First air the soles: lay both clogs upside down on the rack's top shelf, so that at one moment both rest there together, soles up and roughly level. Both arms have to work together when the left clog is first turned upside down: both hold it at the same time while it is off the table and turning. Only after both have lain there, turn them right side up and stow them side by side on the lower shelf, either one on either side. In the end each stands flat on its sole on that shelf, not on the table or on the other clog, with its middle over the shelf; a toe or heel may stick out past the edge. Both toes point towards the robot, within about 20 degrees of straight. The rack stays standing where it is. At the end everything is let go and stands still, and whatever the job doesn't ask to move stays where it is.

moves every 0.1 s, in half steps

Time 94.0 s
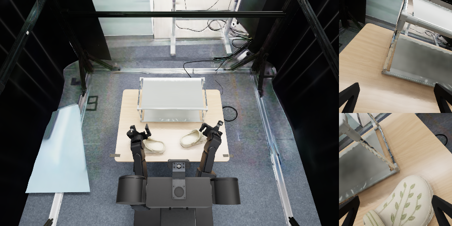C563 R569809384500565576586539467099e559819281 L452805383497535594595472513099e455819266

R486496497501490498500 L497492494498504495500
R472490494503482495500 L495486488498510492500
R458486486502472492500e561500488 L481468481500512488500
R447482480503464490500e579498489 L472460476498514487500e438492493
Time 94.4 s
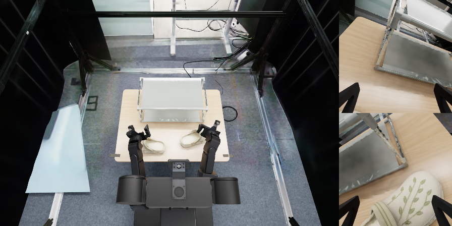C563 R562808382490565576591537480099e563819280 L453802380510537592592462505099e452818266

R447476480504460484500 L469454474500514488500e435490494
R440476481505460487500 L472456471500516488500
R434476480506460489500 L472464471499516486500
R439480478504460489500e556490510 L474468472496516486500
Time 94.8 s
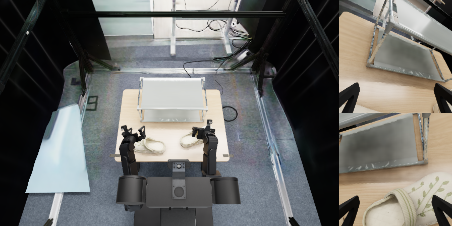C563 R552805379477565573595530503099e572818280 L451795376526536590587451495099e443817265

R439480478504460489500e559488516 L471480470495516488500
R441478479505458487500 L472482471499516486500
R438470484508460490500 L471496470494516485500
R438466489508460489500 L473504469492516486500
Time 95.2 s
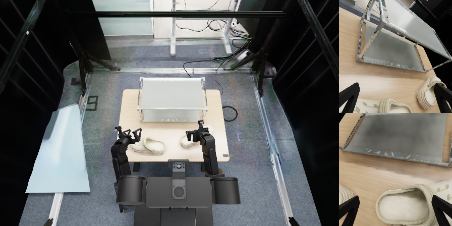C563 R539803374461567563592523533099e582816284 L448790369545532583577439482099e434815262

R439472487508460490500e550478550 L471506473492516486500
R440478485508460490500e554474555 L471508473491516484500
R443494483506458485500 L469510474491514484500
R438502484504458489500 L471510473491514484500
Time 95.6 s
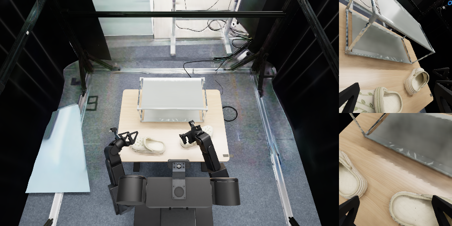C563 R528799371450568554581516556099e589812291 L445788365559527576566430474099e429813260

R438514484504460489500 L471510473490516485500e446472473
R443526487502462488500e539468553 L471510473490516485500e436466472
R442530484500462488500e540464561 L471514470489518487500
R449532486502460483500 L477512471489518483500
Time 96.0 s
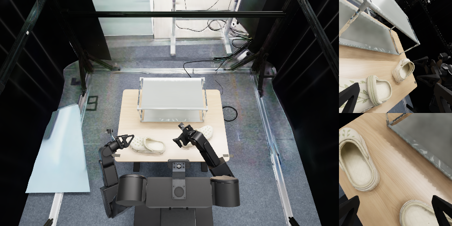C563 R514803366441571538561508579099e595807302 L442787358574520564550420467099e419807256

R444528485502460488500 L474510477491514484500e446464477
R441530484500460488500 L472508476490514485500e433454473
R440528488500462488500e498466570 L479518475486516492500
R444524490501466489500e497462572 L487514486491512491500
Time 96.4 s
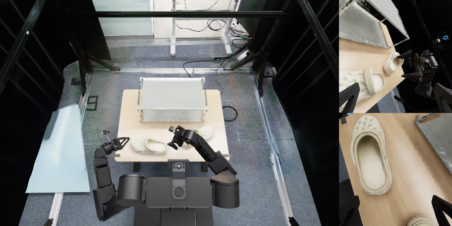C563 R504808363438574524540504591099e594803311 L438786354581515556539415466099e411802253

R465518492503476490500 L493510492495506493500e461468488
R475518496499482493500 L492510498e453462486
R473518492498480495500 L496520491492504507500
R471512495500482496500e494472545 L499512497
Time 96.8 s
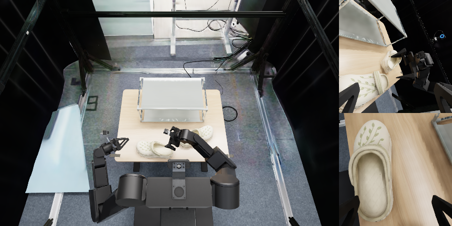C563 R497812361438578514523501597099e593799319 L438786353584513553536413465099e406797251

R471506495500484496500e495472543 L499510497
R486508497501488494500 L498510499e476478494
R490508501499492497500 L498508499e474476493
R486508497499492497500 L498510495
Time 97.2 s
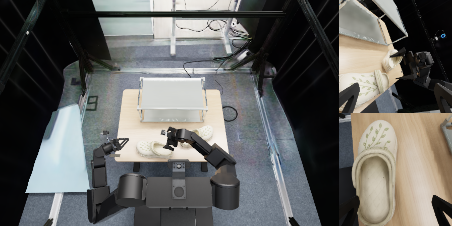C563 R494813360440579510516500599099e592796324 L437787353584514553536413466099e403795250

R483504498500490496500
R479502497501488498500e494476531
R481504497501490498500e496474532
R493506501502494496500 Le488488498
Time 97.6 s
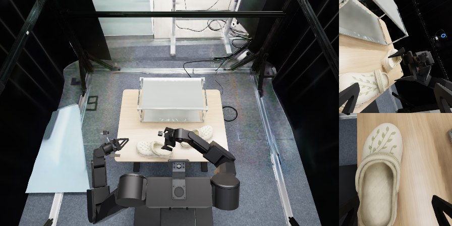C563 R490813359439579506509499600099e590794328 L437787353584514553536413466099e403795250

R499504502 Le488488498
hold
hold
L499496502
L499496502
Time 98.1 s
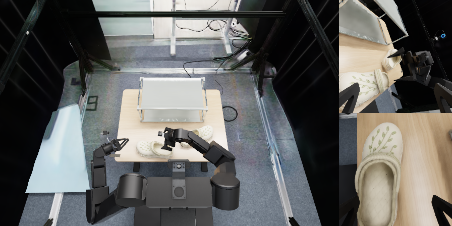C563 R490814359440580506509499600099e590793328 L437787352584514553536413467099e402794250

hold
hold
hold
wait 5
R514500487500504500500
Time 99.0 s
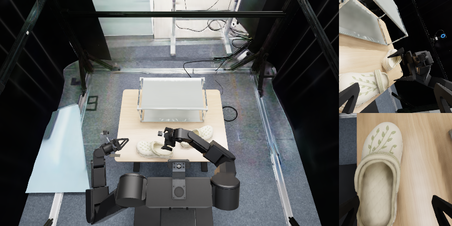C563 R491814359440580506510500600099e591793328 L437787353584514553536413466099e401793250

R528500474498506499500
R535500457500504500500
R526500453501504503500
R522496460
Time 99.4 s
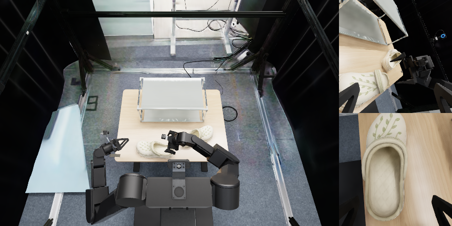C563 R497815354442581508513500599099e596794324 L437787353584514553536413466099e401793250

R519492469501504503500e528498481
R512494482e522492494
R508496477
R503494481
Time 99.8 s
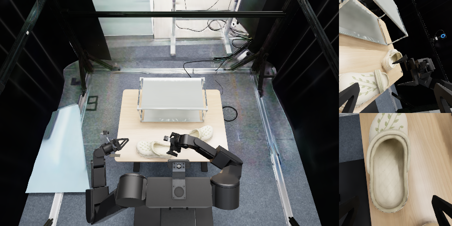C563 R500815351442581509516500599099e601793321 L437787353584514553536413466099e401793250

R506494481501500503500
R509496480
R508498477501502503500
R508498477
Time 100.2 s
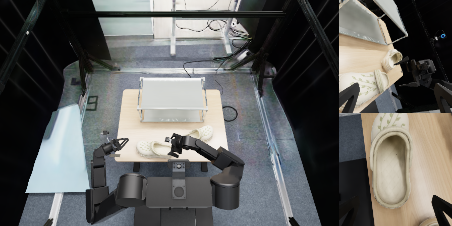C563 R502815349442581510517500599099e603793320 L437787353584514553536413466099e401793250

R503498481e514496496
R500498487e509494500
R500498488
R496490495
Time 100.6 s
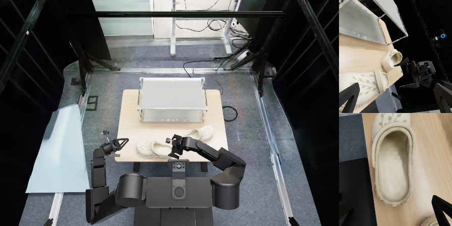C563 R503815348442581511518500598099e604793319 L437787353584514553536413466099e401793250

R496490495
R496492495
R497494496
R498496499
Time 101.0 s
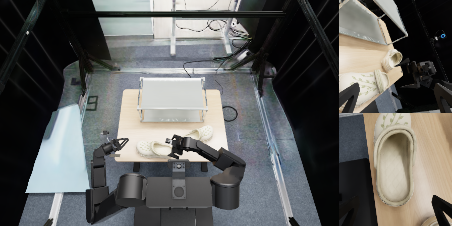C563 R502814347441580511517500598099e604793319 L437787353584514553536413466099e401793250

hold
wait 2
R491518500
R484538500
R479564497
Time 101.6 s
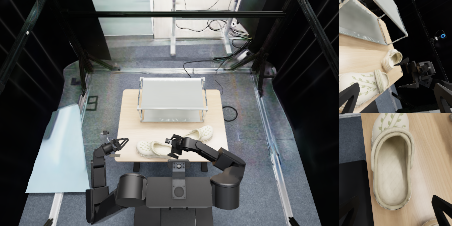C563 R501816349440579513518497598099e603793319 L437787353584514553536413466099e401793250

R472584494493498496500
R482566490491498495500
R487564495493500496500
R483566498
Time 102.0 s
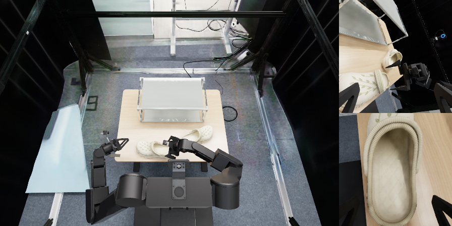C563 R497826350440579512516497599099e600796319 L437787353584514553536413466099e401793250

R484574491493500496500
R488566489493500496500
R495544493
R496530491
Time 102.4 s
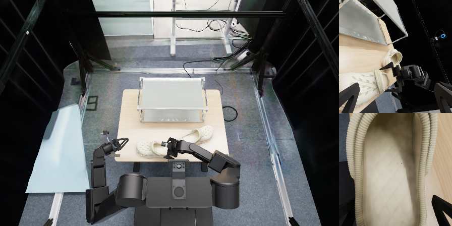C563 R495834350440579512517498599099e598797318 L437787353584514553536413466099e401793250

R495520488496500498460
R495518488496500498460
R497516489496500500460
R498516487496500500460
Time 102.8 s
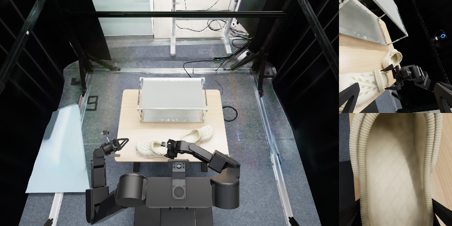C563 R495834350440579512517498599078e597798318 L437787353584514553536413466099e401793250

R500516488496500498460
R499516490496500498460
R499514490496500498460
R506492494496498498490
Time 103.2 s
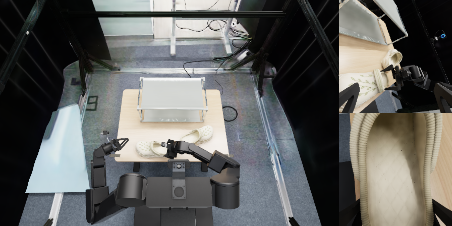C563 R494834349440579511517498599078e597797318 L437787353584514553536413466099e401793250

R510470499496496498490
R520444509500490500490 L516504500497502496500e495496502
R527424526508486502490 L530508500492504493500e497500505
R526420539512490502490 L531510497491508495500
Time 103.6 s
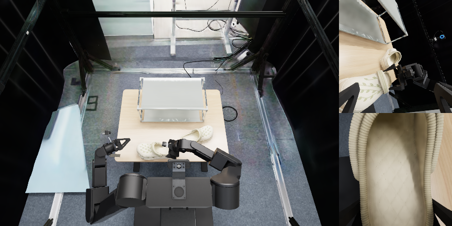C563 R498829348442582504509502600078e600794321 L440789353585514551533411469099e401793251

R530420546513488505490e528460529 L542504498493508492500
R536426542512480507490e534452530 L553508499490508490500
R546430553514484503490 L560504499492510489500
R554434564513484500490 L562500500493510487500
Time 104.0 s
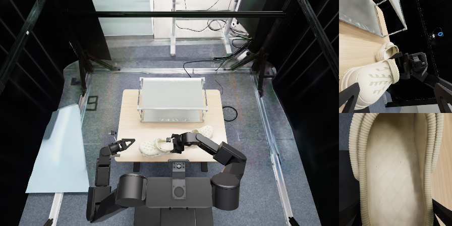C563 R504818353440580498494497600078e605786326 L449792352588514545528407476099e401794253

R553438561512480502490 L564504501493510485500
R558446566513482500490 L565504501493510485500
R540462552509492500490 L544500503495506488500
R538460548509492500490 L542496502496506491500
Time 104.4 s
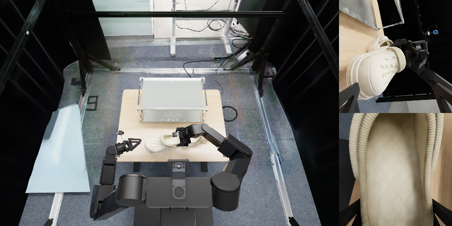C563 R513812360440580494480493598078e610776332 L458794352591511539520404481099e404797255

R536456538507486504490 L544498503494506490500
R541452550509488500490 L551498503495508488500
R538460548507492499490 L542498502497506489500
R525470534506496501490 L529494502499504493500
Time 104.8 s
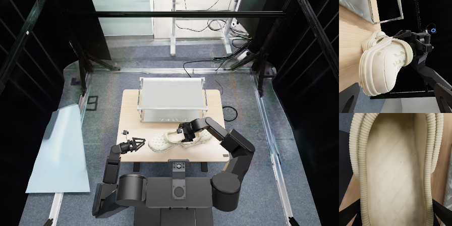C563 R518806365441580490471490595078e612770335 L464795352593509535515402485099e406799258

R520474527506496501490 L526494503499502493500
R520474522506494501490 L525494504499502493500e526520507
R520470527506496501490 L526492503499502493500
R518472526506498501490 L520492504501502494500
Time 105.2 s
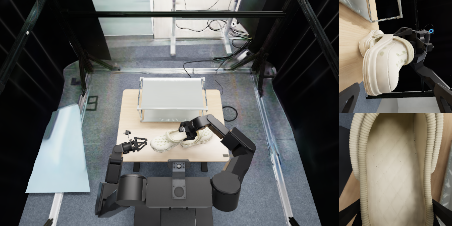C563 R521805367441580488466489593078e612767336 L467796352594507534512401488099e408801259

R517474523 L519494503
R515472522505498503490 L520496504500502496500
R517470523505496503490 L520496504498502495500
R514472524 L516496504
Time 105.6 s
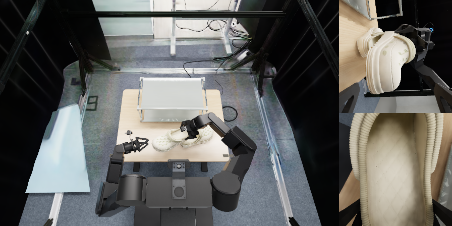C563 R523804368442580487463488592078e613766337 L469796352594507533511401489099e409802259

R509474521 L511494504
R506476515 L510494503
R504476514 L510494503
R504476514 L510494503
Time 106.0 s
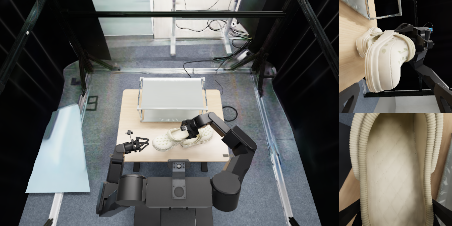C563 R524804369442580487463488592078e613765337 L470796352594506533510401489099e409802260

R504476514 L507494504
R503482511 L504496502
R502490505
R500496500
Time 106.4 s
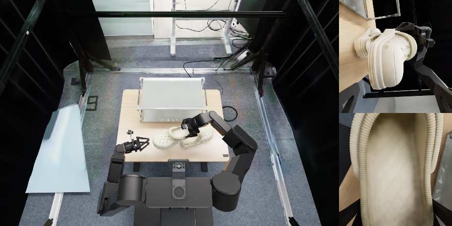C563 R524801371441580489464486592078e613764337 L471795352594505533509401488099e410803260

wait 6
L511510504
L524522506499498497500
L543524512
L553528520
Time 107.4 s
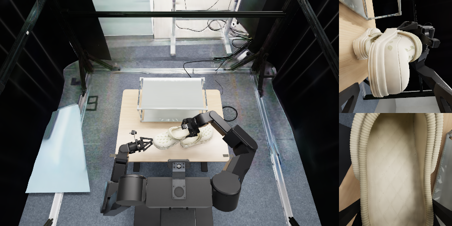C563 R524801371441580489464486592078e613764337 L477798354594504533509401487099e414806262

L557516524
L559510525
L549508520
L540508515
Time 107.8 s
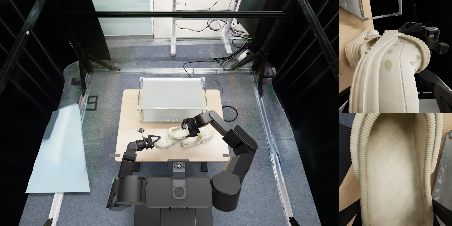C563 R524801371441580489464486592078e613764337 L487799357594503533508401487099e420809267

L518510510497498501460
L504508505496498500460
L496508503497498501460
L496504500500500500460
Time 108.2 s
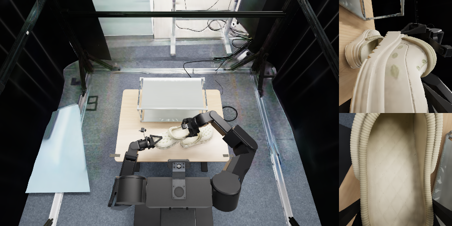C563 R524801371440580489464486592078e614764337 L490800359594504533508401489063e422810269

L495504502500500500460
L495504502498500499460
L497502501500500500460
R500498500509500500490 L496498503508500502490
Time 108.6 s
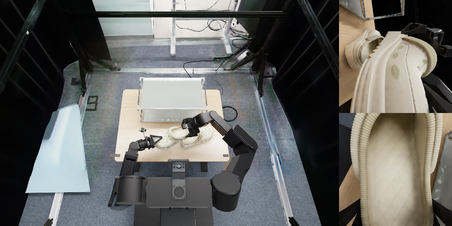C563 R524801371440580490464485592078e614765336 L490800359594504534508401488062e422810269

R500492500515500501490 L496494503514502503490
R499484497526502507490 L494490506524502506490
R499482497534504509490 L496486507534504509490
R501480494535506510490 L496486507535504508490
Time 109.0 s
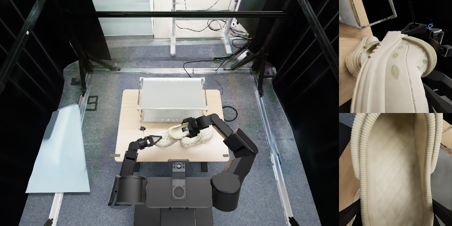C563 R524797372437578507466465587078e616769332 L489797360594501533512406467062e422810270

R501476494536504508490 L495482509535504508490
R499476493536504508490 L495482509535504508490
R500474496536504508490 L495480509536504508490
R501474494536504508490 L495480509535504508490
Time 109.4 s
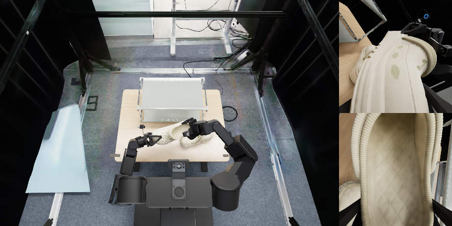C563 R523792372434569528470441575078e617777325 L489793362595497531516419443062e422810274

R501476494536502508490 L497480510536502506490e512504520
R502476492537502507490 L498480508536502506490e515506519
R502474492537504507490 L500480509537502504490
R502474492537504507490 L499478511537502504490
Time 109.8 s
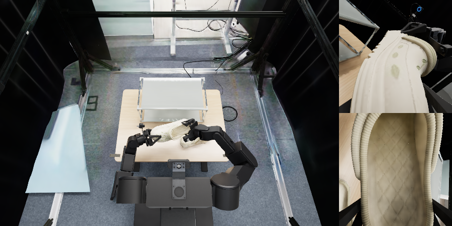C563 R523786372431556547474421556078e618782318 L488789363596494527518439423062e423811278

R504474493536502506490 L499478511535500503490
R504474493536502506490 L500478509535500503490
R502474492536502506490 L500478509535500503490
R502478492536502506490 L498480508535500503490
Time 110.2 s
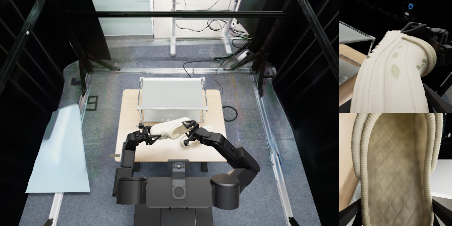C563 R523780372430538560478408532078e621784312 L488784364596490524519463409062e425811283

R501478494537500504490 L499482506535500503490
R501478494535500503490 L501480507536498501490
R502480492535500503490 L500480509536498501490
R502480492535500503490 L501478507536500501490
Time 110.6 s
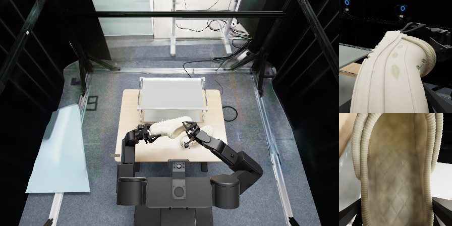C563 R523774372429518568480402505077e624784307 L488780365597486521520490403062e430812288

R502482492535500503490 L498480508534498500490
R501482494533500502490 L499480506534498500490
R503482495533500502490 L499480506535498499490
R500482496535500503490 L497480510534496500490
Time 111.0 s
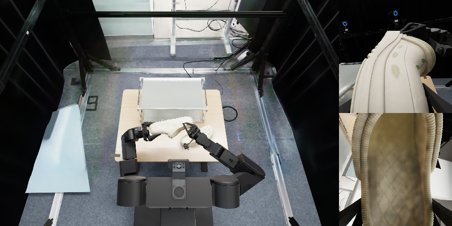C563 R523768371428497569482404477077e626784304 L487775365597481517520518404062e435812294

R502484496533498502490 L500480509534496500490
R500484496533498502490 L498480508535496499490
R498484495533498502490 L493478505535496499490
R493480487535496503490 L485472494538496502490
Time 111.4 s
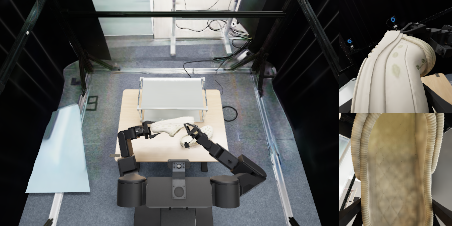C563 R524764371428479566481414453077e626783303 L489772366596477513522541412062e434811298

R491478488533494502490 L487468495540496501490e478490506
R493480492533496502490 L490466497540496501490e444480499
R493478492536496501490 L491468495540494501490
R492480493537494500490 L489478496539494503490
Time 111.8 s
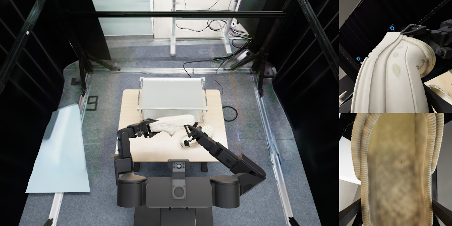C563 R524757369426461555484431430077e626784304 L488765366596473508525564427062e426808298

R495486497532494499490 L491484500536494501490e442474493
R492488498532496499490e485512510 L491484500536494501490e450476495
R491486495533496498490e483512511 L489486499536492501490
R493486496533494498490 L492484498536492501490
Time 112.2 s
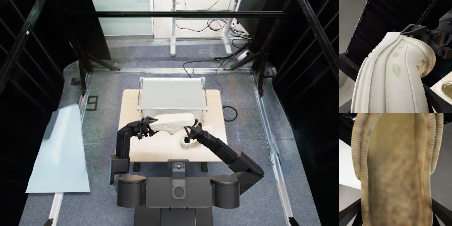C563 R523752367424449541486452414077e624784306 L488762366595470504528581448062e420804298

R495482497535494499490 L492482498537492500490
R493484496533494498490 L489482499535492499490
R493486496533494498490 L492484498535492499490
R493488496526496498490 L494486499529494497490
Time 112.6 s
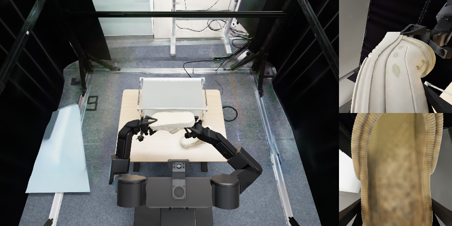C563 R522747365422443524489476404077e622783311 L487758365595468500531591471062e419804299

R493494501517496498490 L493490501522494498490
R495502502510498499490 L495496502512496500490
R497506505 L495498502
R496508503 L495500502
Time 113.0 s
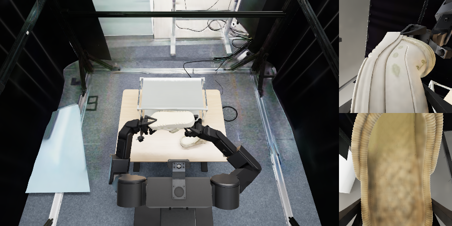C563 R522746365421442518490482402077e622783312 L487757365594467499532592478062e419804299

R496506503 L496500503
R496506503 L496500503
R497506501 L495500502
R497506501 L497498501
R497504501 L496500503
R497504501
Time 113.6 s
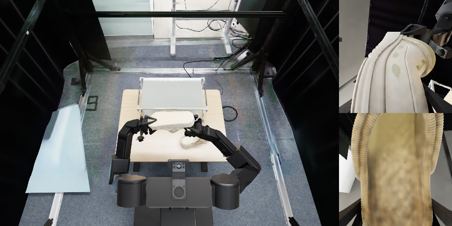C563 R522746365421441518490483402077e621783313 L487757365594467499532592478062e419804299

hold
hold
R500502500498500499524
R500502500498500499524
R501500498499500502520
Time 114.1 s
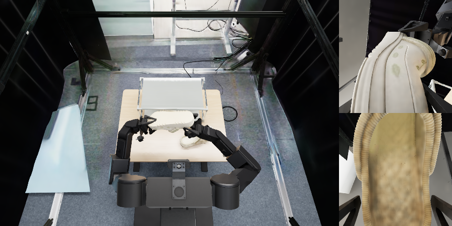C563 R522746366421442519490483402097e621783313 L487757365594467500532592478062e419804299

hold
hold
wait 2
R519514494
R538526489
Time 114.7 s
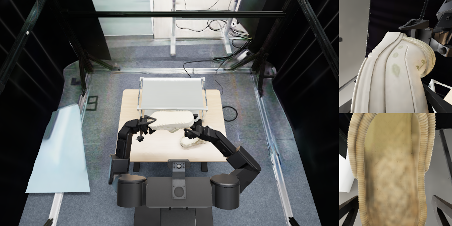C563 R523747364422440517492482402099e622783311 L487757365594467500532592478062e419804299

R554546493492502498500
R567550502488504498500
R560542503478500502500 L496500507497492505490
R548534508471500503500 L493500517497484510490
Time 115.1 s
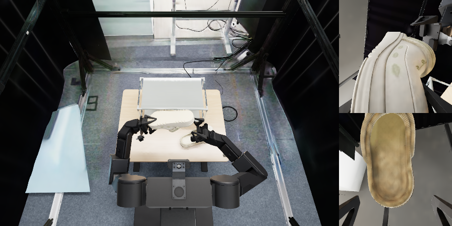C563 R534755363423440524493471405099e628781303 L486758367595470504531592477062e418803298

R538530502467498502500 L486494522499476515490
R532532499463496505500 L484490525498472517490
R528530495463494505500 L483486527499470518490
R526524494462494507500 L484484530498470520490
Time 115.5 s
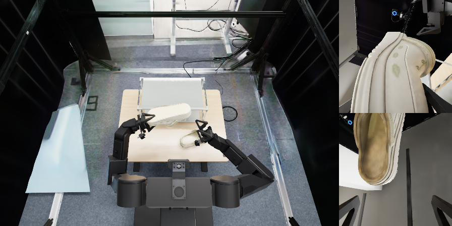C563 R541760365426444538498446416099e633777299 L483760374595484526523594476062e416802298

R525522491465494506500 L484480530500470521490
R524524490465492506500 L481476531502468522490
R524524490465492506500 L483478532501470519490
R525522491465494506500 L484480533501470519490
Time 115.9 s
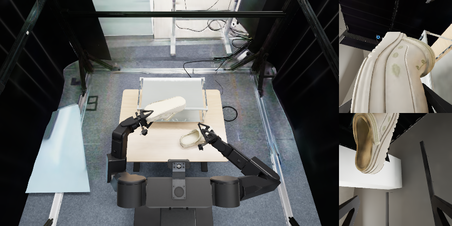C563 R547765365428451549505426433099e638771296 L479760382588501548513596475062e415801301

R525522491465494506500 L485484540499470518490
R525520491465492506500 L488486543499470518490e503486536
R525522491464494508500 L489488549499470518490e509486542
R525522491465494506500 L495494550498474520490
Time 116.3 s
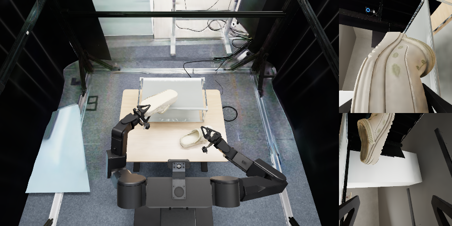C563 R552770365429461559513411456099e642765294 L473761392571517568503596473062e416798307

R524522490462492507500 L496496553499472518490
R525520491464494508500 L502498556497474514490
R525518491465494506500 L504502555495474513490
R524520490464494508500 L501504557496472516490
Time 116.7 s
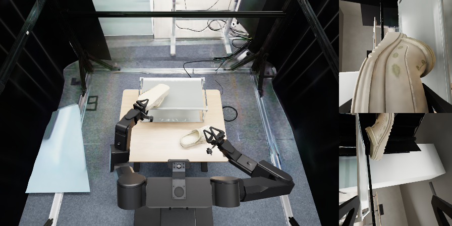C563 R558775366429473565520404482099e645758292 L468763404550528582495595470062e420796315

R525518491465494506500 L504508550496480511490
R523518492465494506500 L513514543496486507490e514488528
R514506492480496503500 L512510527498492504490e505492516
R515504494482496504500 L516516516
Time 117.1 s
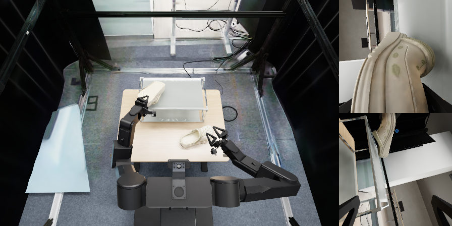C563 R562779365428484568526403504099e647751290 L468767411539533586493594467062e422794320

R516508495476494507500 L510514515503500499490
R518506496481496501500 L505522512
R515502497483498502500 L503524506
R513498498484496505500 L503520504
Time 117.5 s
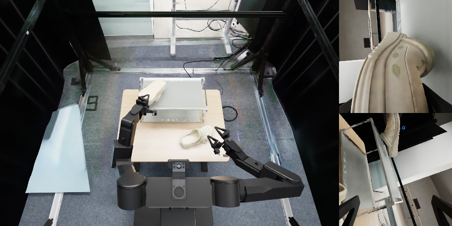C563 R566783364427493568529407521099e649748289 L469768414539532587494595468062e422794320

R512496500487496502500 L504520500
R512494502489498503500 L502518501
R511496501489498503500 L501514498
R512498500487498502500 L501512498
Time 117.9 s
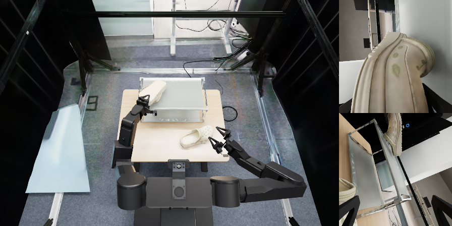C563 R568785364426498567531410531099e649745288 L469769414539532586494595468062e422794319

R511494501490498501500 L501510498
R506490501 L501508498
R501488503 L501508498
R501488503 L501508498
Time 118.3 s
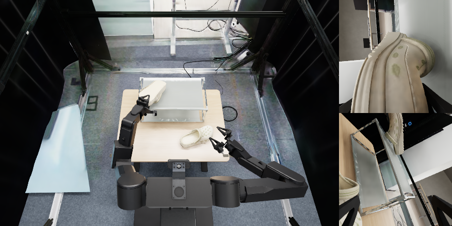C563 R569785364426500567531412535099e650743287 L469770414539532586494594468062e422794319

R501488503 L501506498
R501488503
R502488501
R502492501
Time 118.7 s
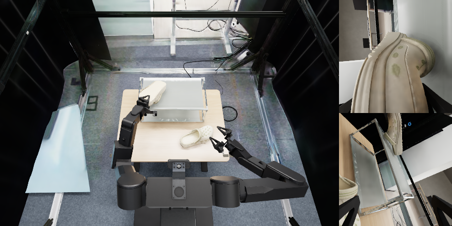C563 R569784365426500567531411534099e650743287 L469770414539532586494594467062e422795319

R500496500
hold
hold
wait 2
R504500497491500504500 L500500500499500502539
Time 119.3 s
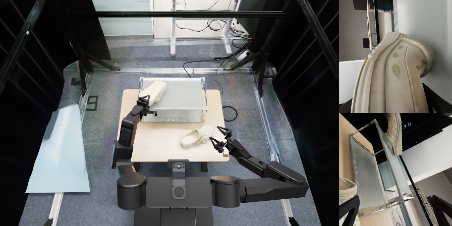C563 R569784365426500567532412535099e650742287 L469770414539533586494594467065e422795319

R506502497484500509500 L500500500499500502539
R509500491479498514500 L490490481500500500533
R511502492474498518500 L481484460500500500512
R512502491473498515500 L476474439
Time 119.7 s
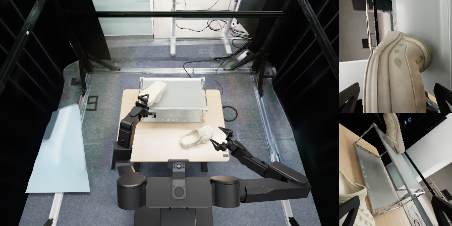C563 R571785363425503566541425551099e651739286 L467769409539534586493594467099e421795317

R513500493473500515500 L478478428499500497500
R509496496485500510500 L489482446
R509498496485498510500 L507492454494498494500
R510502494473498517500 L524510447482496490500e555530500
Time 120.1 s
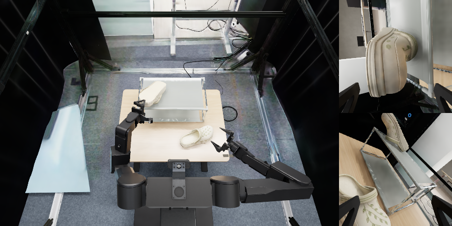C563 R572786361424507564549440564099e651736285 L463769398536539585494592460099e422798313

R516500495473500515500 L557516454480498482500e592540507
R519500499480500512500 L565530465477496483500
R515500501484500509500 L561528476480498482500
R517502502484502509500 L537546486474492488500
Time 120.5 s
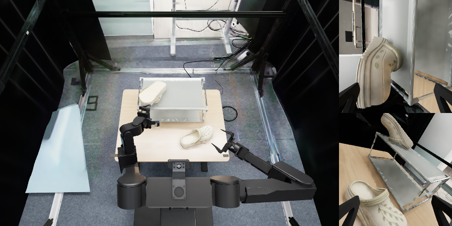C563 R573786358422509561553458574099e651733284 L473772391536547581503586449099e434803314

R522502505481502510500 L562552475471498482500
R522504505485502507500 L557548483474496486500e533518486
R523500508484504509500 L565546476473500483500e493508483
R523502504478502511500 L554554472472498494500
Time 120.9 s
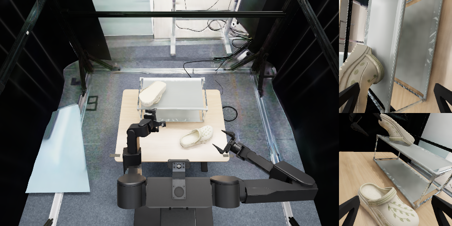C563 R575787357420511559556477580099e652731284 L483779387538556574515575436099e439806312

R522502505485502507500 L547550473474500493500
R525502509485504507500 L556548473474500488500e493504487
R522504505480502512500 L568544471474498486500e499504490
R523502508484502509500 L558546468476504494500
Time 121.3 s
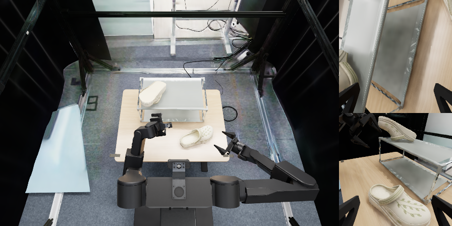C563 R576787355419512557557494582099e652729283 L493787382540565565522562425099e438807310

R525504509485504507500 L550546471475500491500
R524504506481502510500 L559544471472496485500e512508491
R522504505482502508500 L570540468475500484500e506504494
R526506507482504508500 L562544466475504491500
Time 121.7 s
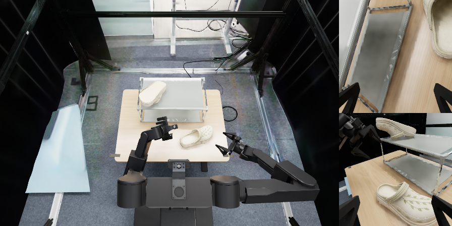C563 R578787355417513555556512582099e652729283 L502794378543571556529547417099e440808309

R524506502478502511500 L553548470472498489500
R523508504483502507500 L557544472474498488500e513506493
R524508506485504507500 L571540466474500486500e513504498
R523506504480502512500 L561542467474500490500
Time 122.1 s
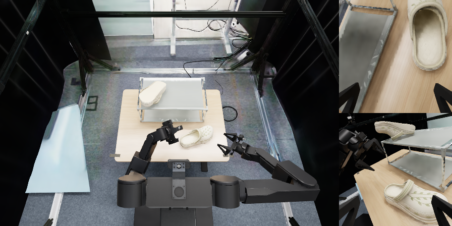C563 R580787354416512552553529579099e652729283 L512802373546576545536530412099e443809307

R521510503483502507500 L548538474476498489500
R519512506487504502500 L557536470477500488500e518506496
R514508503489502503500 L557530472479500488500e507500504
R514508503491502504500 L545528477483502493500
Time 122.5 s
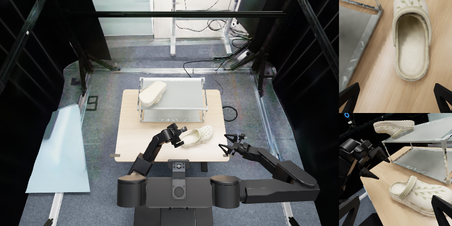C563 R582787353415513551552539576099e652729283 L520808368550579535540515409099e445810306

R516508504494502503500 L528524486485500494500
R511508504 L526516487488500493500e494494511
R511508506 L531512485489500492500e491492513
R506506506 L522512485494504499500
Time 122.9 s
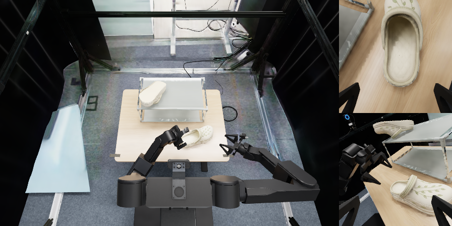C563 R582787353415513551551541575099e652729283 L525812365553580530542506409099e445810307

R506506506 L514508496494502499500
R506506506 L515504497493500496500
R507506504 L520504497493500496500e488488521
R504504502 L524504493494502494500e485486524
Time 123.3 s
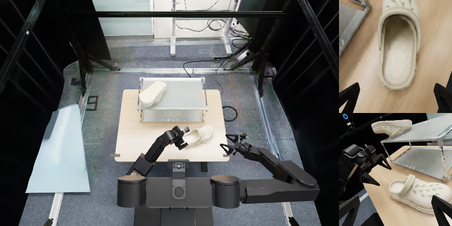C563 R584788354415514551552541575099e652729283 L527814364554580527543501410099e445810307

L514506496
L503502504
L503498504
L503496504
L503496504
L503496504
L503496504
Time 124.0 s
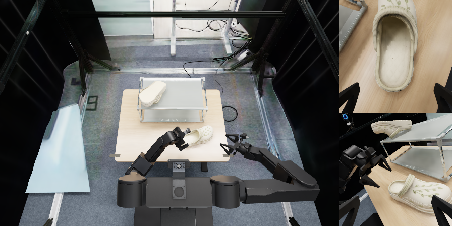C563 R584788354415514552552541575099e652729283 L528815364554580526542501409099e443809309

L503496504
L501496503
hold
hold
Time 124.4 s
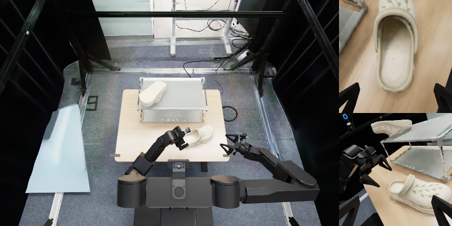C563 R584788354415514552552541575099e652729283 L528814364554580526542501409099e443809309

hold
L508518507498502499500
L514536512
L516562516496502503500
L522572514499504502500e501494514
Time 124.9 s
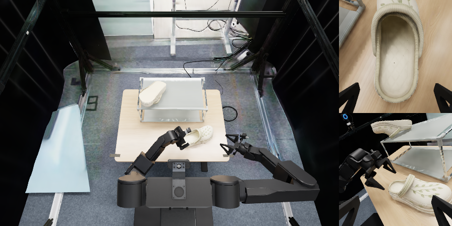C563 R584788354415514552552541575099e652729283 L531821367557578525540499408099e443808310

L514550508e499492515
L506548506499502506500
L508556511
L506562510
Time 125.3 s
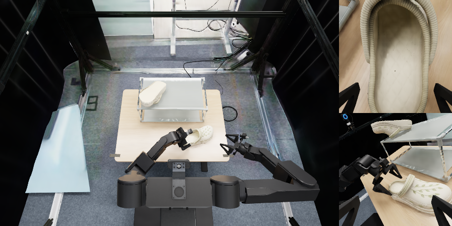C563 R584788354415514552552541575099e652729283 L534831369557579524539500408099e444807312

L509552500
L510528499
L511516497
L512504495500502500460
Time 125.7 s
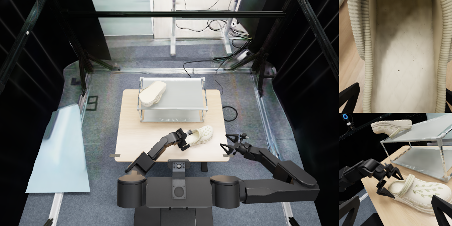C563 R584788354415514552552541575099e652729283 L533836370555580524540499408092e444807312

L512500495500502500460
L514498496501500498460
L514496496501500498460
L512498495500502500460
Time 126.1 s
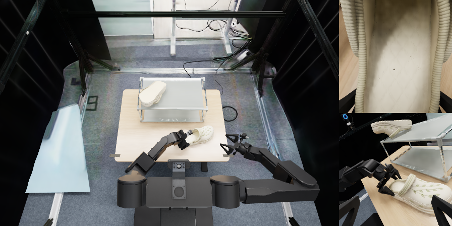C563 R584788354415514552552541575099e652729283 L534837370555580524540500408078e444807312

L512498495501502498460
L504476497503504499490
L495454497507506499490
L487430502514510499490
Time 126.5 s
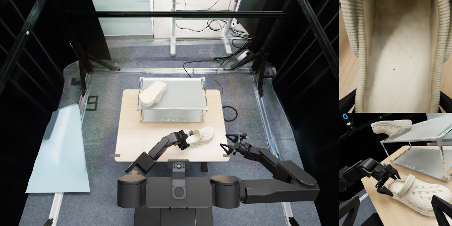C563 R584788354415514552552541575099e652729283 L534834368555581523536501407078e444807313

L479412509518512496490
L473430515516506500490
L465438518521508500490
L460440510525516500490
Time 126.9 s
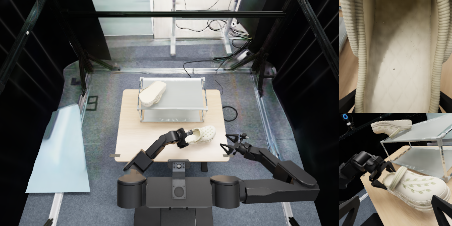C563 R584788354415514552552541575099e652729283 L531823368557578526528511405078e440805315

L447438514531520501490
L444440515533520502490
L445446513533522502490
L446448511533522502490
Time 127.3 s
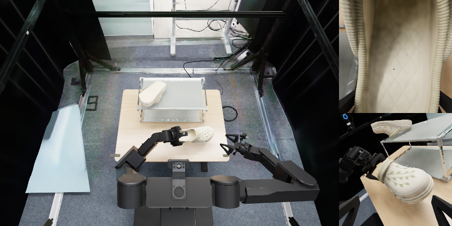C563 R584788354415514552552541575099e652729283 L523814369562572531512530405078e428799317

R484500500496496503500 L442448514532520504490
R466500500492494507500 L444448510532520504490
R442496502491490513500 L446448511535520503490
R427494501490486515500 L445446513535520503490
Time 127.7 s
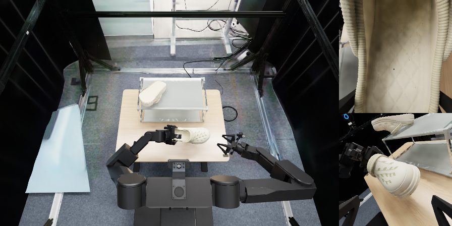C563 R578790355413515547548549573099e651734285 L514807370566566535496549413078e417792318

R416490500488484518500 L443446512532520504490
R419490494488484518500 L445448513530518503490
R446488495495488513500 L459460512522510501490
R456490497495490509500 L466466509518508501490
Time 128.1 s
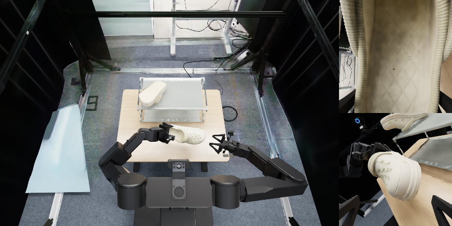C563 R565791354408510539537559572099e649743290 L507801371570561537486562423078e409786318

R460492499493492508500 L472466505518510501490
R455488498497492510500 L466464509519508503490
R461490497495492509500 L469468511517506502490
R474488497497494505500 L477474508512504502490e483488493
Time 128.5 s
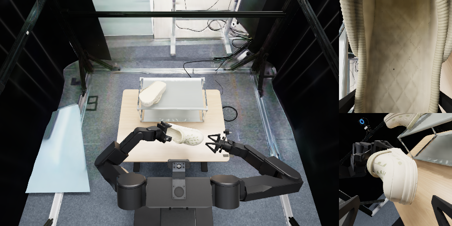C563 R559791354406507534531563571099e648747293 L504798371572559537480568430078e405783317

R479490497500496504500 L480478507509502500490
R479490497500496504500 L482476508510502499490
R477490496499494506500 L482480504509502500490
R477488496499494506500 L477480504511502501490
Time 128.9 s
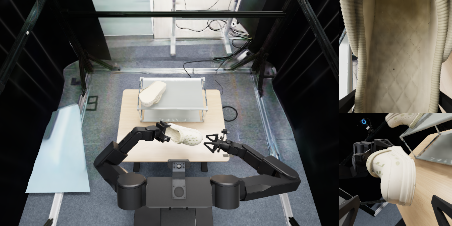C563 R556791354406506533528565570099e647749294 L502796371573557537478571433078e404782317

R480490498497496505500 L478478506511504501490
R482492499 L480478507509502500490
R488490498 L484480509508500502490
R490490497 L488484505506498501490
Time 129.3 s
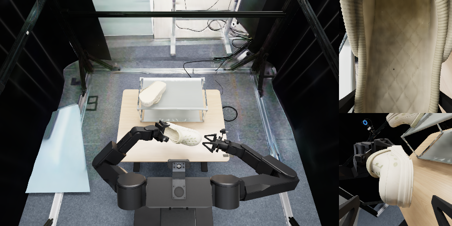C563 R554791354405505532527567570099e646750295 L501795371574557537477572435078e403781316

R493488496 L488484505
R495488497 L488486505
R493490496 L488486505
R495490497 L491488504
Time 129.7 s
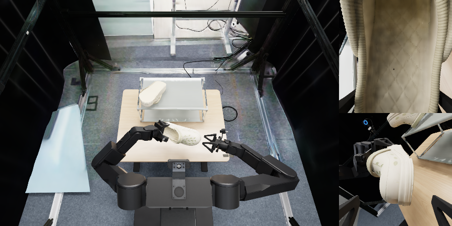C563 R554790354405505531526567570099e646750295 L500794372573557538477573436078e402780316

R495492497 L496492503
R498496499 L497496501
hold
hold
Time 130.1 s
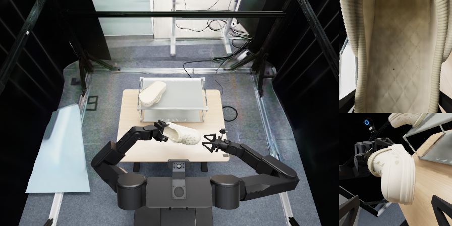C563 R553790354405504531526566570099e646750296 L500793372573556539477574436078e402780316

hold
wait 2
R484504505
R468508508499502502500
R445508509
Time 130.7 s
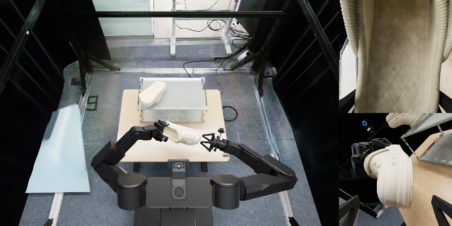C563 R550791356406505533527567569099e645753297 L500793372573556539477574437078e402780316

R435508510501500503500
R436504513
R439498512
R451496510
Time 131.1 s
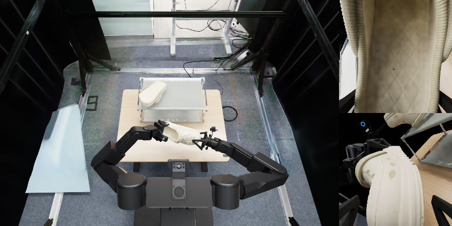C563 R538792359406504534527567569099e641760302 L500793372573556539477574437078e402780316

R459498507
R480500503502498501460
R491500500502498501460
R500504500501500498460
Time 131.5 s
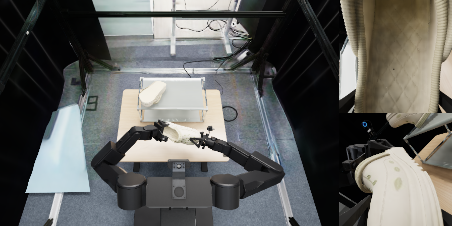C563 R534792360406503533526567569065e639763304 L500793372573556539477574437078e402780316

R502504501501500498460
R500502500501500498460
R502504501501500498460
R500502500500500500460
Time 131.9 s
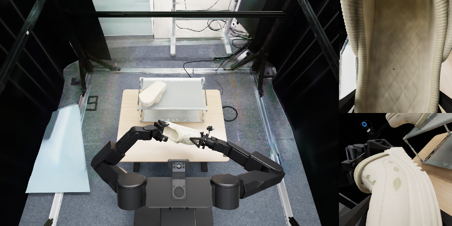C563 R535792360406503533526567569063e639763304 L500793372573556539477574437078e402780316

hold
L500500500500500500523
L500500500500500500523
L502500501500500500521
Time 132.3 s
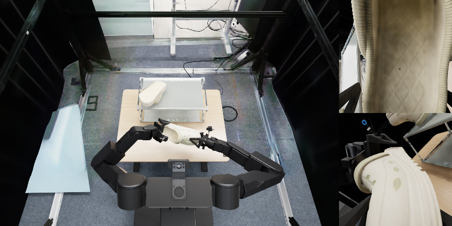C563 R534792359405504532526567570063e639763304 L500793372573556539478574437097e401780316

L501504498
L501506498
L501504498
L501504498
L483490489
L466476479
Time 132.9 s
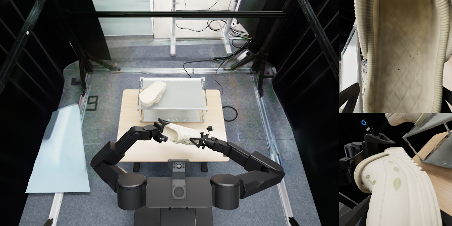C563 R534792360405504532526567570063e639763304 L499791371574555538477574437099e400779315

L444462477
L437462477
L455472482
R506492501509502496490 L462480491504496502500
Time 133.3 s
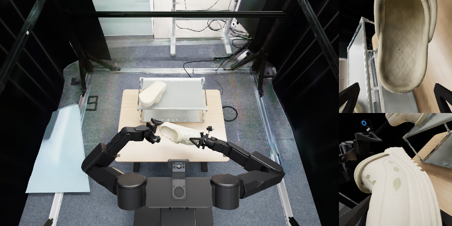C563 R534792360406503533527566570063e639762304 L489784368573556540477575438099e392772310

R512482502518504492490 L465480490504496500500
R521470503527504488490 L460484499504494500500
R527454501534506487490 L466492504504494502500
R530452503538508484490 L474500506504492502500
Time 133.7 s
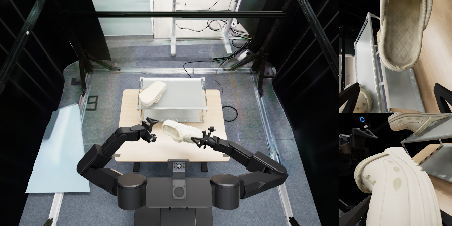C563 R538789361408505538535549580063e641759302 L483780369571554545479578441099e388768306

R527450501538506484490 L471500507504492502500
R527448501538506484490 L468500508504492502500
R527448501538506484490e519472469 L467500510505492503500
R529448502538506484490e519472469 L470500509505492503500
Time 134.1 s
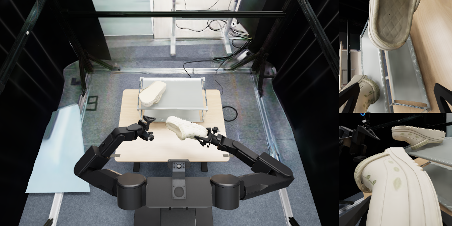C563 R543781362410505543543522587063e645753298 L477777371569552551482580443099e386767303

R530452500538508484490 L469502506504492502500
R529456497536506483490 L468500508504492502500
R529454497536506483490 L468500508504490502500
R526456503537508482490 L469500511505490503500
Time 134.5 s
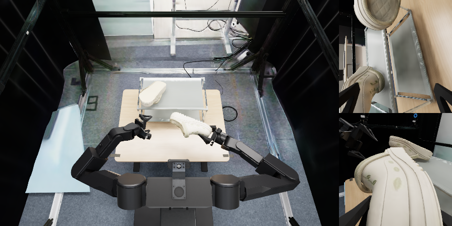C563 R549773364413503549549493587063e647748294 L472775374565549557485583446099e383765300

R524456502537508482490 L470502509505492503500
R517460507534506480490 L468500508504492502500
R513464514531508476490 L468500508504492502500
R507466524529508472490 L467500510505492503500
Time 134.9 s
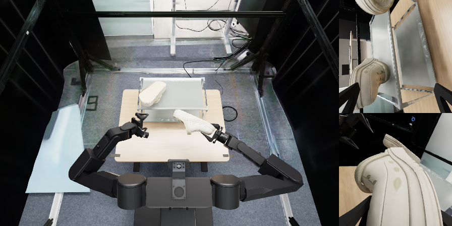C563 R552770366417507555550468580063e649745292 L467772377562546563486586450099e382763298

R503462531528508470490 L467502510504492502500
R500462537531510469490 L467502510503492504500
R496462537530510471490 L466502511503490504500
R491462534527508471490 L470500513504490502500
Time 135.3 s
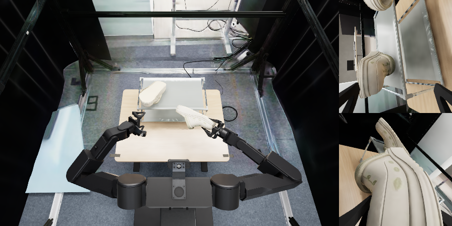C563 R553767374424517563544443569063e648745295 L463770379559544568488588454099e380762296

R492460535527508471490 L472504514504490502500
R494462536530508471490 L479504518504490502500
R492464535530508471490e488516526 L483504523504490502500
R492466535525508470490e487516527 L488502526504490502500
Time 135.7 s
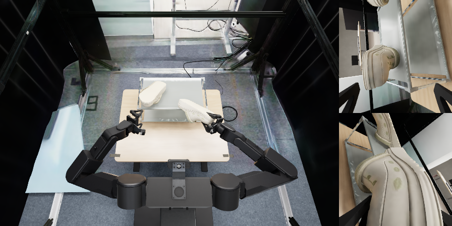C563 R552764381433524571532424556063e646747300 L460769381555542572489589457099e380762295

R494462536527508471490 L494500528504490500500
R496460545527508471490 L502496530507492499500
R494470549523508470490 L503492531507492499500
R486480559520506468490 L503492529505492498500
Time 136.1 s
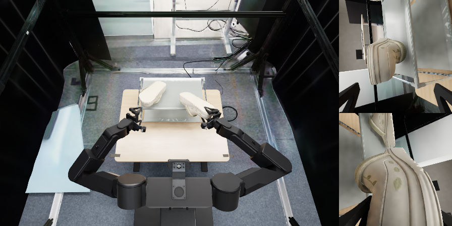C563 R550760388442526577514410542063e642748308 L459767386550539578490591461099e382764297

R489492567515506465490 L503494529505494498500
R486494576513506464490 L503496529505494498500
R485494581513506464490 L502496530505492498500
R490488556509506480490 L505502521
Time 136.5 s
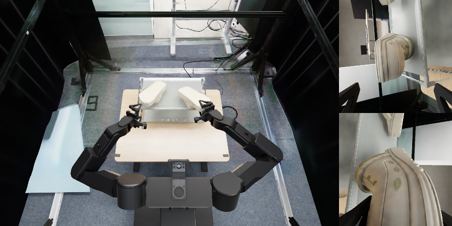C563 R546761401451535580491407535063e635748321 L458765391546535582492593465099e384765300

R495494552506506481490 L506502519503496499500
R494506561507504470490 L503500524504494500500
R490506568509506475490 L504498525503494499500
R491512554506504485490 L505500521503496499500
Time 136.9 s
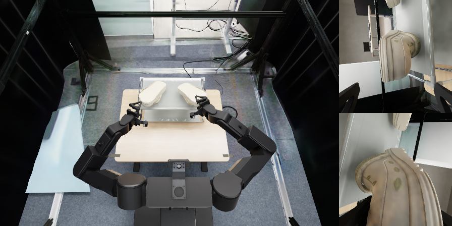C563 R543764410458539582476408532063e629747330 L458763394543532584492594468099e385766302

R506520535505504491490 L504502514
R512520527504506497490 L502506508
R509512516 L504506505
R506512510 L503506506
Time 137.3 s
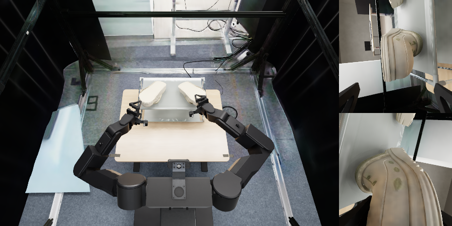C563 R543767414460539583475408531063e627747332 L458763395542532585492595469099e385767303

R506508506501502498538 L503508506
R506502506501502498538 L503508506
R506500506501502498532 L504504505
R506500506501502498511
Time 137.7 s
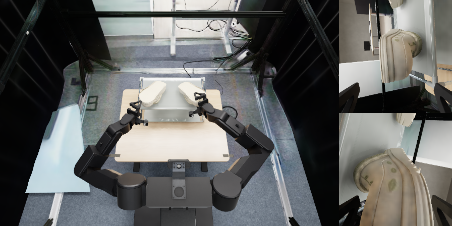C563 R543768414459539583475408531099e627748332 L459764395542532585493594468099e386767303

R508500507e499510497
R507500504e499510497
hold
R510496482
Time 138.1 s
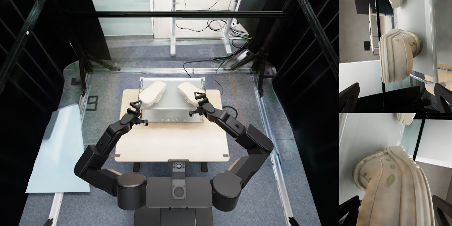C563 R544768414460539583474408531099e627748331 L459764396542532585493594468099e386767303

R517488464
R522478451
R525474450
R519478458
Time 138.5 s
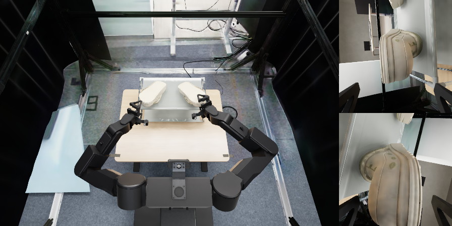C563 R548764408461539583475409532099e631747327 L459764396542532585493594468099e386767303

R514484462
R509490475
R508492477
R509492480
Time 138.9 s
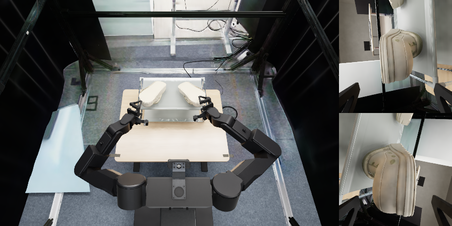C563 R549763404460539583475408531099e634746324 L459764396542532585493594468099e386767303

R511492476
R512490479
R509492480
R509492480
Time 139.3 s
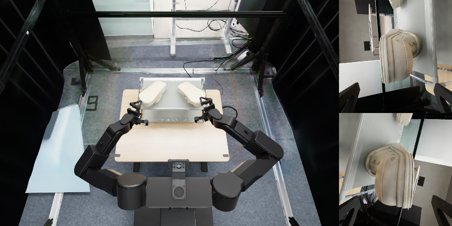C563 R550761401461539583475408531099e635745322 L459764396542532585493594468099e386767303

R508494481
R505494487
R505498491
R504498493
R504498493
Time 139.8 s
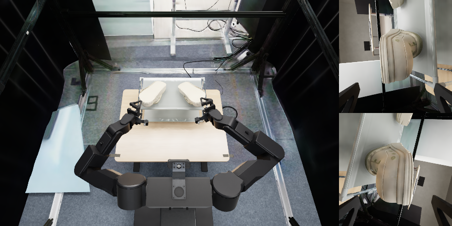C563 R551761400461539583475408531099e636744321 L459764396542532585493594468099e386767303

R504498493
R503498495
hold
hold
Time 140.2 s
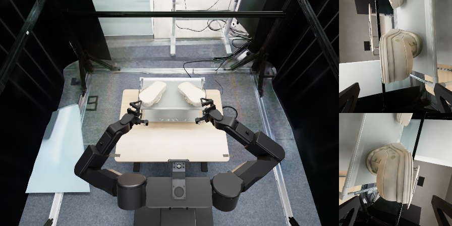C563 R551761399460539583474408531099e636745321 L459764396542532585493594468099e386768304

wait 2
R493508512501502503500 L513508514502496501500
R486516526 L526514528502494501500
R477526542501502503500 L541524541501496498500
R469530552 L537524552503494499500
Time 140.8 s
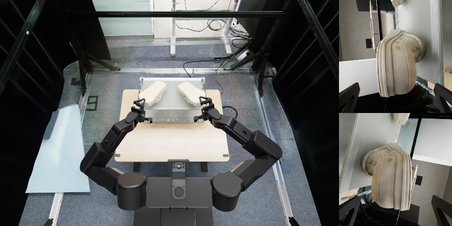C563 R549762404460536584476407529099e634747324 L464766402539530587493595470099e392771310

R473536554 L533528557
R476536553 L527526556
R483528548 L516520545
R485522540 L511518538
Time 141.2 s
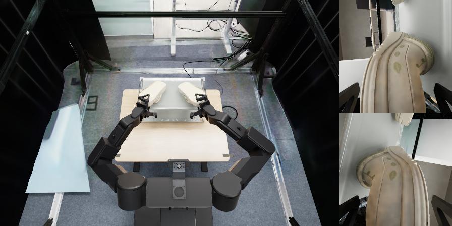C563 R544767412460537584476408530099e628750329 L469770412537530588494595470099e398774317

R493510526499502502460 L505510521500498500460
R495504513499500502460 L501506507500498500460
R496500507500500500460 L498502499499500502460
R498500508501502498460 L499502497500500500460
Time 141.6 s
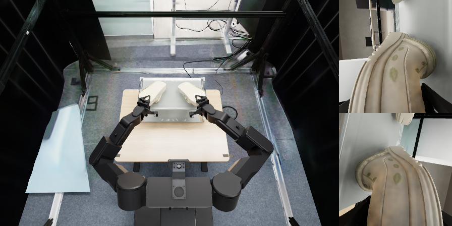C563 R544768413460537584477408531063e627750330 L470771414537530588494595470064e400774319

R496500507500500500460 L498500499500500500460
R496502507500500500460 L498502499500500500460
R496502507500500500460 L498502499500500500460
R504486497500500504490 L491488491498502495490
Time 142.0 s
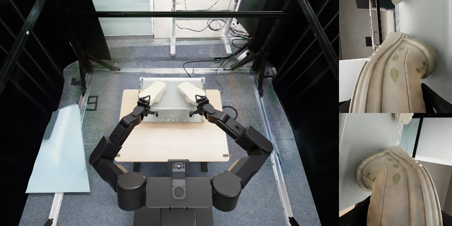C563 R544768414460537584478407531062e628750330 L470771414537530588494595470063e399774319

R513472489499500511490 L485474482499502490490
R526458473496498523490 L471464470496504482490
R540454465498498529490 L455456462497504476490
R549462456500498534490 L441466450497504471490
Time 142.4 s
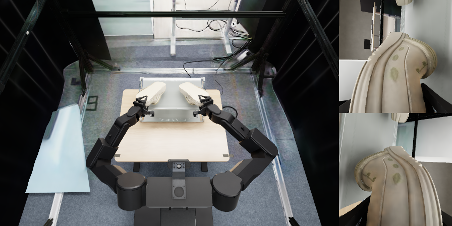C563 R548763410453534581492407535062e632750324 L466765409545527585507594466063e395774313

R547476448497496539490 L440480442498506467490
R549486444495498538490 L440490440496506466490
R549486447496498537490 L440492440493506467490
R531484464499498522490 L458490461499504481490
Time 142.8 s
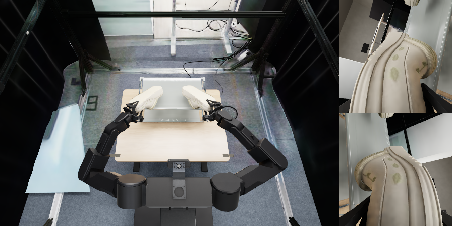C563 R557763401444525579516410540062e641751310 L456764398555519581528588461063e388774298

R531486464499498522490 L457488463501502482490
R533478456499496536490e527500435 L457484449497508469490
R534490464498500520490e522500448 L456492460496502482490
R537492466497500521490 L458502464493502485490
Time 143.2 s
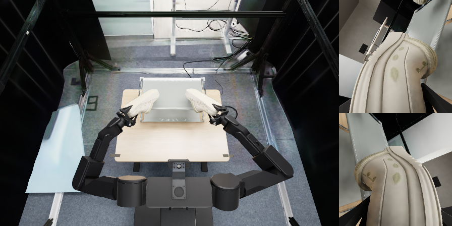C563 R563762394439516577532416543062e645750300 L450763391561511578540581457063e384773287

R533476456499496536490 L466490454493508471490
R546494450490498531490 L449506452485506473490
R543508451485494528490 L457518454478508474490
R529504452482490529490 L463518459477508476490
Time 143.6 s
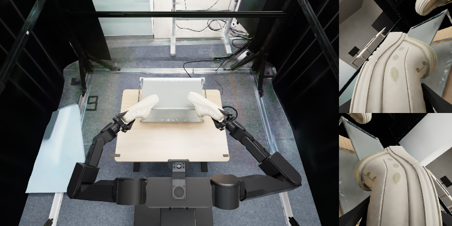C563 R569763387433508574548428551062e648746291 L446764382569506573551567446063e381771278

R527512455477492526490 L462524461474508477490
R526518457476490523490 L464526462474508477490
R527520458476490523490 L465524465474508477490
R532524463476492523490 L465524465473508478490
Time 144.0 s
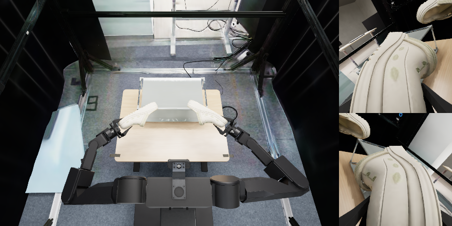C563 R572767376424505565555453569062e651739285 L441770373576505564557542429063e378765271

R535530465474492522490 L465524465473508478490
R534532464472490521490 L465524465474508477490
R532534463472490521490 L465524465474508477490
R533532465471492523490 L466524466472506476490
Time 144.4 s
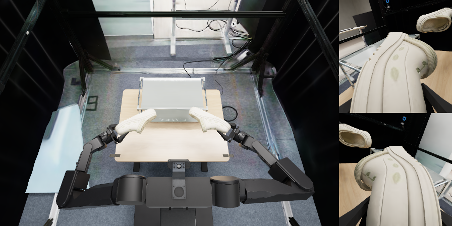C563 R577773368418503557555478581062e652735282 L436774365582501557556516419063e376760267

R533532465471494523490 L468528467471506477490
R530534471471496520490 L478534474469504478490
R525538475470496522490 L484540480468502480490
R515540485470500522490 L490546485467500482490
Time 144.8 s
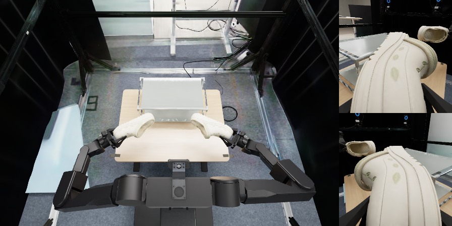C563 R581779362415501552552505585062e652734282 L433780360584499555554490417063e375757266

R508546493466506520490 L494548490465496481490
R497548494466504520490 L498550492465496481490
R493550492466504520490 L499546493465496481490
R496548495467506523490 L498546495467496482490
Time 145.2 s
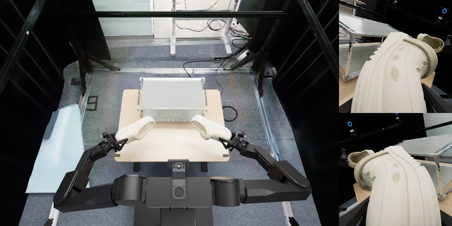C563 R581788361416502555552534578062e651740284 L434791358582501557552460425063e375757268

R495548493465504522490 L500542496468496483490
R495550493466504520490 L500536500469496481490
R497548494468504521490 L502534501470496479490
R497550494465506522490e491540500 L502536501470496479490
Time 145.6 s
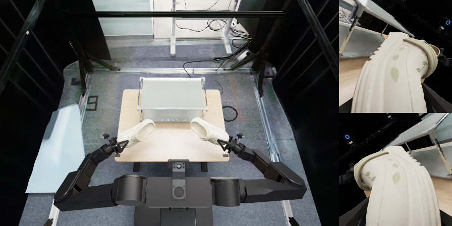C563 R580798360418503557547560565062e649746286 L434800357581504558547437439063e375758271

R497550494466506520490e491540500 L503540499470494479490
R493546492468506521490 L507540499471494477490
R495540497468506521490 L510538499470494477490
R486538497470508522490 L516530504473490478490
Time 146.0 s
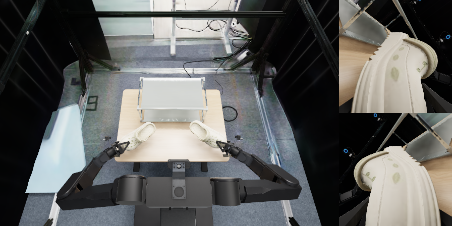C563 R579808359420505560539580545062e648753286 L435809357579506562539418458063e377762272

R479536497472512521490 L522524505476486478490e511528492
R468524501476518523490 L535514508479482475490e515534485
R460520499478522524490 L550504505483478473490
R446510495478520527490 L554504497481478472490
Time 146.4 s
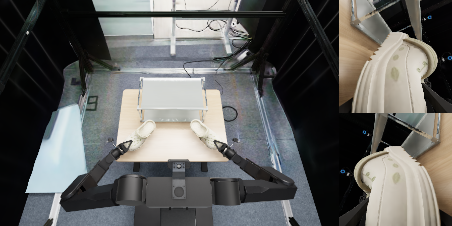C563 R576815361430507571533591523062e645760287 L439815360568507573532408479063e379767271

R438504496479520530490 L554502497481480472490
R442502498480522528490 L554504497481478472490
R446502495482518524490 L552504497482480474490
R456494492488510518490 L542498493490490481490
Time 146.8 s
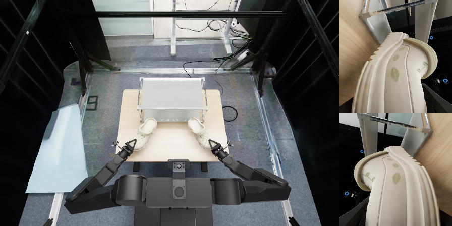C563 R568819362441508581521598506062e642767287 L447818361557508582520402495062e382774269

R464492494491508516490e488528484 L534494496493492485490e518530480
R471494498491510516490e487530482 L526498498490488485490e520530477
R472494501490512518490 L524494497493486483490
R476486503495510513490 L523488499495490484490
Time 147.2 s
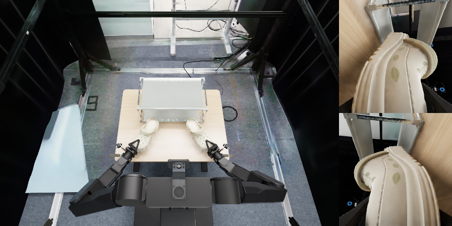C563 R564821361447511584514599496062e640772285 L451820361552510585513401504062e386779266

R483482502500506509490 L513488500497494489490
R481486501497506510490 L514490499498494492490
R483488502494508511490 L516492500497492489490e520526477
R478488502495508513490e488526480 L521494500494492485490e527534471
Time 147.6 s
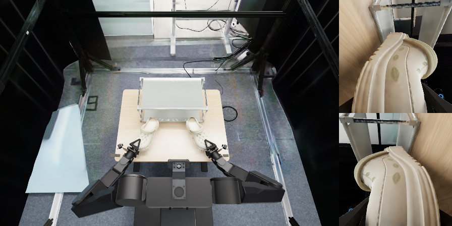C563 R562822362451513586510599491062e639774285 L453821362547512587509401508062e388781265

R479486500498506512490e487526477 L516490500496492486490
R487484500500504509490 L508486498499496493490
R495480502 L503484499
R499480502 L501486498
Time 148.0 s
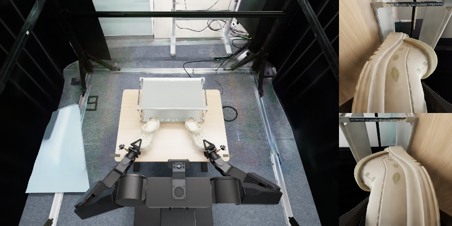C563 R560823362452513587507599489062e637777283 L454821362546512588507401510062e390784263

R499480502 L502488496
R499482502 L502488496
R497486501 L501492498
R500494500 L500494500
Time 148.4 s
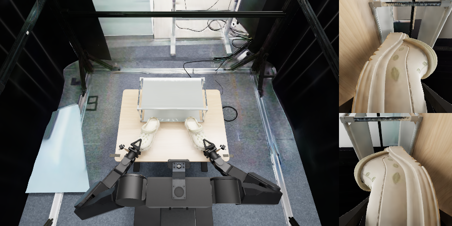C563 R559820362452511587506599490062e637777283 L454820362546511588505401510062e390784263

hold
hold
hold
hold
R482502513500508500490 L520502513500492500490
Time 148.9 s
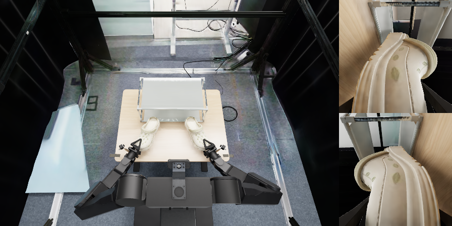C563 R560821363454512588506599490062e636779283 L454820362544512589505401511062e391785263

R461504526500518500490 L537506527500482500490
R432502536501520503490 L564500537503480499490
R420490545504522505490e423588508 L573488549505478498490e583582516
R432484545505520503490e425580504 L565484547506482497490e584574514
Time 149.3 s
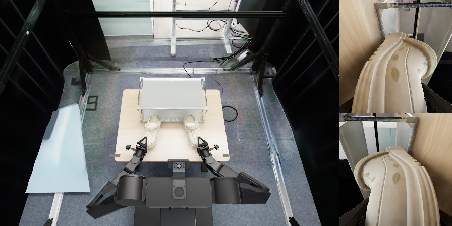C563 R550823369469514594506599488062e626790284 L464824367529514595504401514062e402797264

R439490544503522506490 L561486547506478494490
R437502541501522503490 L553488554504476502490
R439504549502522501490 L559490555504480500490
R441500561503518499490e406558526 L559498559503486499490
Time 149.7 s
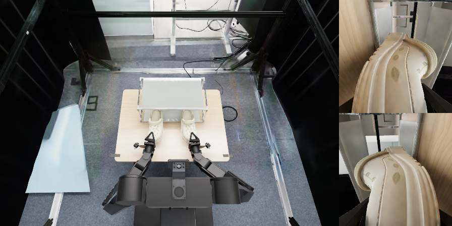C563 R538822376484513598502599488062e611802287 L474822376513513598500401513062e418808269

R453508565501516498490e409548525 L549510565500486500490
R467510564499518502490 L535508565503486504490
R473510570501512498490 L531508569501490503490
R479508580502510496490 L528510574500494504490e557516558
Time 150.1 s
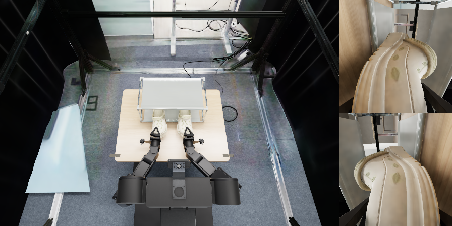C563 R532824387493513599500599487062e597809292 L480824387504513599499401513062e430813278

R483506577502508496490e440512543 L522506576503494504490e554512559
R483510573501506498490e440512538 L516510575500494500490
R486520572498508499490 L512514575500494504490
R487520561497506496490 L506512565500496504490
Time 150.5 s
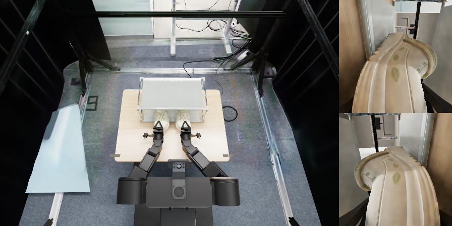C563 R529827400498514599499599486062e588811299 L483827399500514599498401514062e438814288

R495514547 L506514547
R497512526 L501510528
R495508518 L500506521498500504490
R492500514494500499514 L503500515494500503514
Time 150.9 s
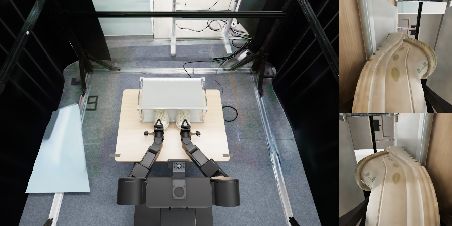C563 R530830403499515599500599485062e585811302 L483829403499515599499401515063e440814291

R493496512488500498513e486502504 L504496514489500503513
R493498505480500498522e485504499 L503498506481500501521
R491494495480500503512 L503494499479500500512
R486492483482498504512 L504486493484500500512e506502497
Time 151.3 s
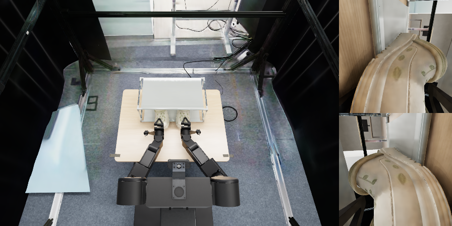C563 R530830404499528596501596472084e584811301 L483831402499529596500404529084e440814292

R488494475486498501507 L503484486489502499507e508504490
R493494471493498501500e484516466 L504484480
R494498469e482518458 L505494473
R494496453 L505498453
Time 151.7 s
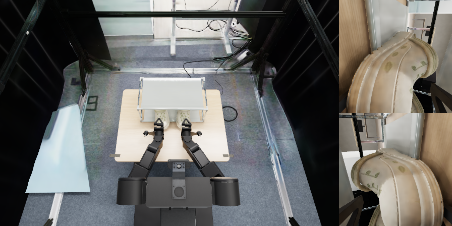C563 R531828399500532595501595468089e584813296 L484827398499532595498405532089e440815289

R488484443 L502488442
R488478439 L504482438
R491486445e496512452 L498484449
R494490456e493510458 L497488460
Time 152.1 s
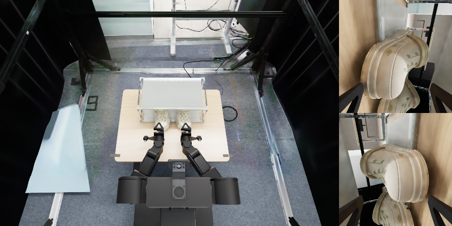C563 R530824388499532595500595468089e584815288 L484823388499532595497405531089e439816281

R495496463 L498494467
R491494479 L498502474497502505500e496500477
R491494484 L496508477497502505500e497500480
R492500482 L497504480
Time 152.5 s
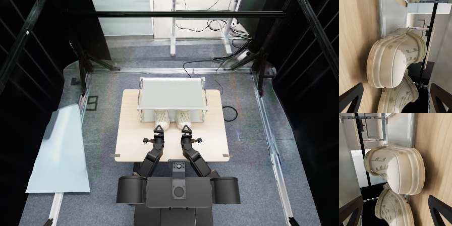C563 R530822384499532595499595468089e584815284 L485822384500532595497405532089e439816277

R494504478 L496502482
R493504480 L498502483
R492502482 L498502483
R492502482 L496504482499502506500
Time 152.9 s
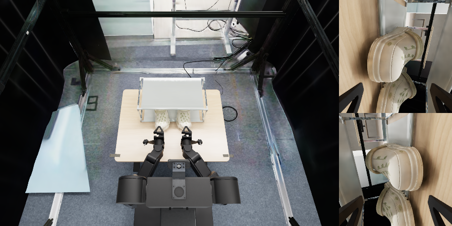C563 R530821382499532595499595468089e584816282 L485820381500531595496405531089e439816275

R494506485 L496506486499502506500
R494508490 L495510493499500506500
R495508493 L494512494498500508500
R497510494 L496514495496502507500
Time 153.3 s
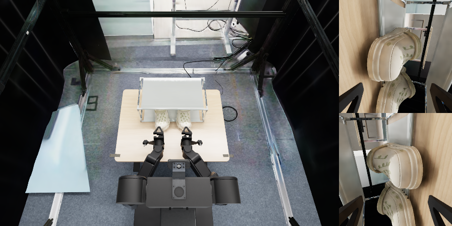C563 R530820381499532595498595468089e584816281 L485820380499531595496405531089e439816274

R496510495 L496512495497502505500
R496512495 L496510495
R496512495 L497510496
R496510495 L499508497
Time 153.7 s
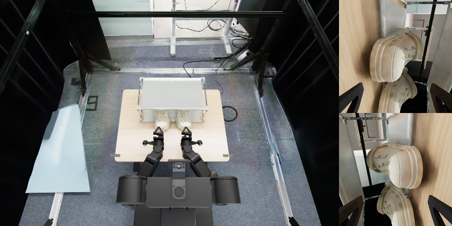C563 R529820380499532595499595468089e584816281 L484820380499532595498405532089e438816274

R497510496 L500506500
R499506497 L497504501
hold
hold
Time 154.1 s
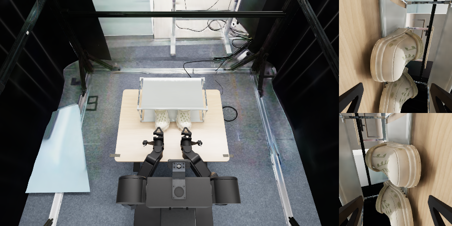C563 R529821380499532595499595468089e584816281 L484820380499532595498405532089e438816274

hold
hold
hold
hold
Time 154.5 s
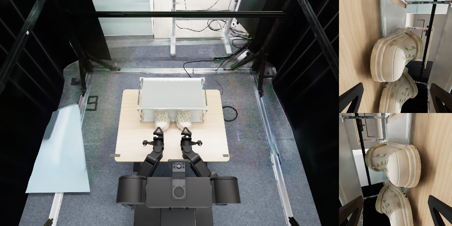C563 R529821380499532595500595468089e584816281 L484820380499532595498405532089e438816274

hold
hold
hold
hold
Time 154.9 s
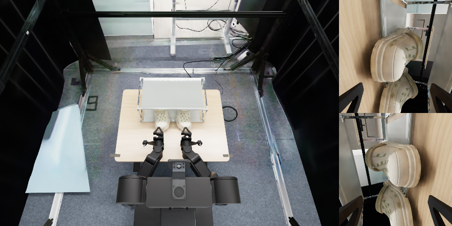C563 R529821380499532595500595468089e584816281 L484821380499532595498405532089e438816274

done
